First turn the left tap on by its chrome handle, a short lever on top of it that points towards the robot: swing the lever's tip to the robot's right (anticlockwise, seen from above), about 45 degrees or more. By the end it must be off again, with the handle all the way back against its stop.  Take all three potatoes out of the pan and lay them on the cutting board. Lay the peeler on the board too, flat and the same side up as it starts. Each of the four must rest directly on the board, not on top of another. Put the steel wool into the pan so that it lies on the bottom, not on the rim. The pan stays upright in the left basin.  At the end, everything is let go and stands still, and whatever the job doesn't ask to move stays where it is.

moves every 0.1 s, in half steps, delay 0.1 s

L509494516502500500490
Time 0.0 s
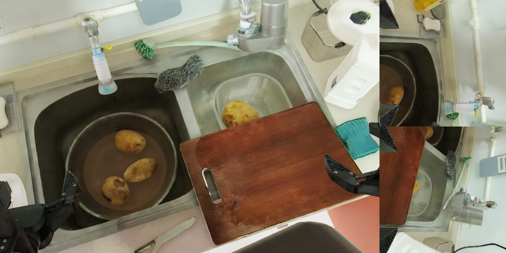C568 R576652307457558570584496555108e610609177 L432655290484558580598501519108e449644171

L521486530502498500490
L539474556506498501482
L552462576512498500486e504524582
L563458592514496500481e506520594
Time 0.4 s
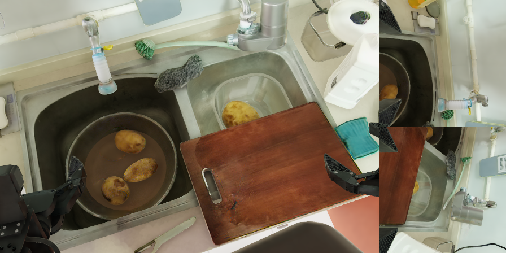C568 R576652307457558570584496555108e610609177 L438651299481554582598502522092e452648182

L568456599512496502486
L577452607512498500481
L577450607514498500487e512502606
L562456612514498502481e489492598
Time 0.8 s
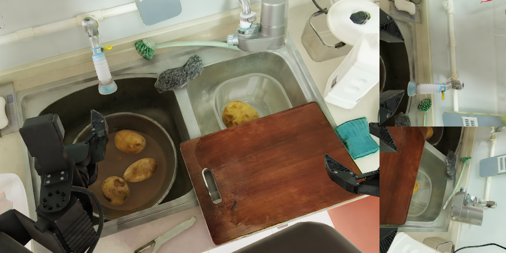C568 R576652307457558570584496555108e610609177 L450642320476547585596501527071e455650202

L546464618511498504487
L521472611512496502481
L511480601512496502486
L495492576508496503481e455478551
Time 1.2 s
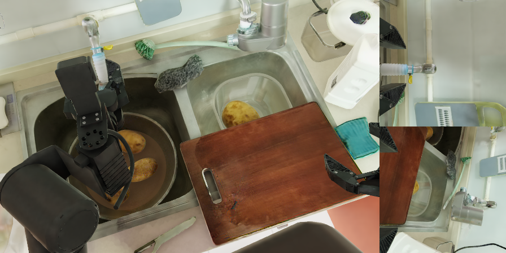C568 R576652307457558570584496555108e610609177 L455637342472539588595500530051e453648218

L496496556504500501487e448476540
L489500529502500502491
L498498510
hold
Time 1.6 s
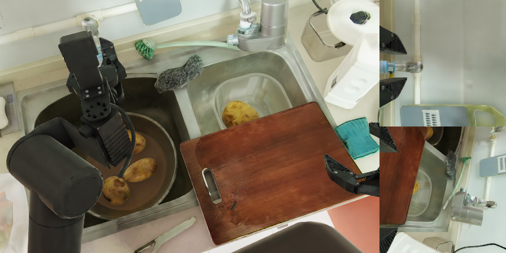C568 R576652307457558570584496555108e610609177 L454636349472537588595500531038e447645224

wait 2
L497506518
L494512535
L489516553
L487518563e468472543
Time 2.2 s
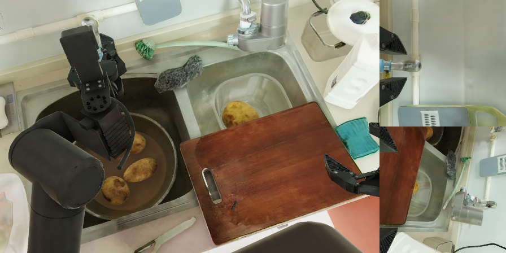C568 R576652307457558570584496555108e610609177 L453639355472537588595500530038e446643227

L505512550e471472540
L516506533
L534502524
L535500522
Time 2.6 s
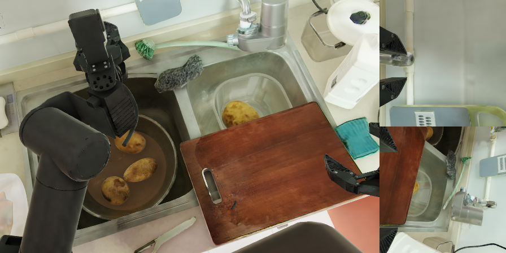C568 R576652307457558570584496555108e610609177 L454641363471537588595500531038e443639234

L536498525e493480529
L536498527e486476532
L523498518
L513498506
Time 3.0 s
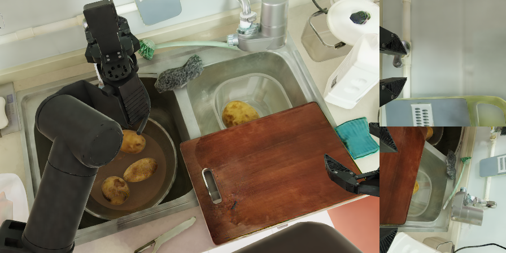C568 R576652307457558570584496555108e610609177 L459641367471537588595500531039e443637238

L510498502
L508498501
L508500501
L508500499
L508498499
L508500499
L506500501
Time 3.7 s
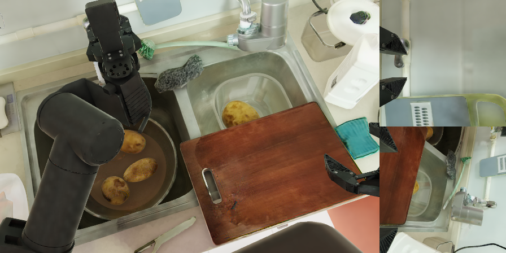C568 R576652307457558570584496555108e610609177 L459640367471537588595500531039e443636238

L504500501
hold
hold
hold
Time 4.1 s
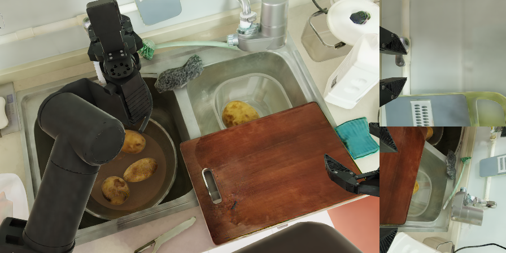C568 R576652307457558570584496555108e610609177 L460640367472537588595500531039e444637237

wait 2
L507500485
L514500468
L515504440
L512508419e470518450
L498518394493506505506e443512431
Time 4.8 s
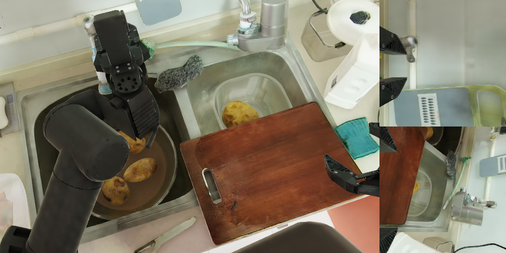C568 R576652307457558570584496555108e610609177 L465640357473538589595499530038e440639231

L480522381488516510506
L469526375479528515510
L467526374473536518508
L463536384470542523510
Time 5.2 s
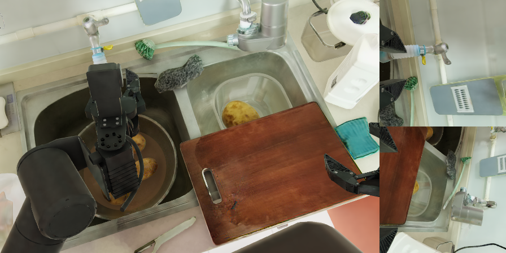C568 R576652307457558570584496555108e610609177 L464647331489550586599509508047e425637217

L466550393467548525507
L469576409465548524510e420436460
L472590428467548527508e435436478
L480608450465550526511
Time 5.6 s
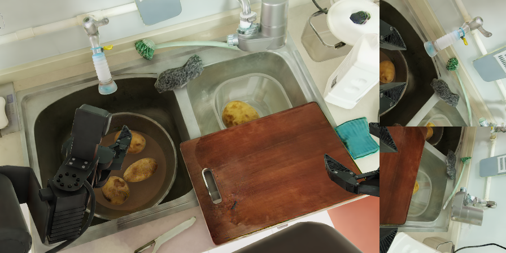C568 R576652307457558570584496555108e610609177 L462663311510570571592521466058e409626210

L485618469463550526507
L490622490463550526510
L492624501465552526507
L494624509470548523510
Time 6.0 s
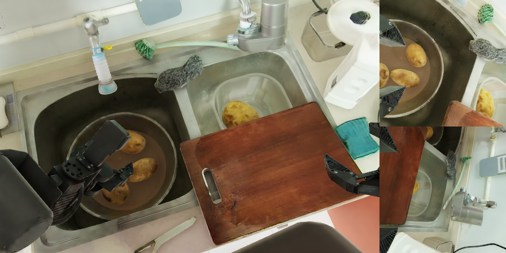C568 R576652307457558570584496555108e610609177 L463689306520588542567519428068e405617220

L496624511470544521508
L496624513478530519510
L493624519487520514508
L498614514493510507506
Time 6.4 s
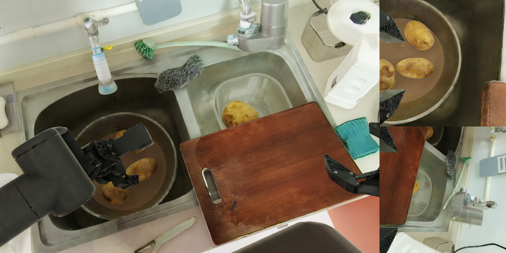C568 R576652307457558570584496555108e610609177 L465714308519596522545512411079e411615235

L497598516
L500570512
L499550508
L494524509
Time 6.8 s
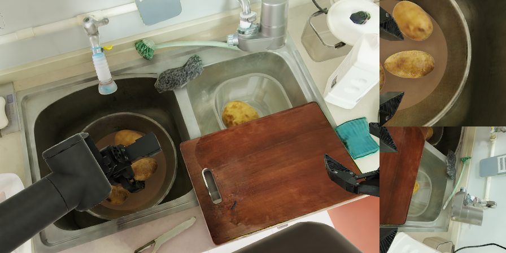C568 R576652307457558570584496555108e610609177 L466729310518596521543511411081e419620239

L493508507
L493500507
L495498507
L493498505
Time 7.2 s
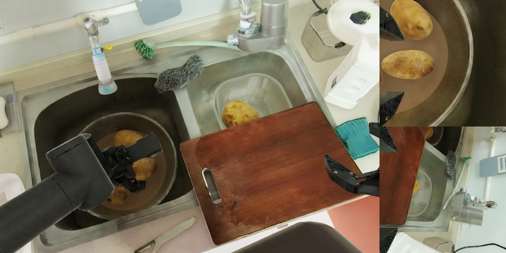C568 R576652307457558570584496555108e610609177 L466731311517596521544511411081e420621240

L493498505
L495498505
L497498504
hold
hold
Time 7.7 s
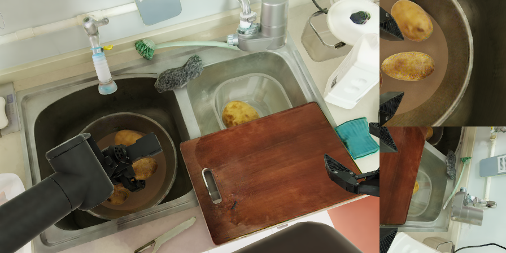C568 R576652307457558570584496555108e610609177 L465730311517596521544512411081e421621240

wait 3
L502518502496498497500
L505534505495498495500
L513552506495498495500
L515564509
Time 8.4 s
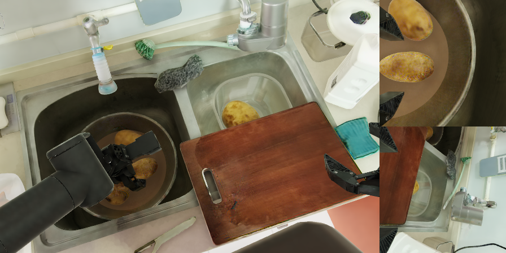C568 R576652307457558570584496555108e610609177 L466736313519596520545509411081e424623241

L513558504
L510544500
L504522499498500500460
L502508498498500500460
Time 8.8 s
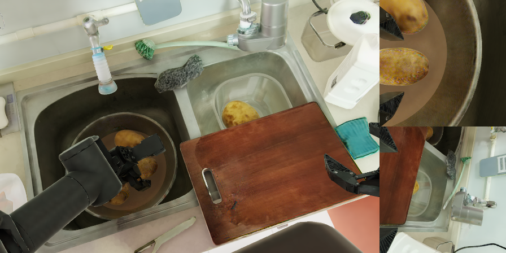C568 R576652307457558570584496555108e610609177 L468745314520596519546508411075e431627243

L500502500500502500460
L504500501500502500460
L504500501500500500460
L504500499500500500460
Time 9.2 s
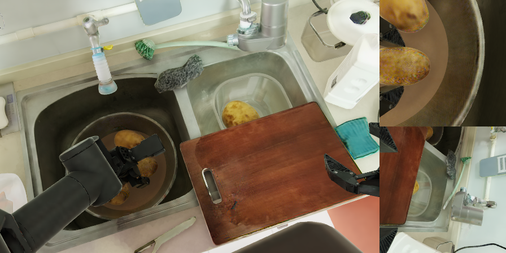C568 R576652307457558570584496555108e610609177 L467745314519596518545508411060e431627243

L502486498
L500472498
L496462501
L493458503
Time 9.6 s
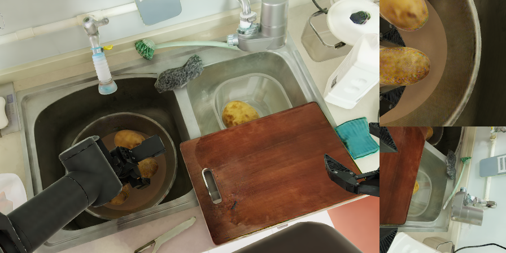C568 R576652307457558570584496555108e610609177 L468741312519597518545507411060e429626242

L497472504
L497488506
L499496504
L497496504
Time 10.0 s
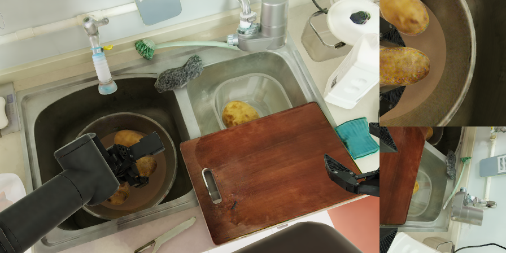C568 R576652307457558570584496555108e610609177 L467738312519596518545508411060e426624242

L497496504
L497496504
L498498502
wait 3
L498484500
L496468497
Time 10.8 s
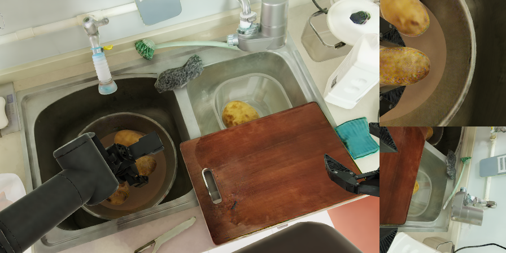C568 R576652307457558570584496555108e610609177 L467737312519596518545507411060e424623242

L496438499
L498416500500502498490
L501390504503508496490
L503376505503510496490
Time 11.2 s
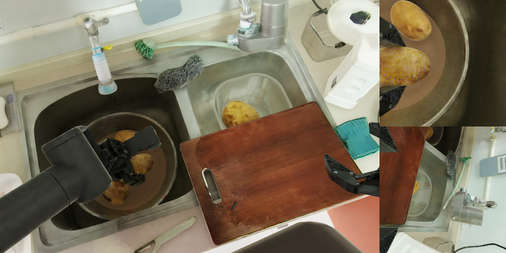C568 R576652307457558570584496555108e610609177 L466721311521596517544506410058e417616241

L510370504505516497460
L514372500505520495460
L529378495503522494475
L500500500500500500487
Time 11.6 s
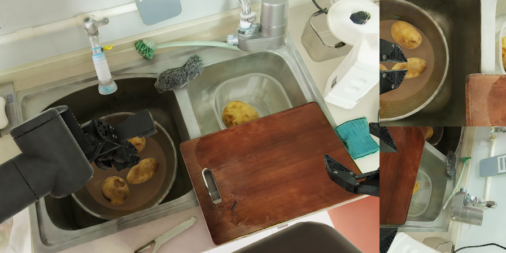C568 R576652307457558570584496555108e610609177 L470695311526595516533507406000e409606240

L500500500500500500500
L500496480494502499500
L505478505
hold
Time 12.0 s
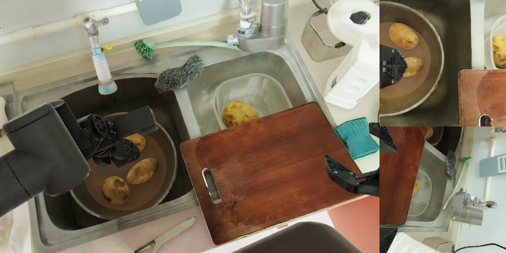C568 R576652307457558570584496555108e610609177 L470695311527595516533507406000e408604240

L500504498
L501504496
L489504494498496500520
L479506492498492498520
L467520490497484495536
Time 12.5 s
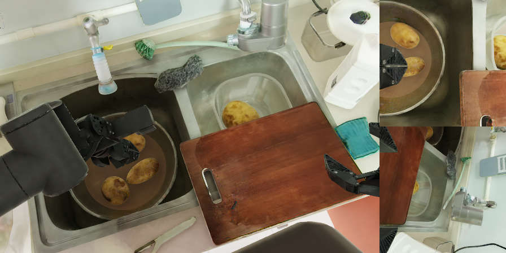C568 R576652307457558570584496555108e610609177 L468695310527595516536506407013e408605239

L464534488495478493526
L471562489493474493536
L483582493493474493526
L497596493493480493537
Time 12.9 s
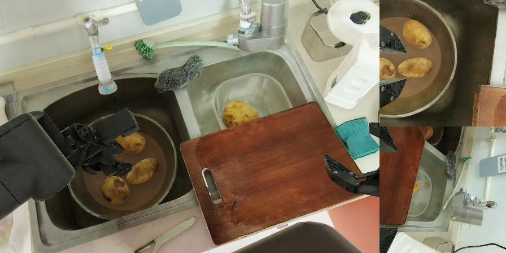C568 R576652307457558570584496555108e610609177 L462706309529594518551501414053e408610235

L501600496495484495526
L506596499496490497521
L514592502498496500510
L516570503
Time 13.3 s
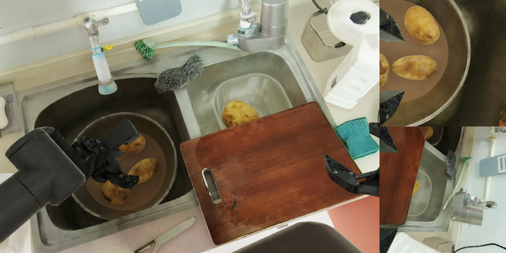C568 R576652307457558570584496555108e610609177 L463725310530594519558498418081e414618235

L514552500
L506526501
L502510498
hold
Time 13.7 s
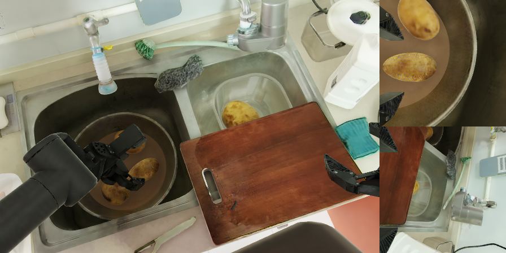C568 R576652307457558570584496555108e610609177 L464731311529594518558498418082e419622237

hold
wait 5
L508516503499498504500
L513530506500494510500
L521548508500494510500
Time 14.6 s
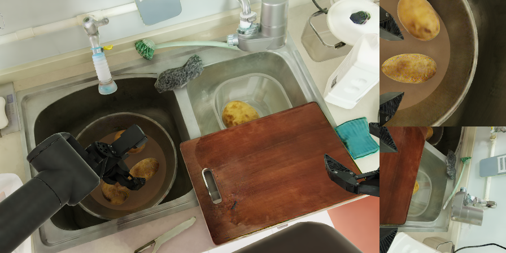C568 R576652307457558570584496555108e610609177 L466734311526595519559500419082e422624238

L523558510501494508500
L515552509
L511542504
L500522502498500500460
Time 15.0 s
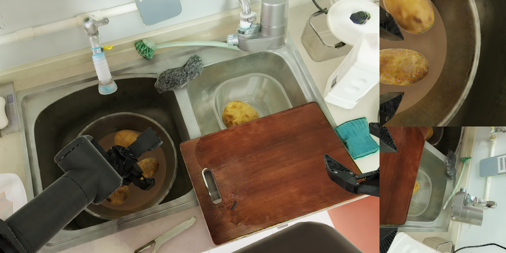C568 R576652307457558570584496555108e610609177 L469744314522596520561503421082e431628241

L500508498498500500460
L498500502500500500460
L498498502500500500460
L498500502500500500460
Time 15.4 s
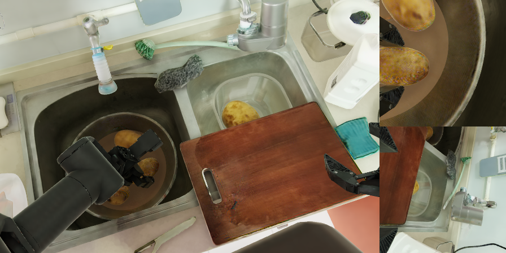C568 R576652307457558570584496555108e610609177 L469745313522596519561502421060e433629242

L498500502502500500460
L496484501
L496470497
L496460499
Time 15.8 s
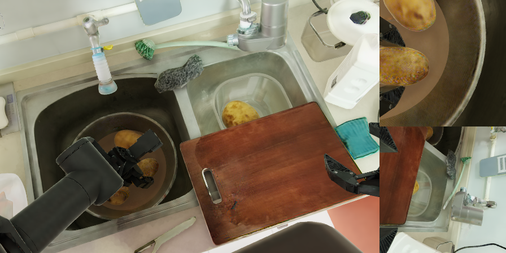C568 R576652307457558570584496555108e610609177 L469743312522596519561502421060e431628241

L497458504
L497474504
L499490506
L500496502
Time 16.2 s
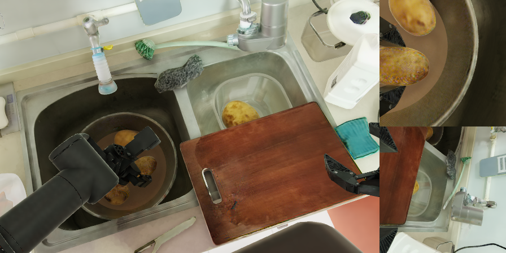C568 R576652307457558570584496555108e610609177 L468738312522596520561502420060e427626240

L500498502
L500498502
L499498504
L499498504
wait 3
L500482498
L496468497
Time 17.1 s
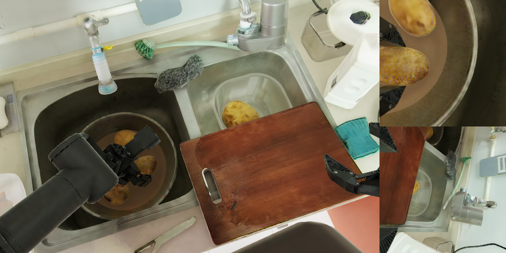C568 R576652307457558570584496555108e610609177 L468737312522596519561502421060e425625240

L494438499
L496418497
L500392502500498498490
L504376503
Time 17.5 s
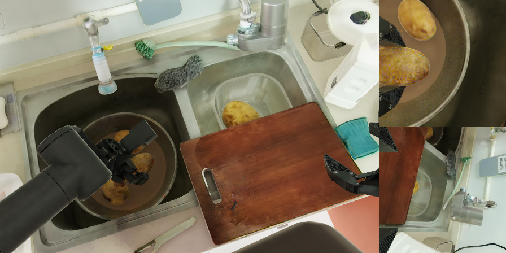C568 R576652307457558570584496555108e610609177 L468722310522596518562501421060e419620239

L507368505503496494490
L513368504503494492490
L527376499501492492490
L545378500501492492490
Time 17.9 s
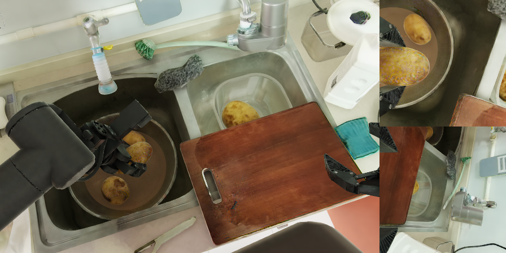C568 R576652307457558570584496555108e610609177 L470696310525595519566498425060e414615239

L572396494502492490490
L593410490500492488490
L615440482498492487490
L616454486500492490490
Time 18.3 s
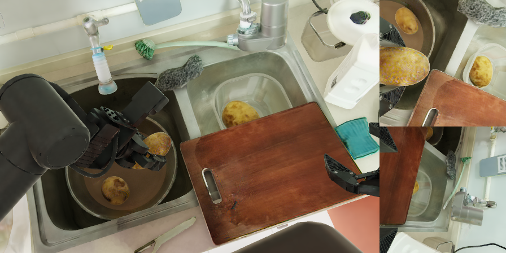C568 R576652307457558570584496555108e610609177 L487678308530593522570494429060e421618243

L631474482500492490490
L636494477498490489490
L630508474496492489490e545508524
L625512473496494489490e538498525
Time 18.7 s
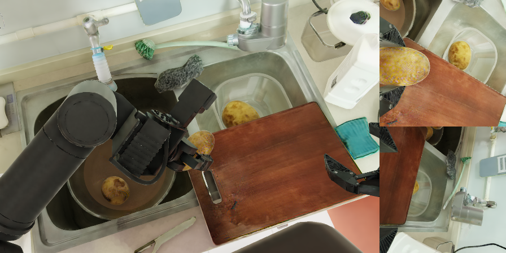C568 R576652307457558570584496555108e610609177 L514675304536590523574487434060e433622249

L622508475499494494490
L629508472497494493490
L619524472497496491490
L603536478497496493490
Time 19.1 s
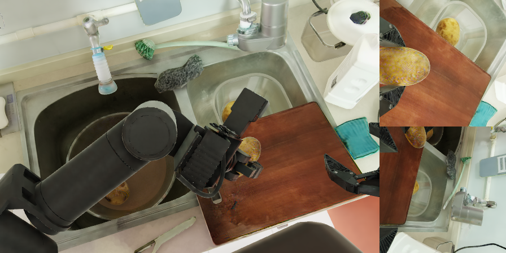C568 R576652307457558570584496555108e610609177 L538676301540588526577484438060e444624252

L564550485e536512502
L536556490e514504500
L506550499
L503536494
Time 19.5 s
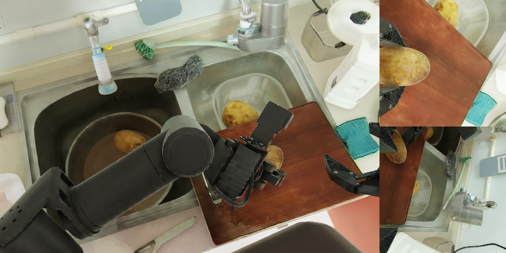C568 R576652307457558570584496555108e610609177 L546686300540588525578482440060e450627252

L503518494500500498518
L503508496500500498518
L503502496500500500516
L501502496500500502507
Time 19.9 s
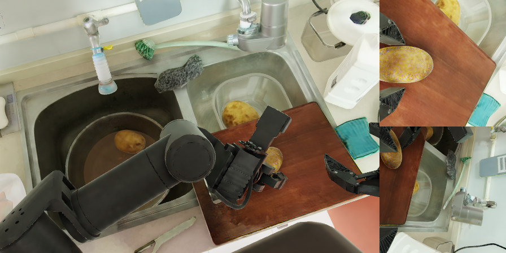C568 R576652307457558570584496555108e610609177 L547688300541588526578482440075e450628252

L501502494
L501504494
L501504496
hold
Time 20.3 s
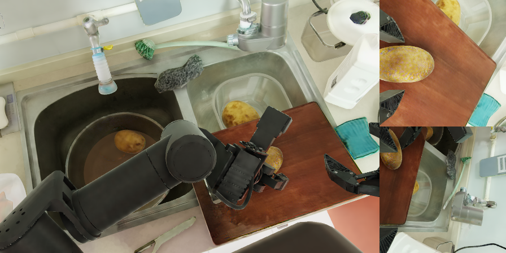C568 R576652307457558570584496555108e610609177 L547688300541588526578482440076e450628251

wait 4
L493482495
L483466491
L470438487
L456418484
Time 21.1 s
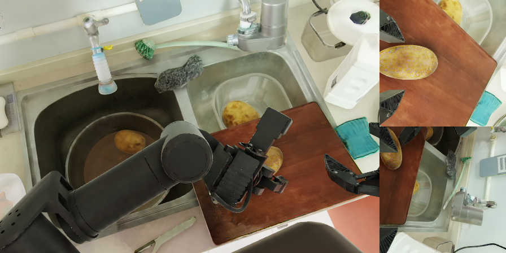C568 R576652307457558570584496555108e610609177 L544682297540588525578482440076e446627251

L425424489500496500500e426474495
L394442494500492502500e407470484
L369470505499482506507
L367486505495476507507
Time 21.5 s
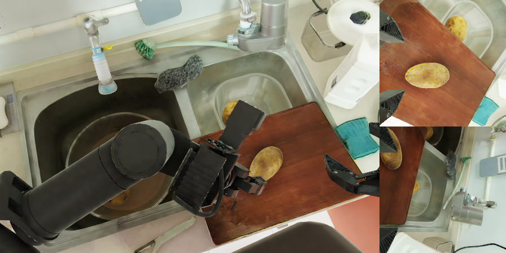C568 R576652307457558570584496555108e610609177 L524671294537589526581482445077e432622247

L363496504492472511508
L365498505492470513505
L365496505492468513506
L365494505492468513505e424450456
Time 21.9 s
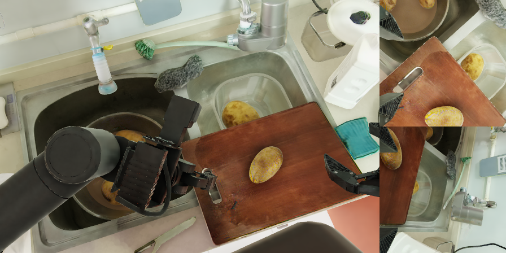C568 R576652307457558570584496555108e610609177 L497671294523594526592487464085e416617238

L363496504492468513506e428442457
L361498504492468513500
L369520503492468513506
L373540504492466513500
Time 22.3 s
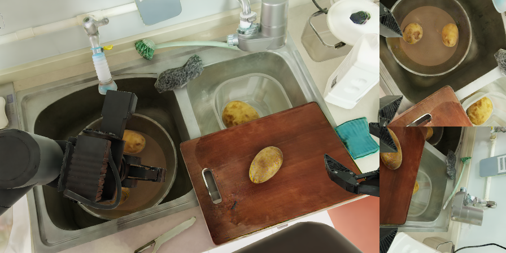C568 R576652307457558570584496555108e610609177 L469672295509597523599494487091e405610230

L400578503490466512506
L424604503490466512500e502514490
L464624498490472510506e519530505
L482632499490476510500
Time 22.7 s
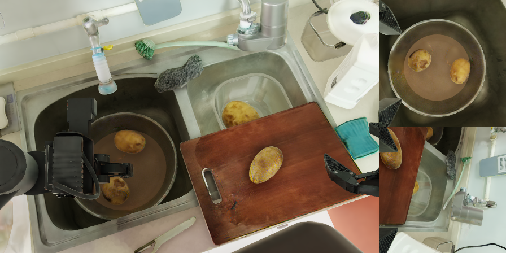C568 R576652307457558570584496555108e610609177 L452691297495598518599503511097e405612226

L499636496491482506506
L496636497493488505500
L496620499496494501500
L493606503
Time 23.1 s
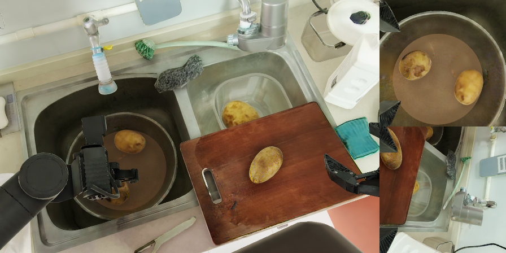C568 R576652307457558570584496555108e610609177 L452718297490599514598507519103e412621229

L491576505
L493552503e526524503
L495524503e514516498
L502508500
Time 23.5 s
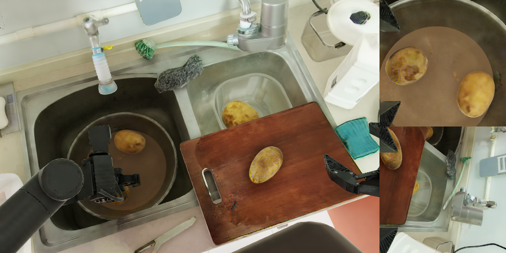C568 R576652307457558570584496555108e610609177 L451730298490599513598508519103e417625231

hold
L501498504
L502498502
L502498502
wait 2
L500516502500502498500
L497534504499508496500
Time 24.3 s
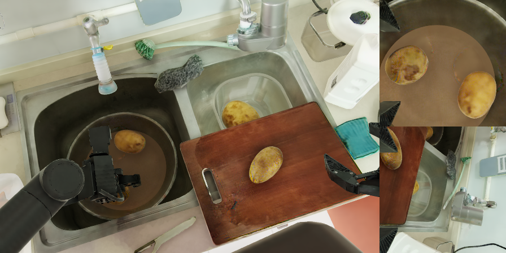C568 R576652307457558570584496555108e610609177 L451731299491599514598506519103e419626231

L492554501498508500500
L489564504500506500500
L493558503
L492546501
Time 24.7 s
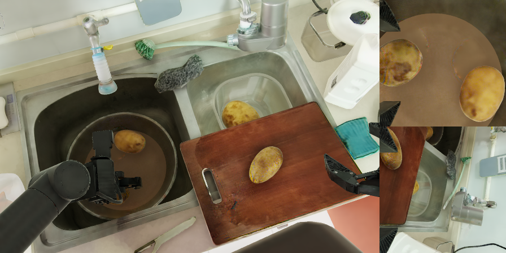C568 R576652307457558570584496555108e610609177 L450742299494599514599504514103e423628234

L496524501498500502460
L496508497498500502460
L498500500500500502460
L500500500500500500460
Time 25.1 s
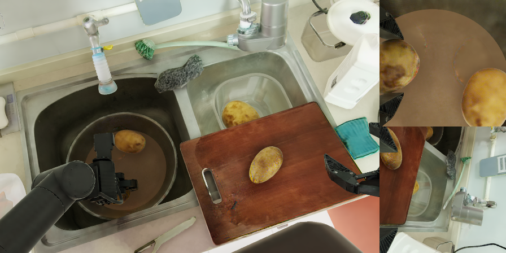C568 R576652307457558570584496555108e610609177 L449745300493599513599505514080e425629236

L500500498500500500460
L500500498500500500460
L500500500500500500460
L498486500
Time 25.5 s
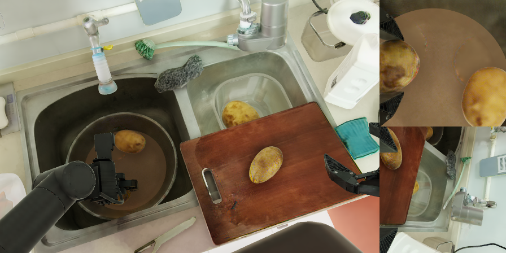C568 R576652307457558570584496555108e610609177 L450745300493599513599505514080e425628235

L500470498
L500462500
L501460504
L501474504
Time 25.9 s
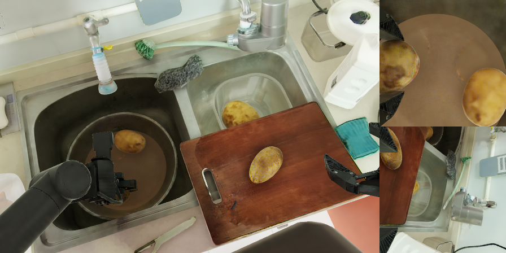C568 R576652307457558570584496555108e610609177 L450739298493599512599505514080e422627234

L501490504e499504494
Le503506494
hold
hold
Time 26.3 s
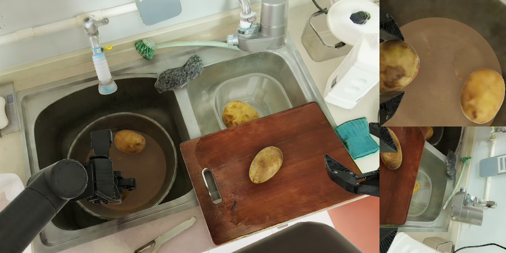C568 R576652307457558570584496555108e610609177 L450738299493599513599505515080e421627233

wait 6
L500484500
L500468498
L504438501
L506418503
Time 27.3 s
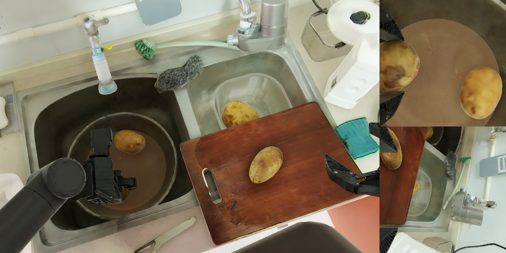C568 R576652307457558570584496555108e610609177 L450732298492599512599506514080e419626232

L512394512
L514380515501500496490
L517374517
L517374517503502496490e481476503
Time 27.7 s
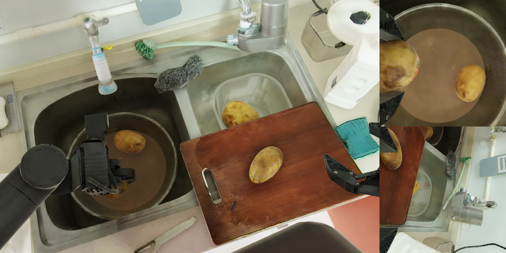C568 R576652307457558570584496555108e610609177 L453709300494599511599505515080e413621231

L536380516501504494490e489478514
L549384519501502494490
L574400519501502494490
L594416519501502494490
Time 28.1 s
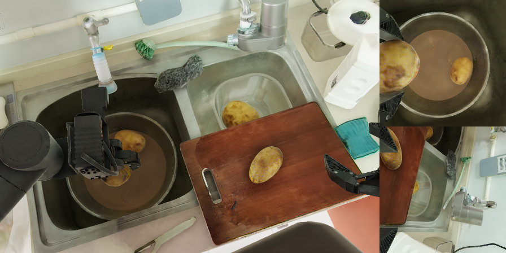C568 R576652307457558570584496555108e610609177 L463686302497599511599501513080e413616236

L613444516499502494490e529472564
L620464513499504496490e539468570
L622486509498504498490
L625498508499504496490
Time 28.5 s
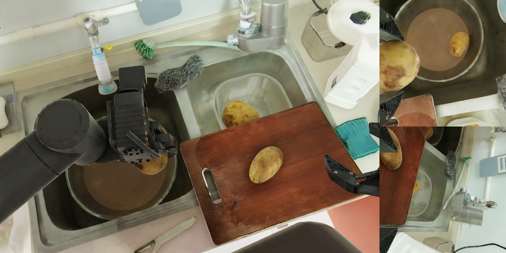C568 R576652307457558570584496555108e610609177 L487677305501599510599498512080e422613248

L625506508
L622508509499502496490e578492554
L612520508e575490548
L594534508498502498490
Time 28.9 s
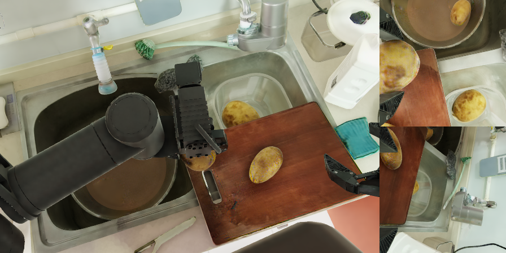C568 R576652307457558570584496555108e610609177 L512679307505599510599494511080e436614257

L556548504
L524556500
L502550498e508486512
L501538496e502478514
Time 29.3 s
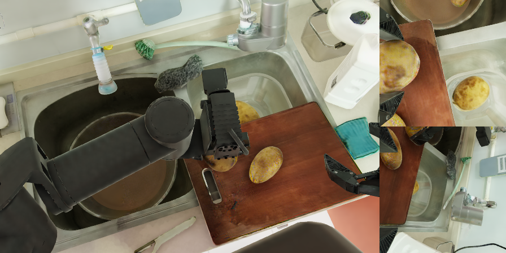C568 R576652307457558570584496555108e610609177 L521689307507599508599492511080e444614260

L493516505502500502518
L496506501500500502518
L500502500500500500516
L498502498500500500508
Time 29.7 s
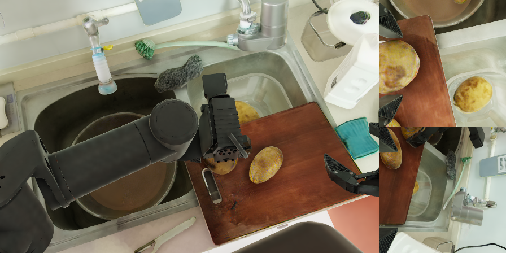C568 R576652307457558570584496555108e610609177 L520690308506599509599493510095e444612262

L498502498
L496504499
L496504499
hold
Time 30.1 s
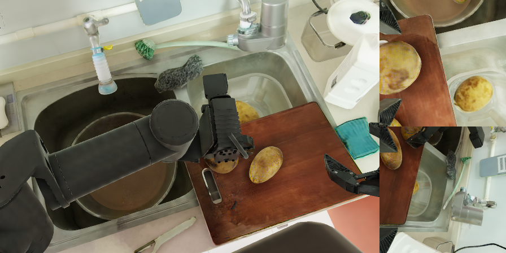C568 R576652307457558570584496555108e610609177 L520691308506599509599493510097e444612262

hold
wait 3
L500482498
L499462496
L499430496
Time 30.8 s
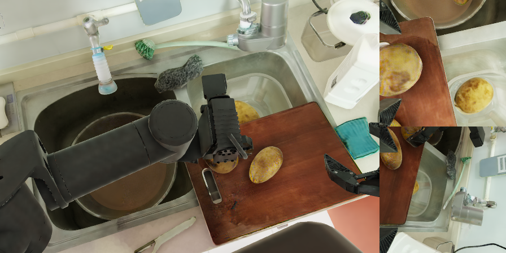C568 R576652307457558570584496555108e610609177 L520688307505599509599494510097e442609262

L497410493e477446518
L472410497502512502500e460426519
L441420502505522507500
L409456510506536511500
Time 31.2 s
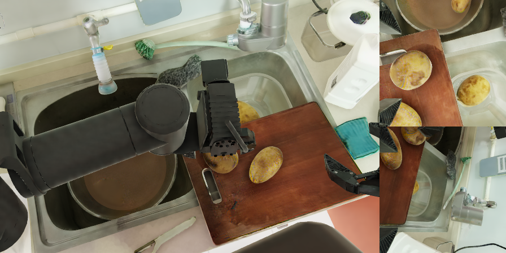C568 R576652307457558570584496555108e610609177 L514672305504600508600496503097e436599264

L396484514508548514500e450428497
L383498518509558518500e460426499
L378498521510566522500
L383502520510568524500
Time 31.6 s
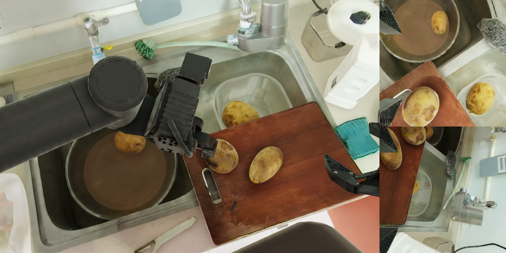C568 R576652307457558570584496555108e610609177 L492670308498599514592507461097e427589263

L387504519508568522500
L395518518507568519505
L403532522509566520505
L424560519507570519505
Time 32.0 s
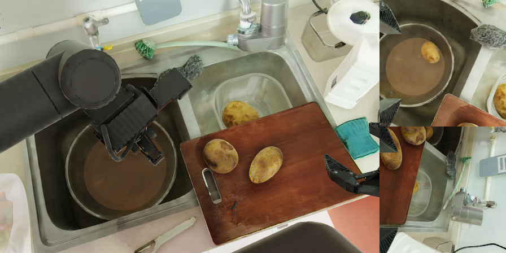C568 R576652307457558570584496555108e610609177 L471674312492597523562523425100e422586260

L424580527508578522500e459450479
L432604531509592528500e473438489
L439622526509604532500e488450500
L453638514504600533500e508482510
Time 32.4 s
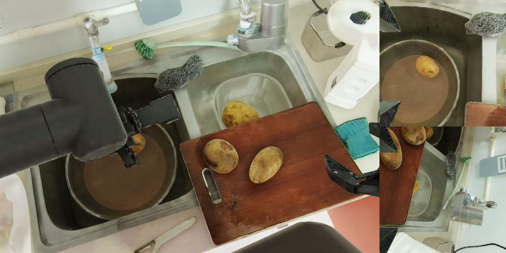C568 R576652307457558570584496555108e610609177 L463687321493593535526536410102e419586258

L465648504500590533500
L473640503498560522500
L478622512500530514500
L486604524501512506500
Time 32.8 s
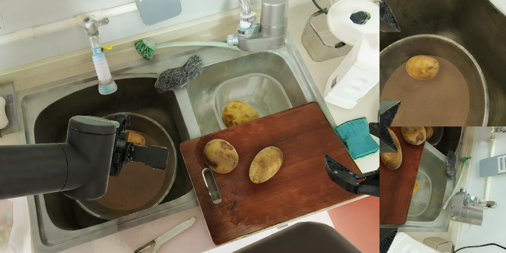C568 R576652307457558570584496555108e610609177 L457714325496592540477538410102e424590260

L496596524e534588494
L494572521e524574488
L502554513
L506524509
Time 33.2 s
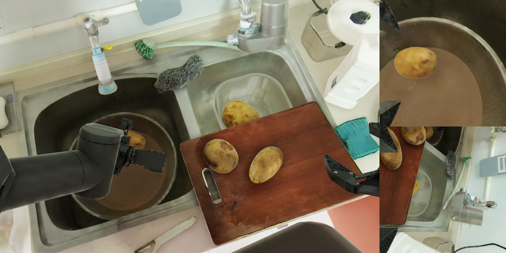C568 R576652307457558570584496555108e610609177 L456729329496592539476537410102e430602260

L503506505
L504498503
L506498503
L506498503
L506498503
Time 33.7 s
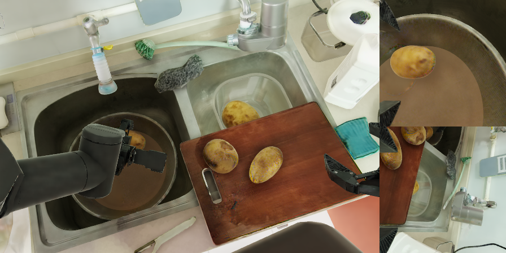C568 R576652307457558570584496555108e610609177 L456730329496592539476537410102e431604260

hold
hold
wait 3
L493514505501514516505
L486530512502530535505
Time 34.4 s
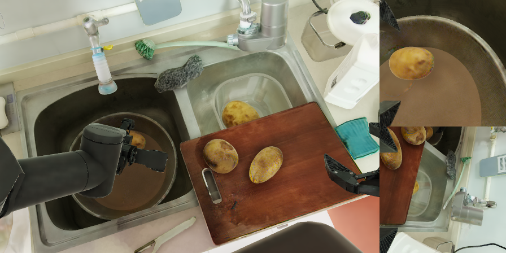C568 R576652307457558570584496555108e610609177 L456730331493591540471537412103e434607260

L487552516500520524500
L484566522499506508500e545572477
L480556519e534570469
L490548508
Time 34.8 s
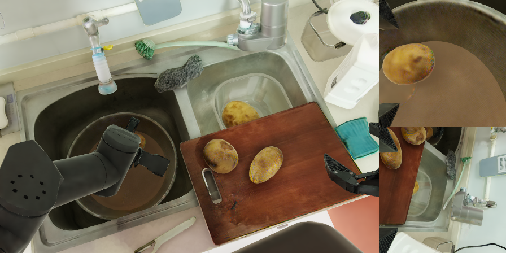C568 R576652307457558570584496555108e610609177 L453741335487590541458533415107e443614259

L501526504500498498460
L500508500500498500460
L498500500500500500460
L500500502500500500460
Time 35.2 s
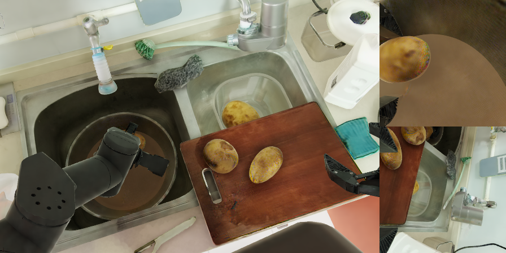C568 R576652307457558570584496555108e610609177 L454743336487590542459533415072e447620257

L497504495500500500460
L497504495500500500460
L497504493500500500460
L497504493498500500460
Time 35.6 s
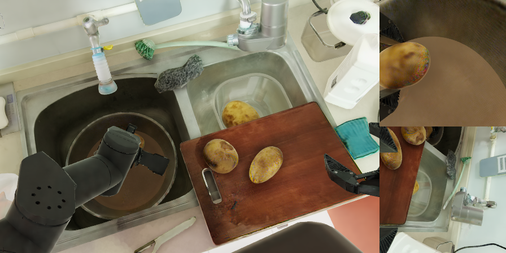C568 R576652307457558570584496555108e610609177 L454743336487590542459534415069e446619258

L499490492
L500474490
L501462496
L500456500e456476498
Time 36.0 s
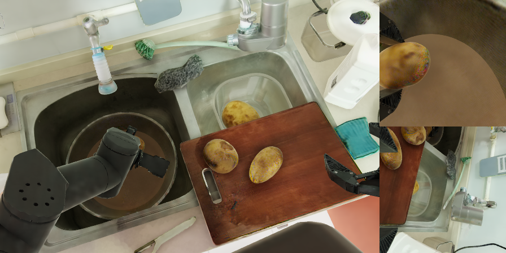C568 R576652307457558570584496555108e610609177 L454740334487591540459532415069e442616258

L500474500e468490494
L502490502
L502496502
L499496504
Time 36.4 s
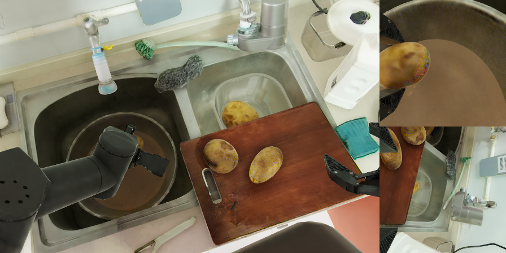C568 R576652307457558570584496555108e610609177 L454737333487591540459532415069e438614258

L499496506
L499496506
L497496506
L499496504
hold
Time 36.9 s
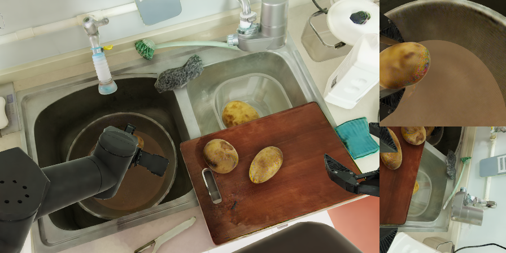C568 R576652307457558570584496555108e610609177 L454737334487590541459533415069e438614258

hold
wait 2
L501484496
L501466492
L503432492
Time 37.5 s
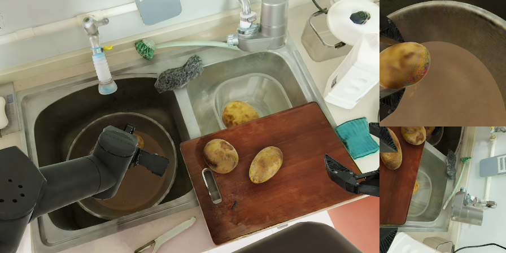C568 R576652307457558570584496555108e610609177 L454734333487590541459533415069e434610258

L507408493
L511382498502506500490e436426497
L511368498500508498490e435418491
L517362495501508496490
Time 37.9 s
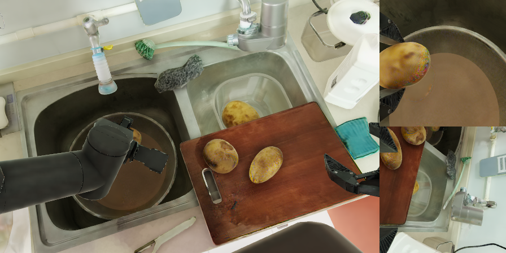C568 R576652307457558570584496555108e610609177 L455712331488591540457532415069e424597258

L523360496500512498490
L540368483500516498490
L553376473500516498490
L577400457498516498490
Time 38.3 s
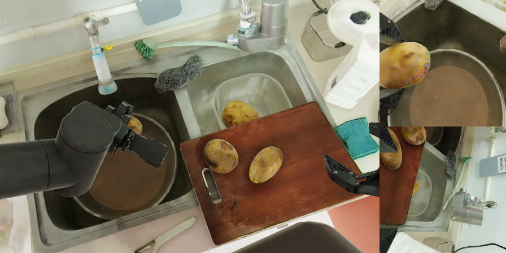C568 R576652307457558570584496555108e610609177 L462686327493591540450532419069e417580257

L590416449498516498490
L605446435498518498490
L616464431498518498490
L619488423496518499490
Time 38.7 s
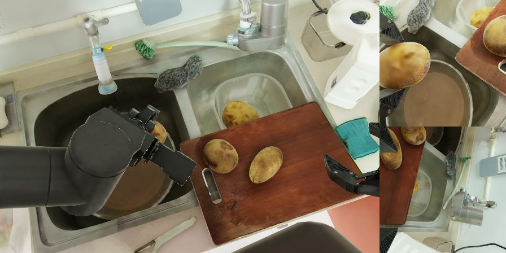C568 R576652307457558570584496555108e610609177 L482674315498592540443532424069e420574259

L621500424498518498490
L620508419496518497490e568540538
L620508417496518497490
L620508419496516497490
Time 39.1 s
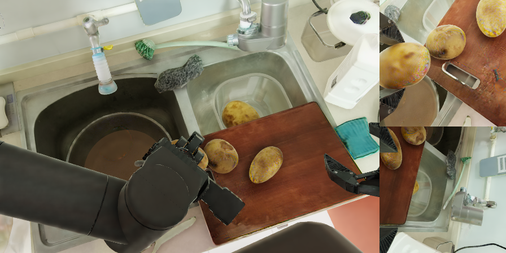C568 R576652307457558570584496555108e610609177 L505674300503592539435531431069e434579267

L622506420496518497490
L607520421496514497490
L593536421496512497490
L556558426494506499490
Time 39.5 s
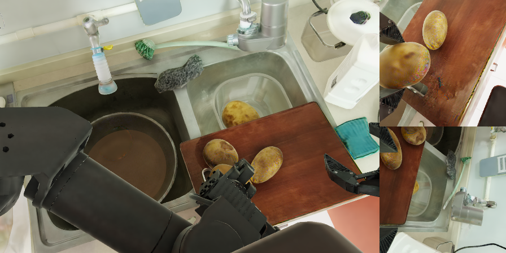C568 R576652307457558570584496555108e610609177 L526675287509592538429532438069e448592269

L536568433494504501490e513640451
L517564450494502501490e503596458
L504550476
L499522496500500500518
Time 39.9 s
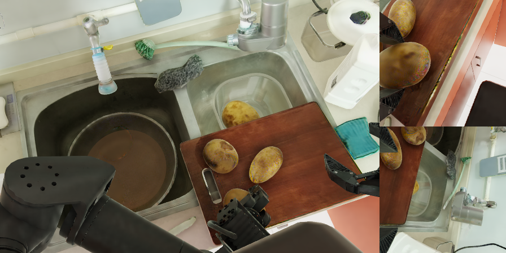C568 R576652307457558570584496555108e610609177 L530686279509593536428531438069e450611263

L501508496500500500518
L501502496500500500516e497510493
L501502496500502500508
L501504496
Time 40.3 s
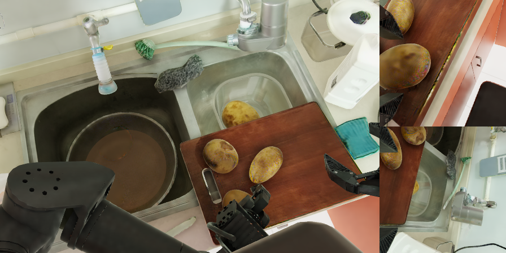C568 R576652307457558570584496555108e610609177 L530686279510593536428532439086e449613262

L501504496
hold
hold
hold
hold
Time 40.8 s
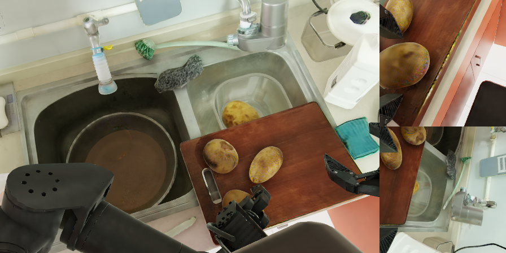C568 R576652307457558570584496555108e610609177 L531687279510593536428532438086e449613262

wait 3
L491482503
L483464503
L469436513
L460418519e447466501
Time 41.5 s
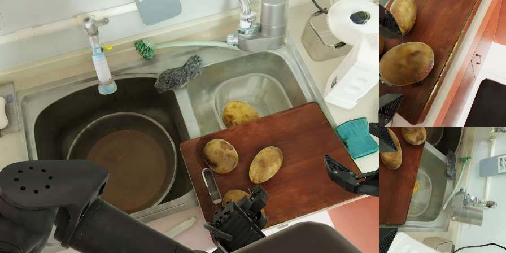C568 R576652307457558570584496555108e610609177 L527681278509593535427531439086e444611262

L453424549499488492500e427478485
L451438573499478484500
L447462592499460473500
L450484599498448465500
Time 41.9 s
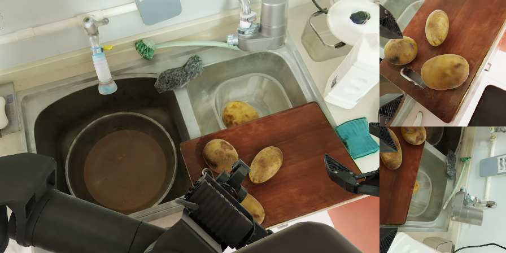C568 R576652307457558570584496555108e610609177 L517668291514592537441537429086e432609257

L451506597495440459500
L452514597495438457500
L451520597493436456500
L451518597493436456500
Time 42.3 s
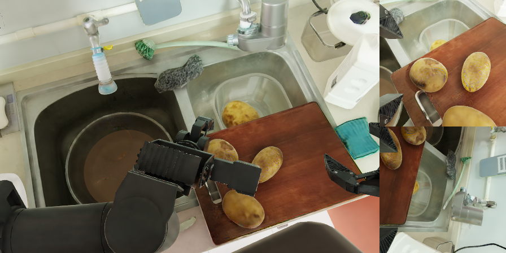C568 R576652307457558570584496555108e610609177 L508670312524587542488546412086e427621245

L451518597493436456500
L454520598494436454500
L456522598494436454500
L457526596493438456500
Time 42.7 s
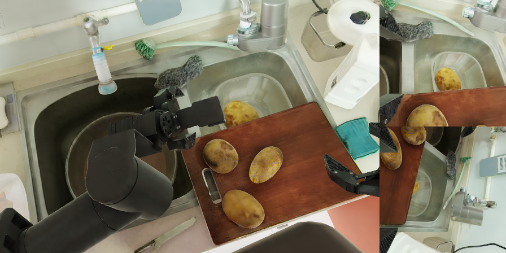C568 R576652307457558570584496555108e610609177 L499674333530580552542538418086e436634237

L461530597494450464500
L465532597495462473500
L472536591497478485500e529482542
L480540582497490493500e509468550
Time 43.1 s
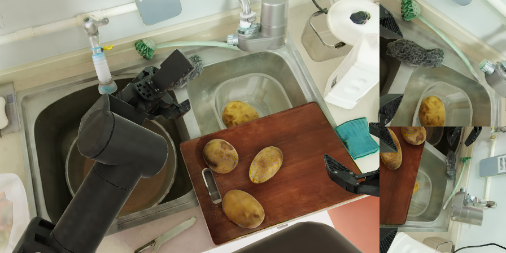C568 R576652307457558570584496555108e610609177 L494681352531576558569524432086e449637239

L483530564
L494522546
L500512522
L497502508e493492507
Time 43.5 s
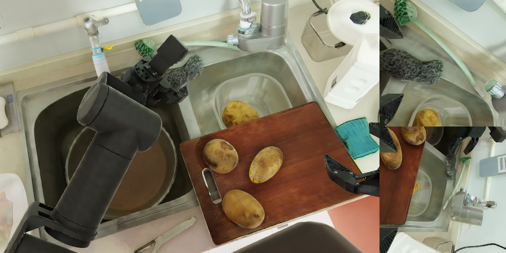C568 R576652307457558570584496555108e610609177 L492687361530576558570524432086e451633245

L499496504e489496502
L493496503
L496498501
L496498501
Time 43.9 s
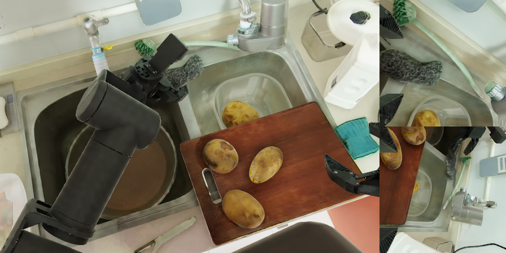C568 R576652307457558570584496555108e610609177 L492686361530576558570524433086e451633246

hold
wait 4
L505512507
L510522514500502500500
L519534522
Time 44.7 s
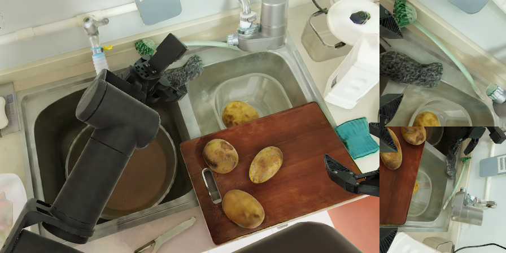C568 R576652307457558570584496555108e610609177 L492688363530576558570524432086e451631248

L519540528e515474531
L518536523e506470534
L506526521
L506512513500502502460
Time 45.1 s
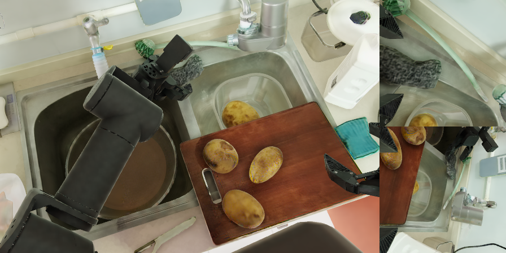C568 R576652307457558570584496555108e610609177 L495695368530576558570524432086e453628252

L504504503500502502460
L502500500500502500460
L502502500500502500460
L502504498500500500460
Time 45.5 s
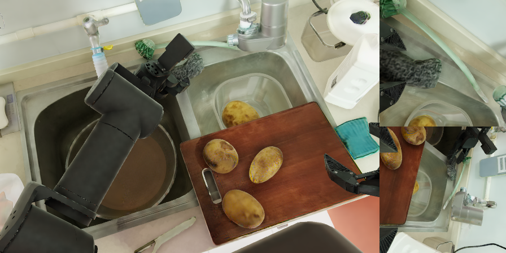C568 R576652307457558570584496555108e610609177 L496695369531576558569524432050e454626254

L500504498500500500460
L501504496500500500460
L500504498500500500460
L501490494
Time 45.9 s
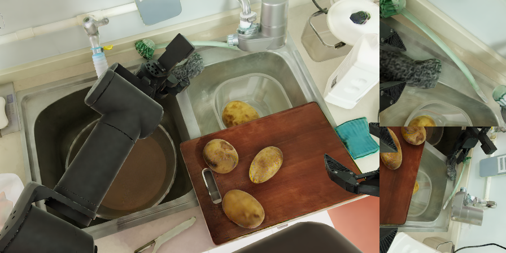C568 R576652307457558570584496555108e610609177 L496695369530576558569525432050e453626253

L499476492
L499466494
L501462496e471486505
L500474500e477486506
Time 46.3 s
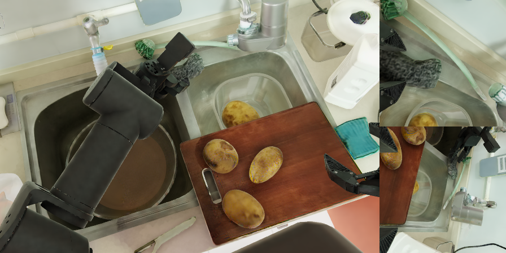C568 R576652307457558570584496555108e610609177 L496692366531576557570522432050e451626253

L495484507
L501492504
L501494504
L501494504
L501494504
L501494504
L502494502
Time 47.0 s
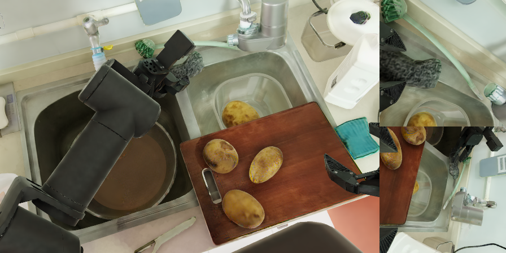C568 R576652307457558570584496555108e610609177 L495690366530576557569524432050e449625253

hold
hold
hold
hold
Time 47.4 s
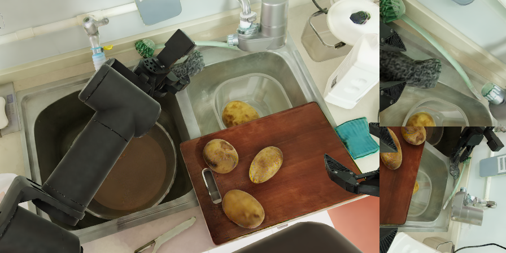C568 R576652307457558570584496555108e610609177 L496689367531576558569524432050e449626253

L498494486498492502490
L497488471496484501490
L496480442496484497490
L487478423498484498490
L459486408498482500490e455540435
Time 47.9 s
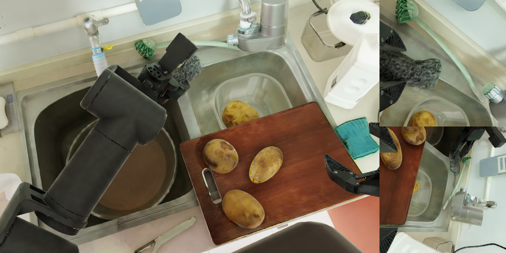C568 R576652307457558570584496555108e610609177 L493686357522577560576524440050e446631246

L443494399496480497490e452538427
L420500401494464499490
L420504403492448499490
L426508402490440498490
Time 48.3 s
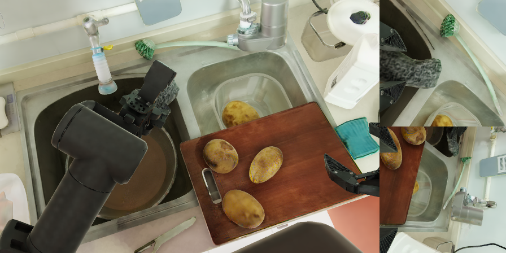C568 R576652307457558570584496555108e610609177 L477685337505579561589524461049e442639234

L426512402488438498490
L402534400487426502490e521530439
L384562384484412501490e553542416
L405606396482404501490e571542421
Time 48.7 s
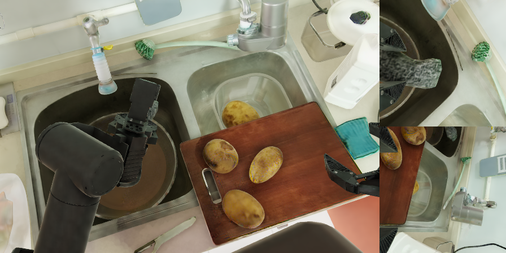C568 R576652307457558570584496555108e610609177 L466688326486581557597524490049e449644225

L428644412480404499490e577532442
L472662442482430497490e553514475
L498646475488458498490
L494624497494480501490
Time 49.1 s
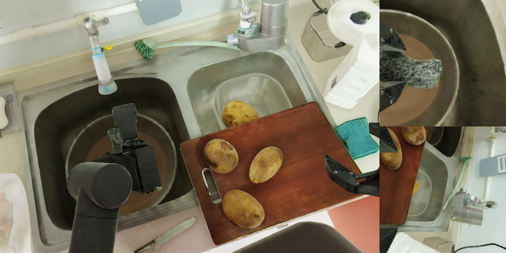C568 R576652307457558570584496555108e610609177 L456716316461585535589525539049e458648219

L491612505496492499490
L483586507e476486534
L486564508e473486536
L484542507
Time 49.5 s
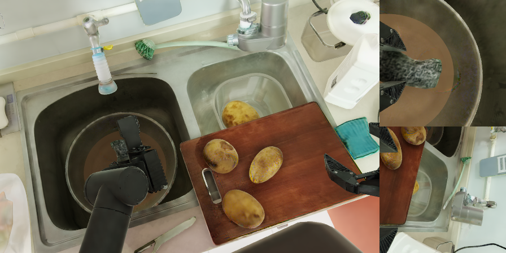C568 R576652307457558570584496555108e610609177 L454735317460586532587525542049e458647224

L496534501
L500520500500500500527
L504506499500502500527
L502500500500500500524
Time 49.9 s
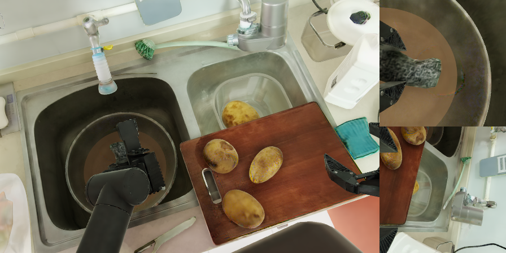C568 R576652307457558570584496555108e610609177 L454739317460586532588525541065e457646226

L500500500500500500510
Le491498505
hold
hold
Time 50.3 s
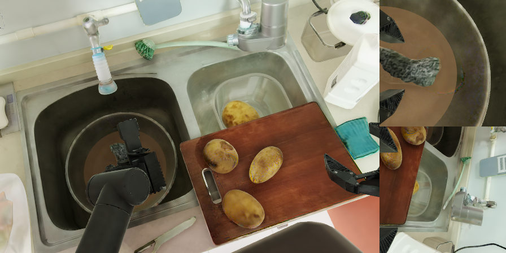C568 R576652307457558570584496555108e610609177 L454739318460586532588525541075e456645227

hold
hold
hold
hold
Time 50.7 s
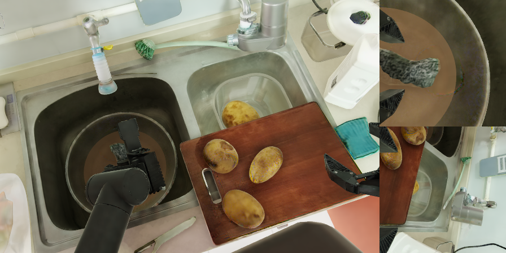C568 R576652307457558570584496555108e610609177 L454739317460586532588525541075e456645227

hold
hold
L509484495
L516470489
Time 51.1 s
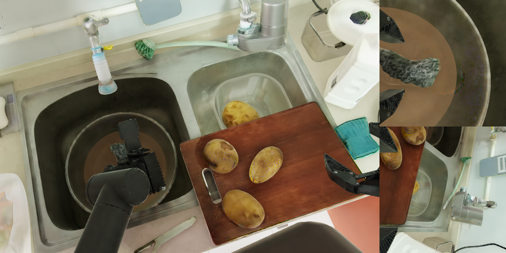C568 R576652307457558570584496555108e610609177 L454738317460586532587526541075e455646225

L527440482
L528418477e478508466
L523390486507502497500e468506464
L509372494510506500500
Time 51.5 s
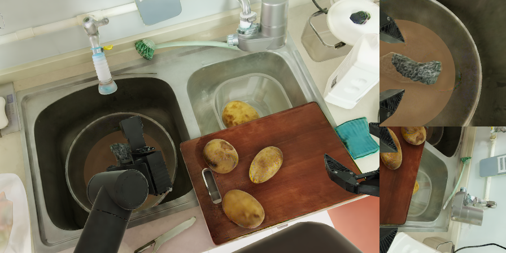C568 R576652307457558570584496555108e610609177 L458722313460586532588525541075e452647219

L507366495518506501500
L505366497524506500500
L508366491527508499500
L503364492528508501500
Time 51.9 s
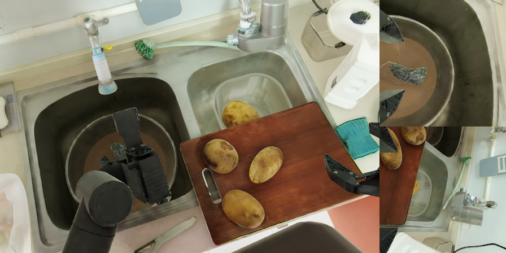C568 R576652307457558570584496555108e610609177 L460694312461580547589520540075e447648212

L503366496530508501500
L504364501530508501500
L502366514530508501500e511504496
L501366531531508499500
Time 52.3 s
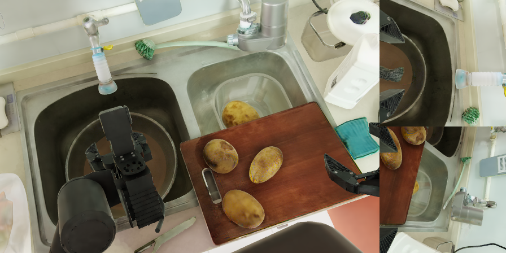C568 R576652307457558570584496555108e610609177 L460666313464567564592513538075e445648209

L496376556530508501500
L494382578530508501500
L490408602530508501500
L487426620530508501500
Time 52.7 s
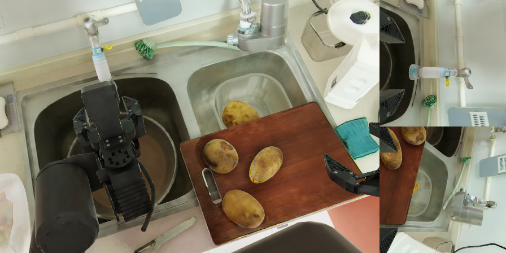C568 R576652307457558570584496555108e610609177 L460644328469552580594504534075e443646217

L488456616524506502500
L489472612522506504500
L491490588514504502500
L493498566506502501500
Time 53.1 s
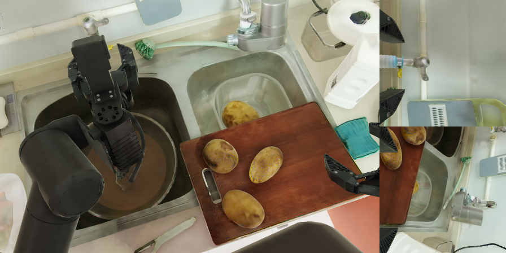C568 R576652307457558570584496555108e610609177 L457638350471538588595501531075e439641226

L498498534
L500496510
L502498502
hold
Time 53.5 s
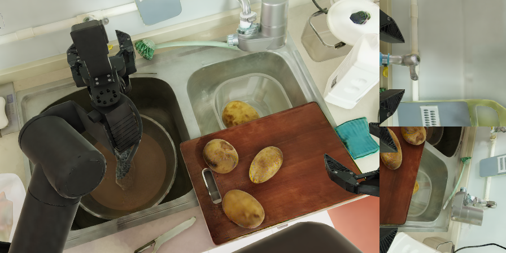C568 R576652307457558570584496555108e610609177 L457637354472538588595500530075e438639230

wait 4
L495504515
L491508531
L483512548
L480514557
L475514552e482474531
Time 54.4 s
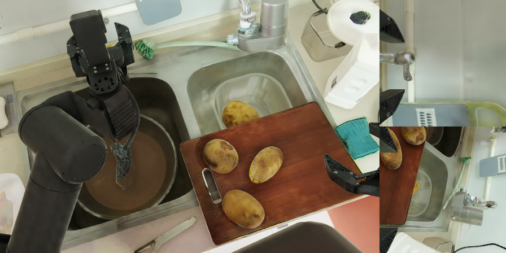C568 R576652307457558570584496555108e610609177 L454640363472538588595500530075e438637234

L472514546e477472526
L465508514
L466502486
L468500472
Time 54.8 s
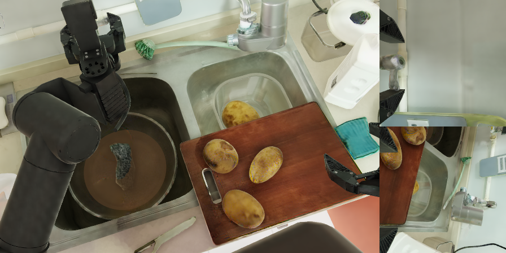C568 R576652307457558570584496555108e610609177 L450641367473538589596500529075e434634236

L465502469
L458500472
L453500478
L454500486502494502500
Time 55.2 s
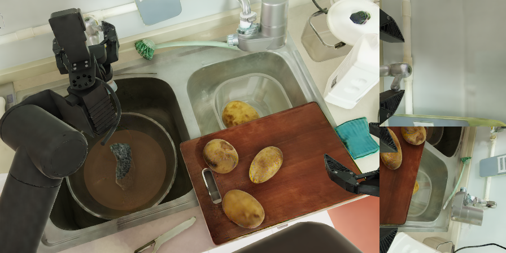C568 R576652307457558570584496555108e610609177 L447641362475538589596499527077e430635231

L453500490502494502500
L467498494
L480498497
L488498498
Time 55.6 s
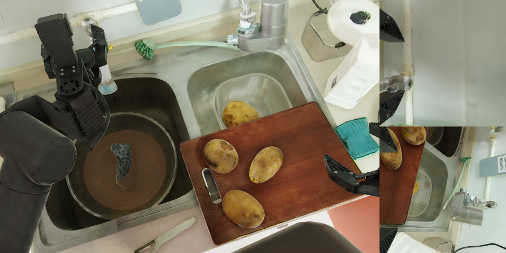C568 R576652307457558570584496555108e610609177 L442642361473537589596500529077e428635229

L488498498
L490498498
L490498498
L492500499
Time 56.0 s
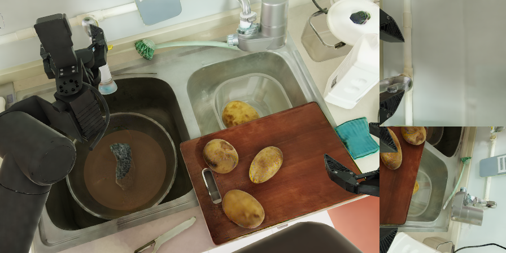C568 R576652307457558570584496555108e612610179 L442642361473537589596500529077e428635229

L492500499
L494498501
L494498501
L494500499
L494500499
L494498499
L494498499
L494500501
L494500501
L494498499
L494500499
R484502501490486490493 L508498491
R467504502481472482493 L521498483
R438494516475456471486 L528494454
R420498518470448464489e623540794 L537490427
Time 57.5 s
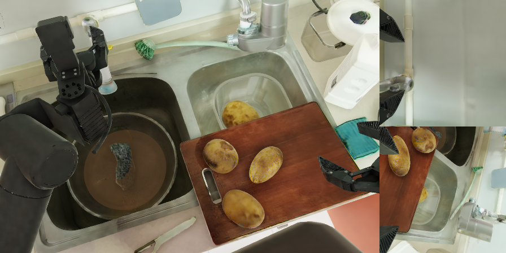C568 R570656305454572552574499568100e623612198 L443640357471537588595501531077e427635225

R395492520472444463485e588504855 L499488414498508500500
R389490521478448466489e551400846 L462486414498514498500
R373504496482458473486e531328786 L429486431500520500500
R366514475488464474490e494334757 L430490447500528500500
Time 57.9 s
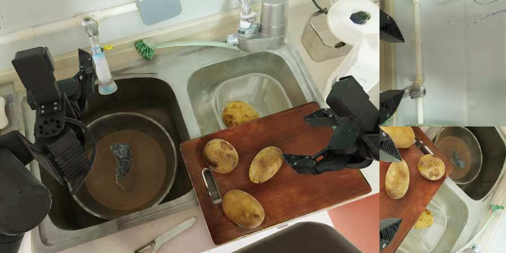C568 R546655306451583526548501588084e634612244 L436637341478537590597500523076e418633211

R385530449491456468486e425434720 L441496463498522500500e444456425
R386538433496442463490e365502704 L460498473498518500500e467468447
R370538418503418460485e319512708 L491504484498512498500
R353536403507398461490e288478715 L499504494
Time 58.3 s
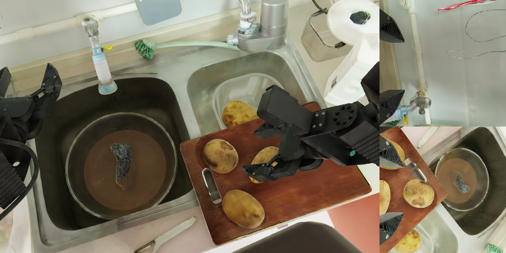C568 R529660297456589511529502596069e624605274 L425635335488537592599502512076e408626199

R350542393511382459486e267442705 L514508498
R364550387515378458490e250416677 L516506499
R384562386517388460485e249424633 L514506498
R404570390516406464489e263442580 L514506500
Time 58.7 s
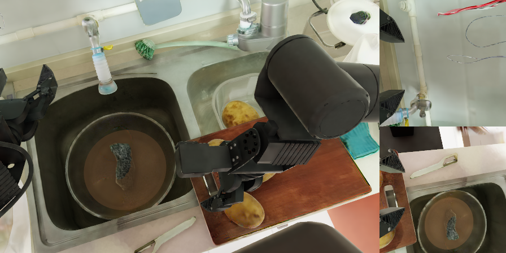C568 R503668278471595490469500595053e594604297 L425635335489537592599501511076e407625198

R435576422512448480490e339484527 L512506500
R456580448505484493495 L508504499
R481568472 L504502501
R490554478e482502499
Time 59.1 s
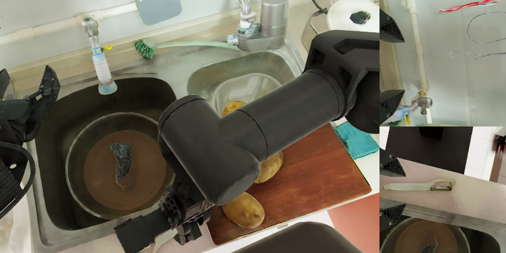C568 R492682265481598490448499585044e568601303 L426636335490537592599501510076e407625198

R497528493e493486505
R503510505
hold
hold
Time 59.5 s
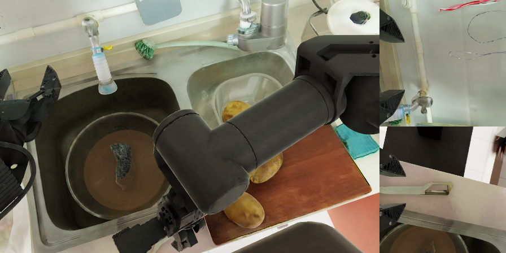C568 R492686264482598489448500585044e566601303 L427636335490537592599501510076e407626198

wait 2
R497514495
R494528489
R495540483e484500499
R495546483e482496499
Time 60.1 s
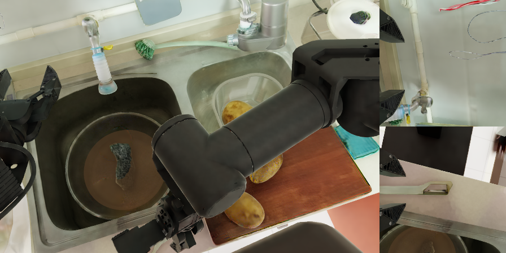C568 R490691263481598489448500586044e564603302 L427636335490537592599501510076e407626198

R499540494
R498532498
R499518496498500500460
R501508496498500500460
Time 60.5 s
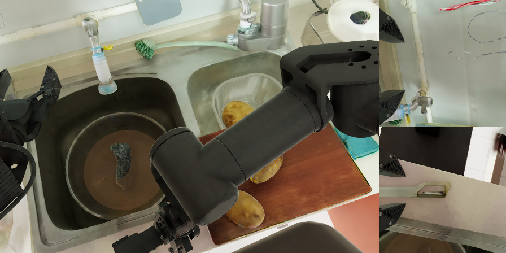C568 R490697262482598489448500585034e562603302 L427636335490537592599501510076e407626198

R500502498500500500466
R500500498500500500480
R500500500500500500480
R500500500500500500480
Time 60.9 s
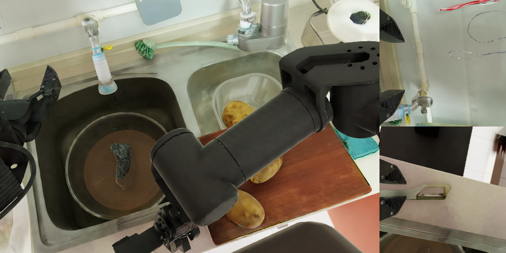C568 R490697262482598489448500585020e562602302 L427636335490537592599501510076e407626198

R500486498
R500472498
R498464500e492468511
R497462504e492460513
R497478508
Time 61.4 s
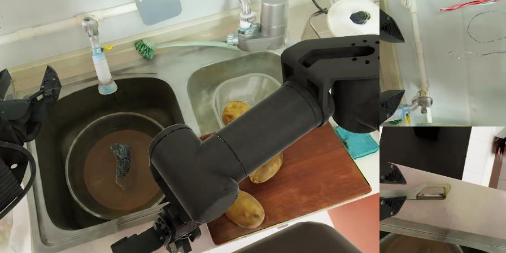C568 R490691261482598489448500586020e562600303 L427636335490537592599501510076e407626198

R497492504
hold
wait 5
R500482502
R500466502
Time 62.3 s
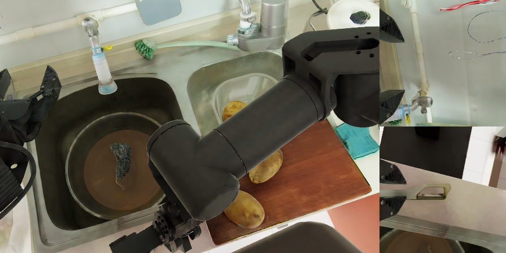C568 R490689261482598489448500585020e562596304 L427636335490537592599501510076e407626198

R505436515500506500490
R514414525500510500490e517432517
R537406545502520500490e551416519
R562408562502528500490
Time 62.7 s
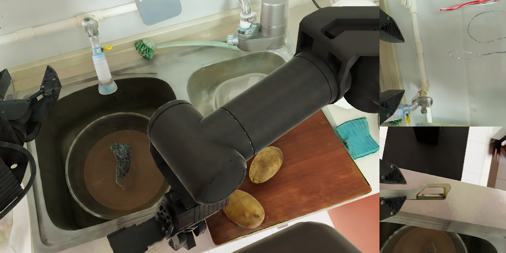C568 R495674264482598489455502589020e569588306 L427636335490537592599501510076e407626198

R591440569500536498490
R608468570502542498490
R619490562500546498490
R622498558498546498490
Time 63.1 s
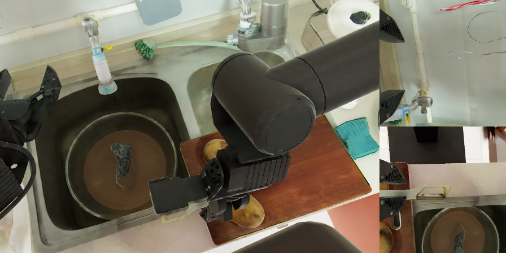C568 R515665278481598495482501598020e593579303 L427636335490537592599501510076e407626198

R624502556496546497490
R624502554496546497490
R624502556496546497490
R622500556498548498490
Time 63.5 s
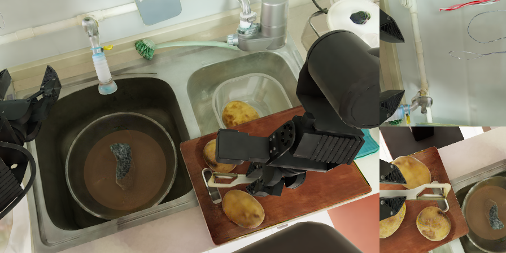C568 R540665290482598499514504599020e620577289 L427636335490537592599501510076e407626198

R622502556499548496490
R623504554497546495490
R616528555498546498490
R613550552498544498490
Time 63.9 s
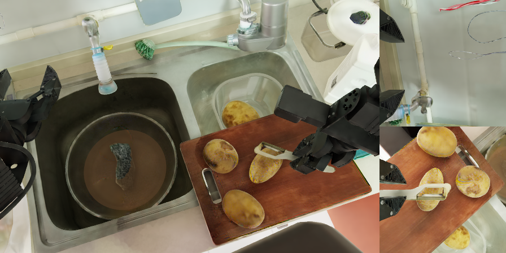C568 R564667302484599505545503589020e635576272 L427636335490537592599501510076e407626198

R586578529496536497490
R560592517496528497490
R535582498494518499490
R521566494496510499490
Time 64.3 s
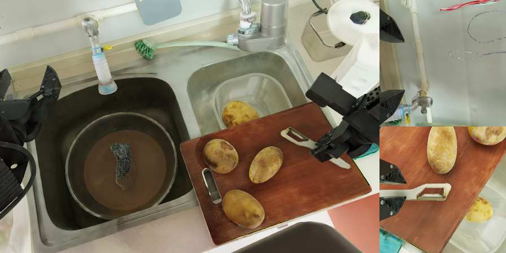C568 R577683308486599507563504578020e639577265 L427636335490537592599501510076e407626198

R507546493
R506534491
R501518494498500500524
R501508496498500500524
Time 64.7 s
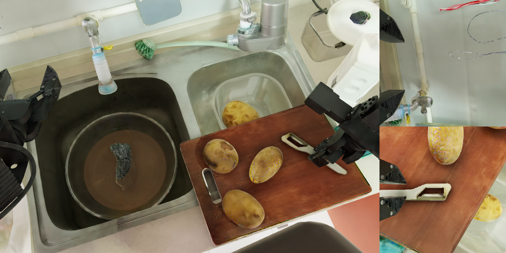C568 R578689307486599507564504577021e639579266 L427636335490537592599501510076e407626198

R500502498498500500521
R502502498498500500508
hold
hold
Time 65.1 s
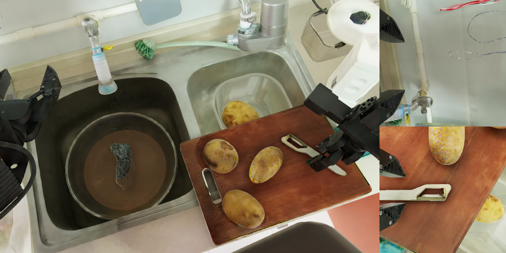C568 R578690307486599506564504577042e639579266 L427636335490537592599501510076e407626198

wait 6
R502482498
R504466499
R513434504
R524410504
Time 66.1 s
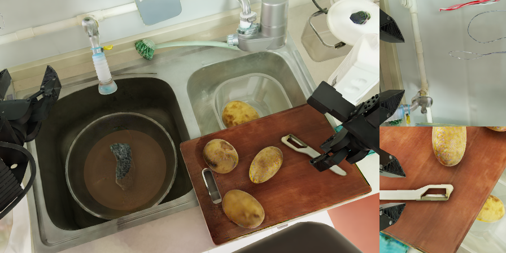C568 R580683306487599504563505577042e640577263 L427636335490537592599501510076e407626198

R536402514
R544404518
R538426517
R526444515
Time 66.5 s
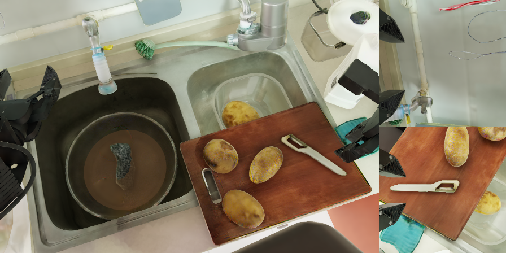C568 R588666307486599505564505577042e643574255 L427636335490537592599501510076e407626198

R511472506
R503490507e501488496
Re500488500
hold
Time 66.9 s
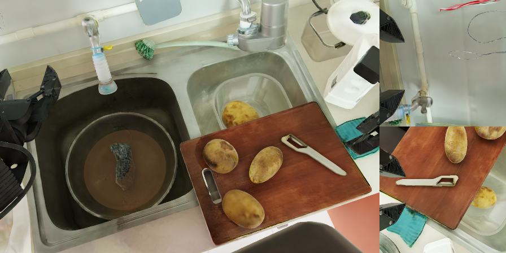C568 R590662309486599506564504577042e644573253 L427636335490537592599501510076e407626198

R499500496
hold
hold
hold
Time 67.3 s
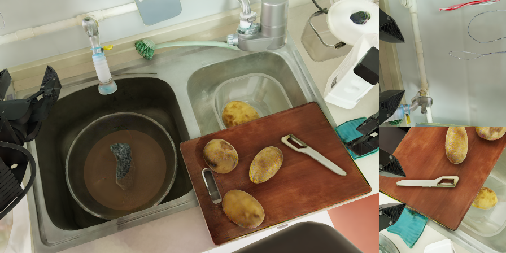C568 R590662308486599506564505577042e644572253 L427636335490537592599501510076e407626198

hold
hold
hold
hold
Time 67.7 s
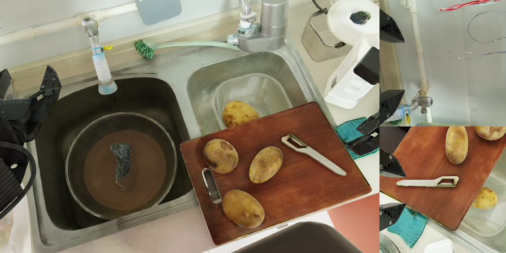C568 R590662308486599506564505577042e644572253 L427636335490537592599501510076e407626198

hold
hold
hold
hold
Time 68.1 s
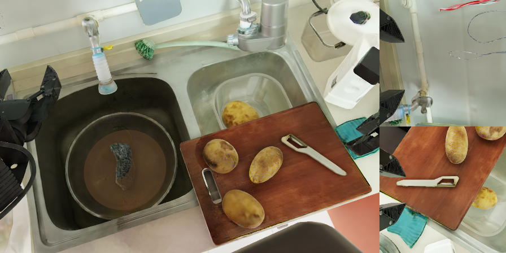C568 R590662308486599506564505577042e644572253 L427636335490537592599501510076e407626198

hold
hold
hold
hold
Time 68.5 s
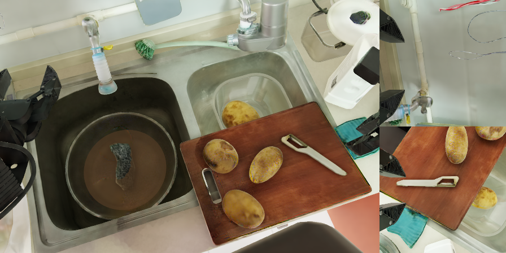C568 R590662308486599506564505577042e644572253 L427636335490537592599501510076e407626198

done
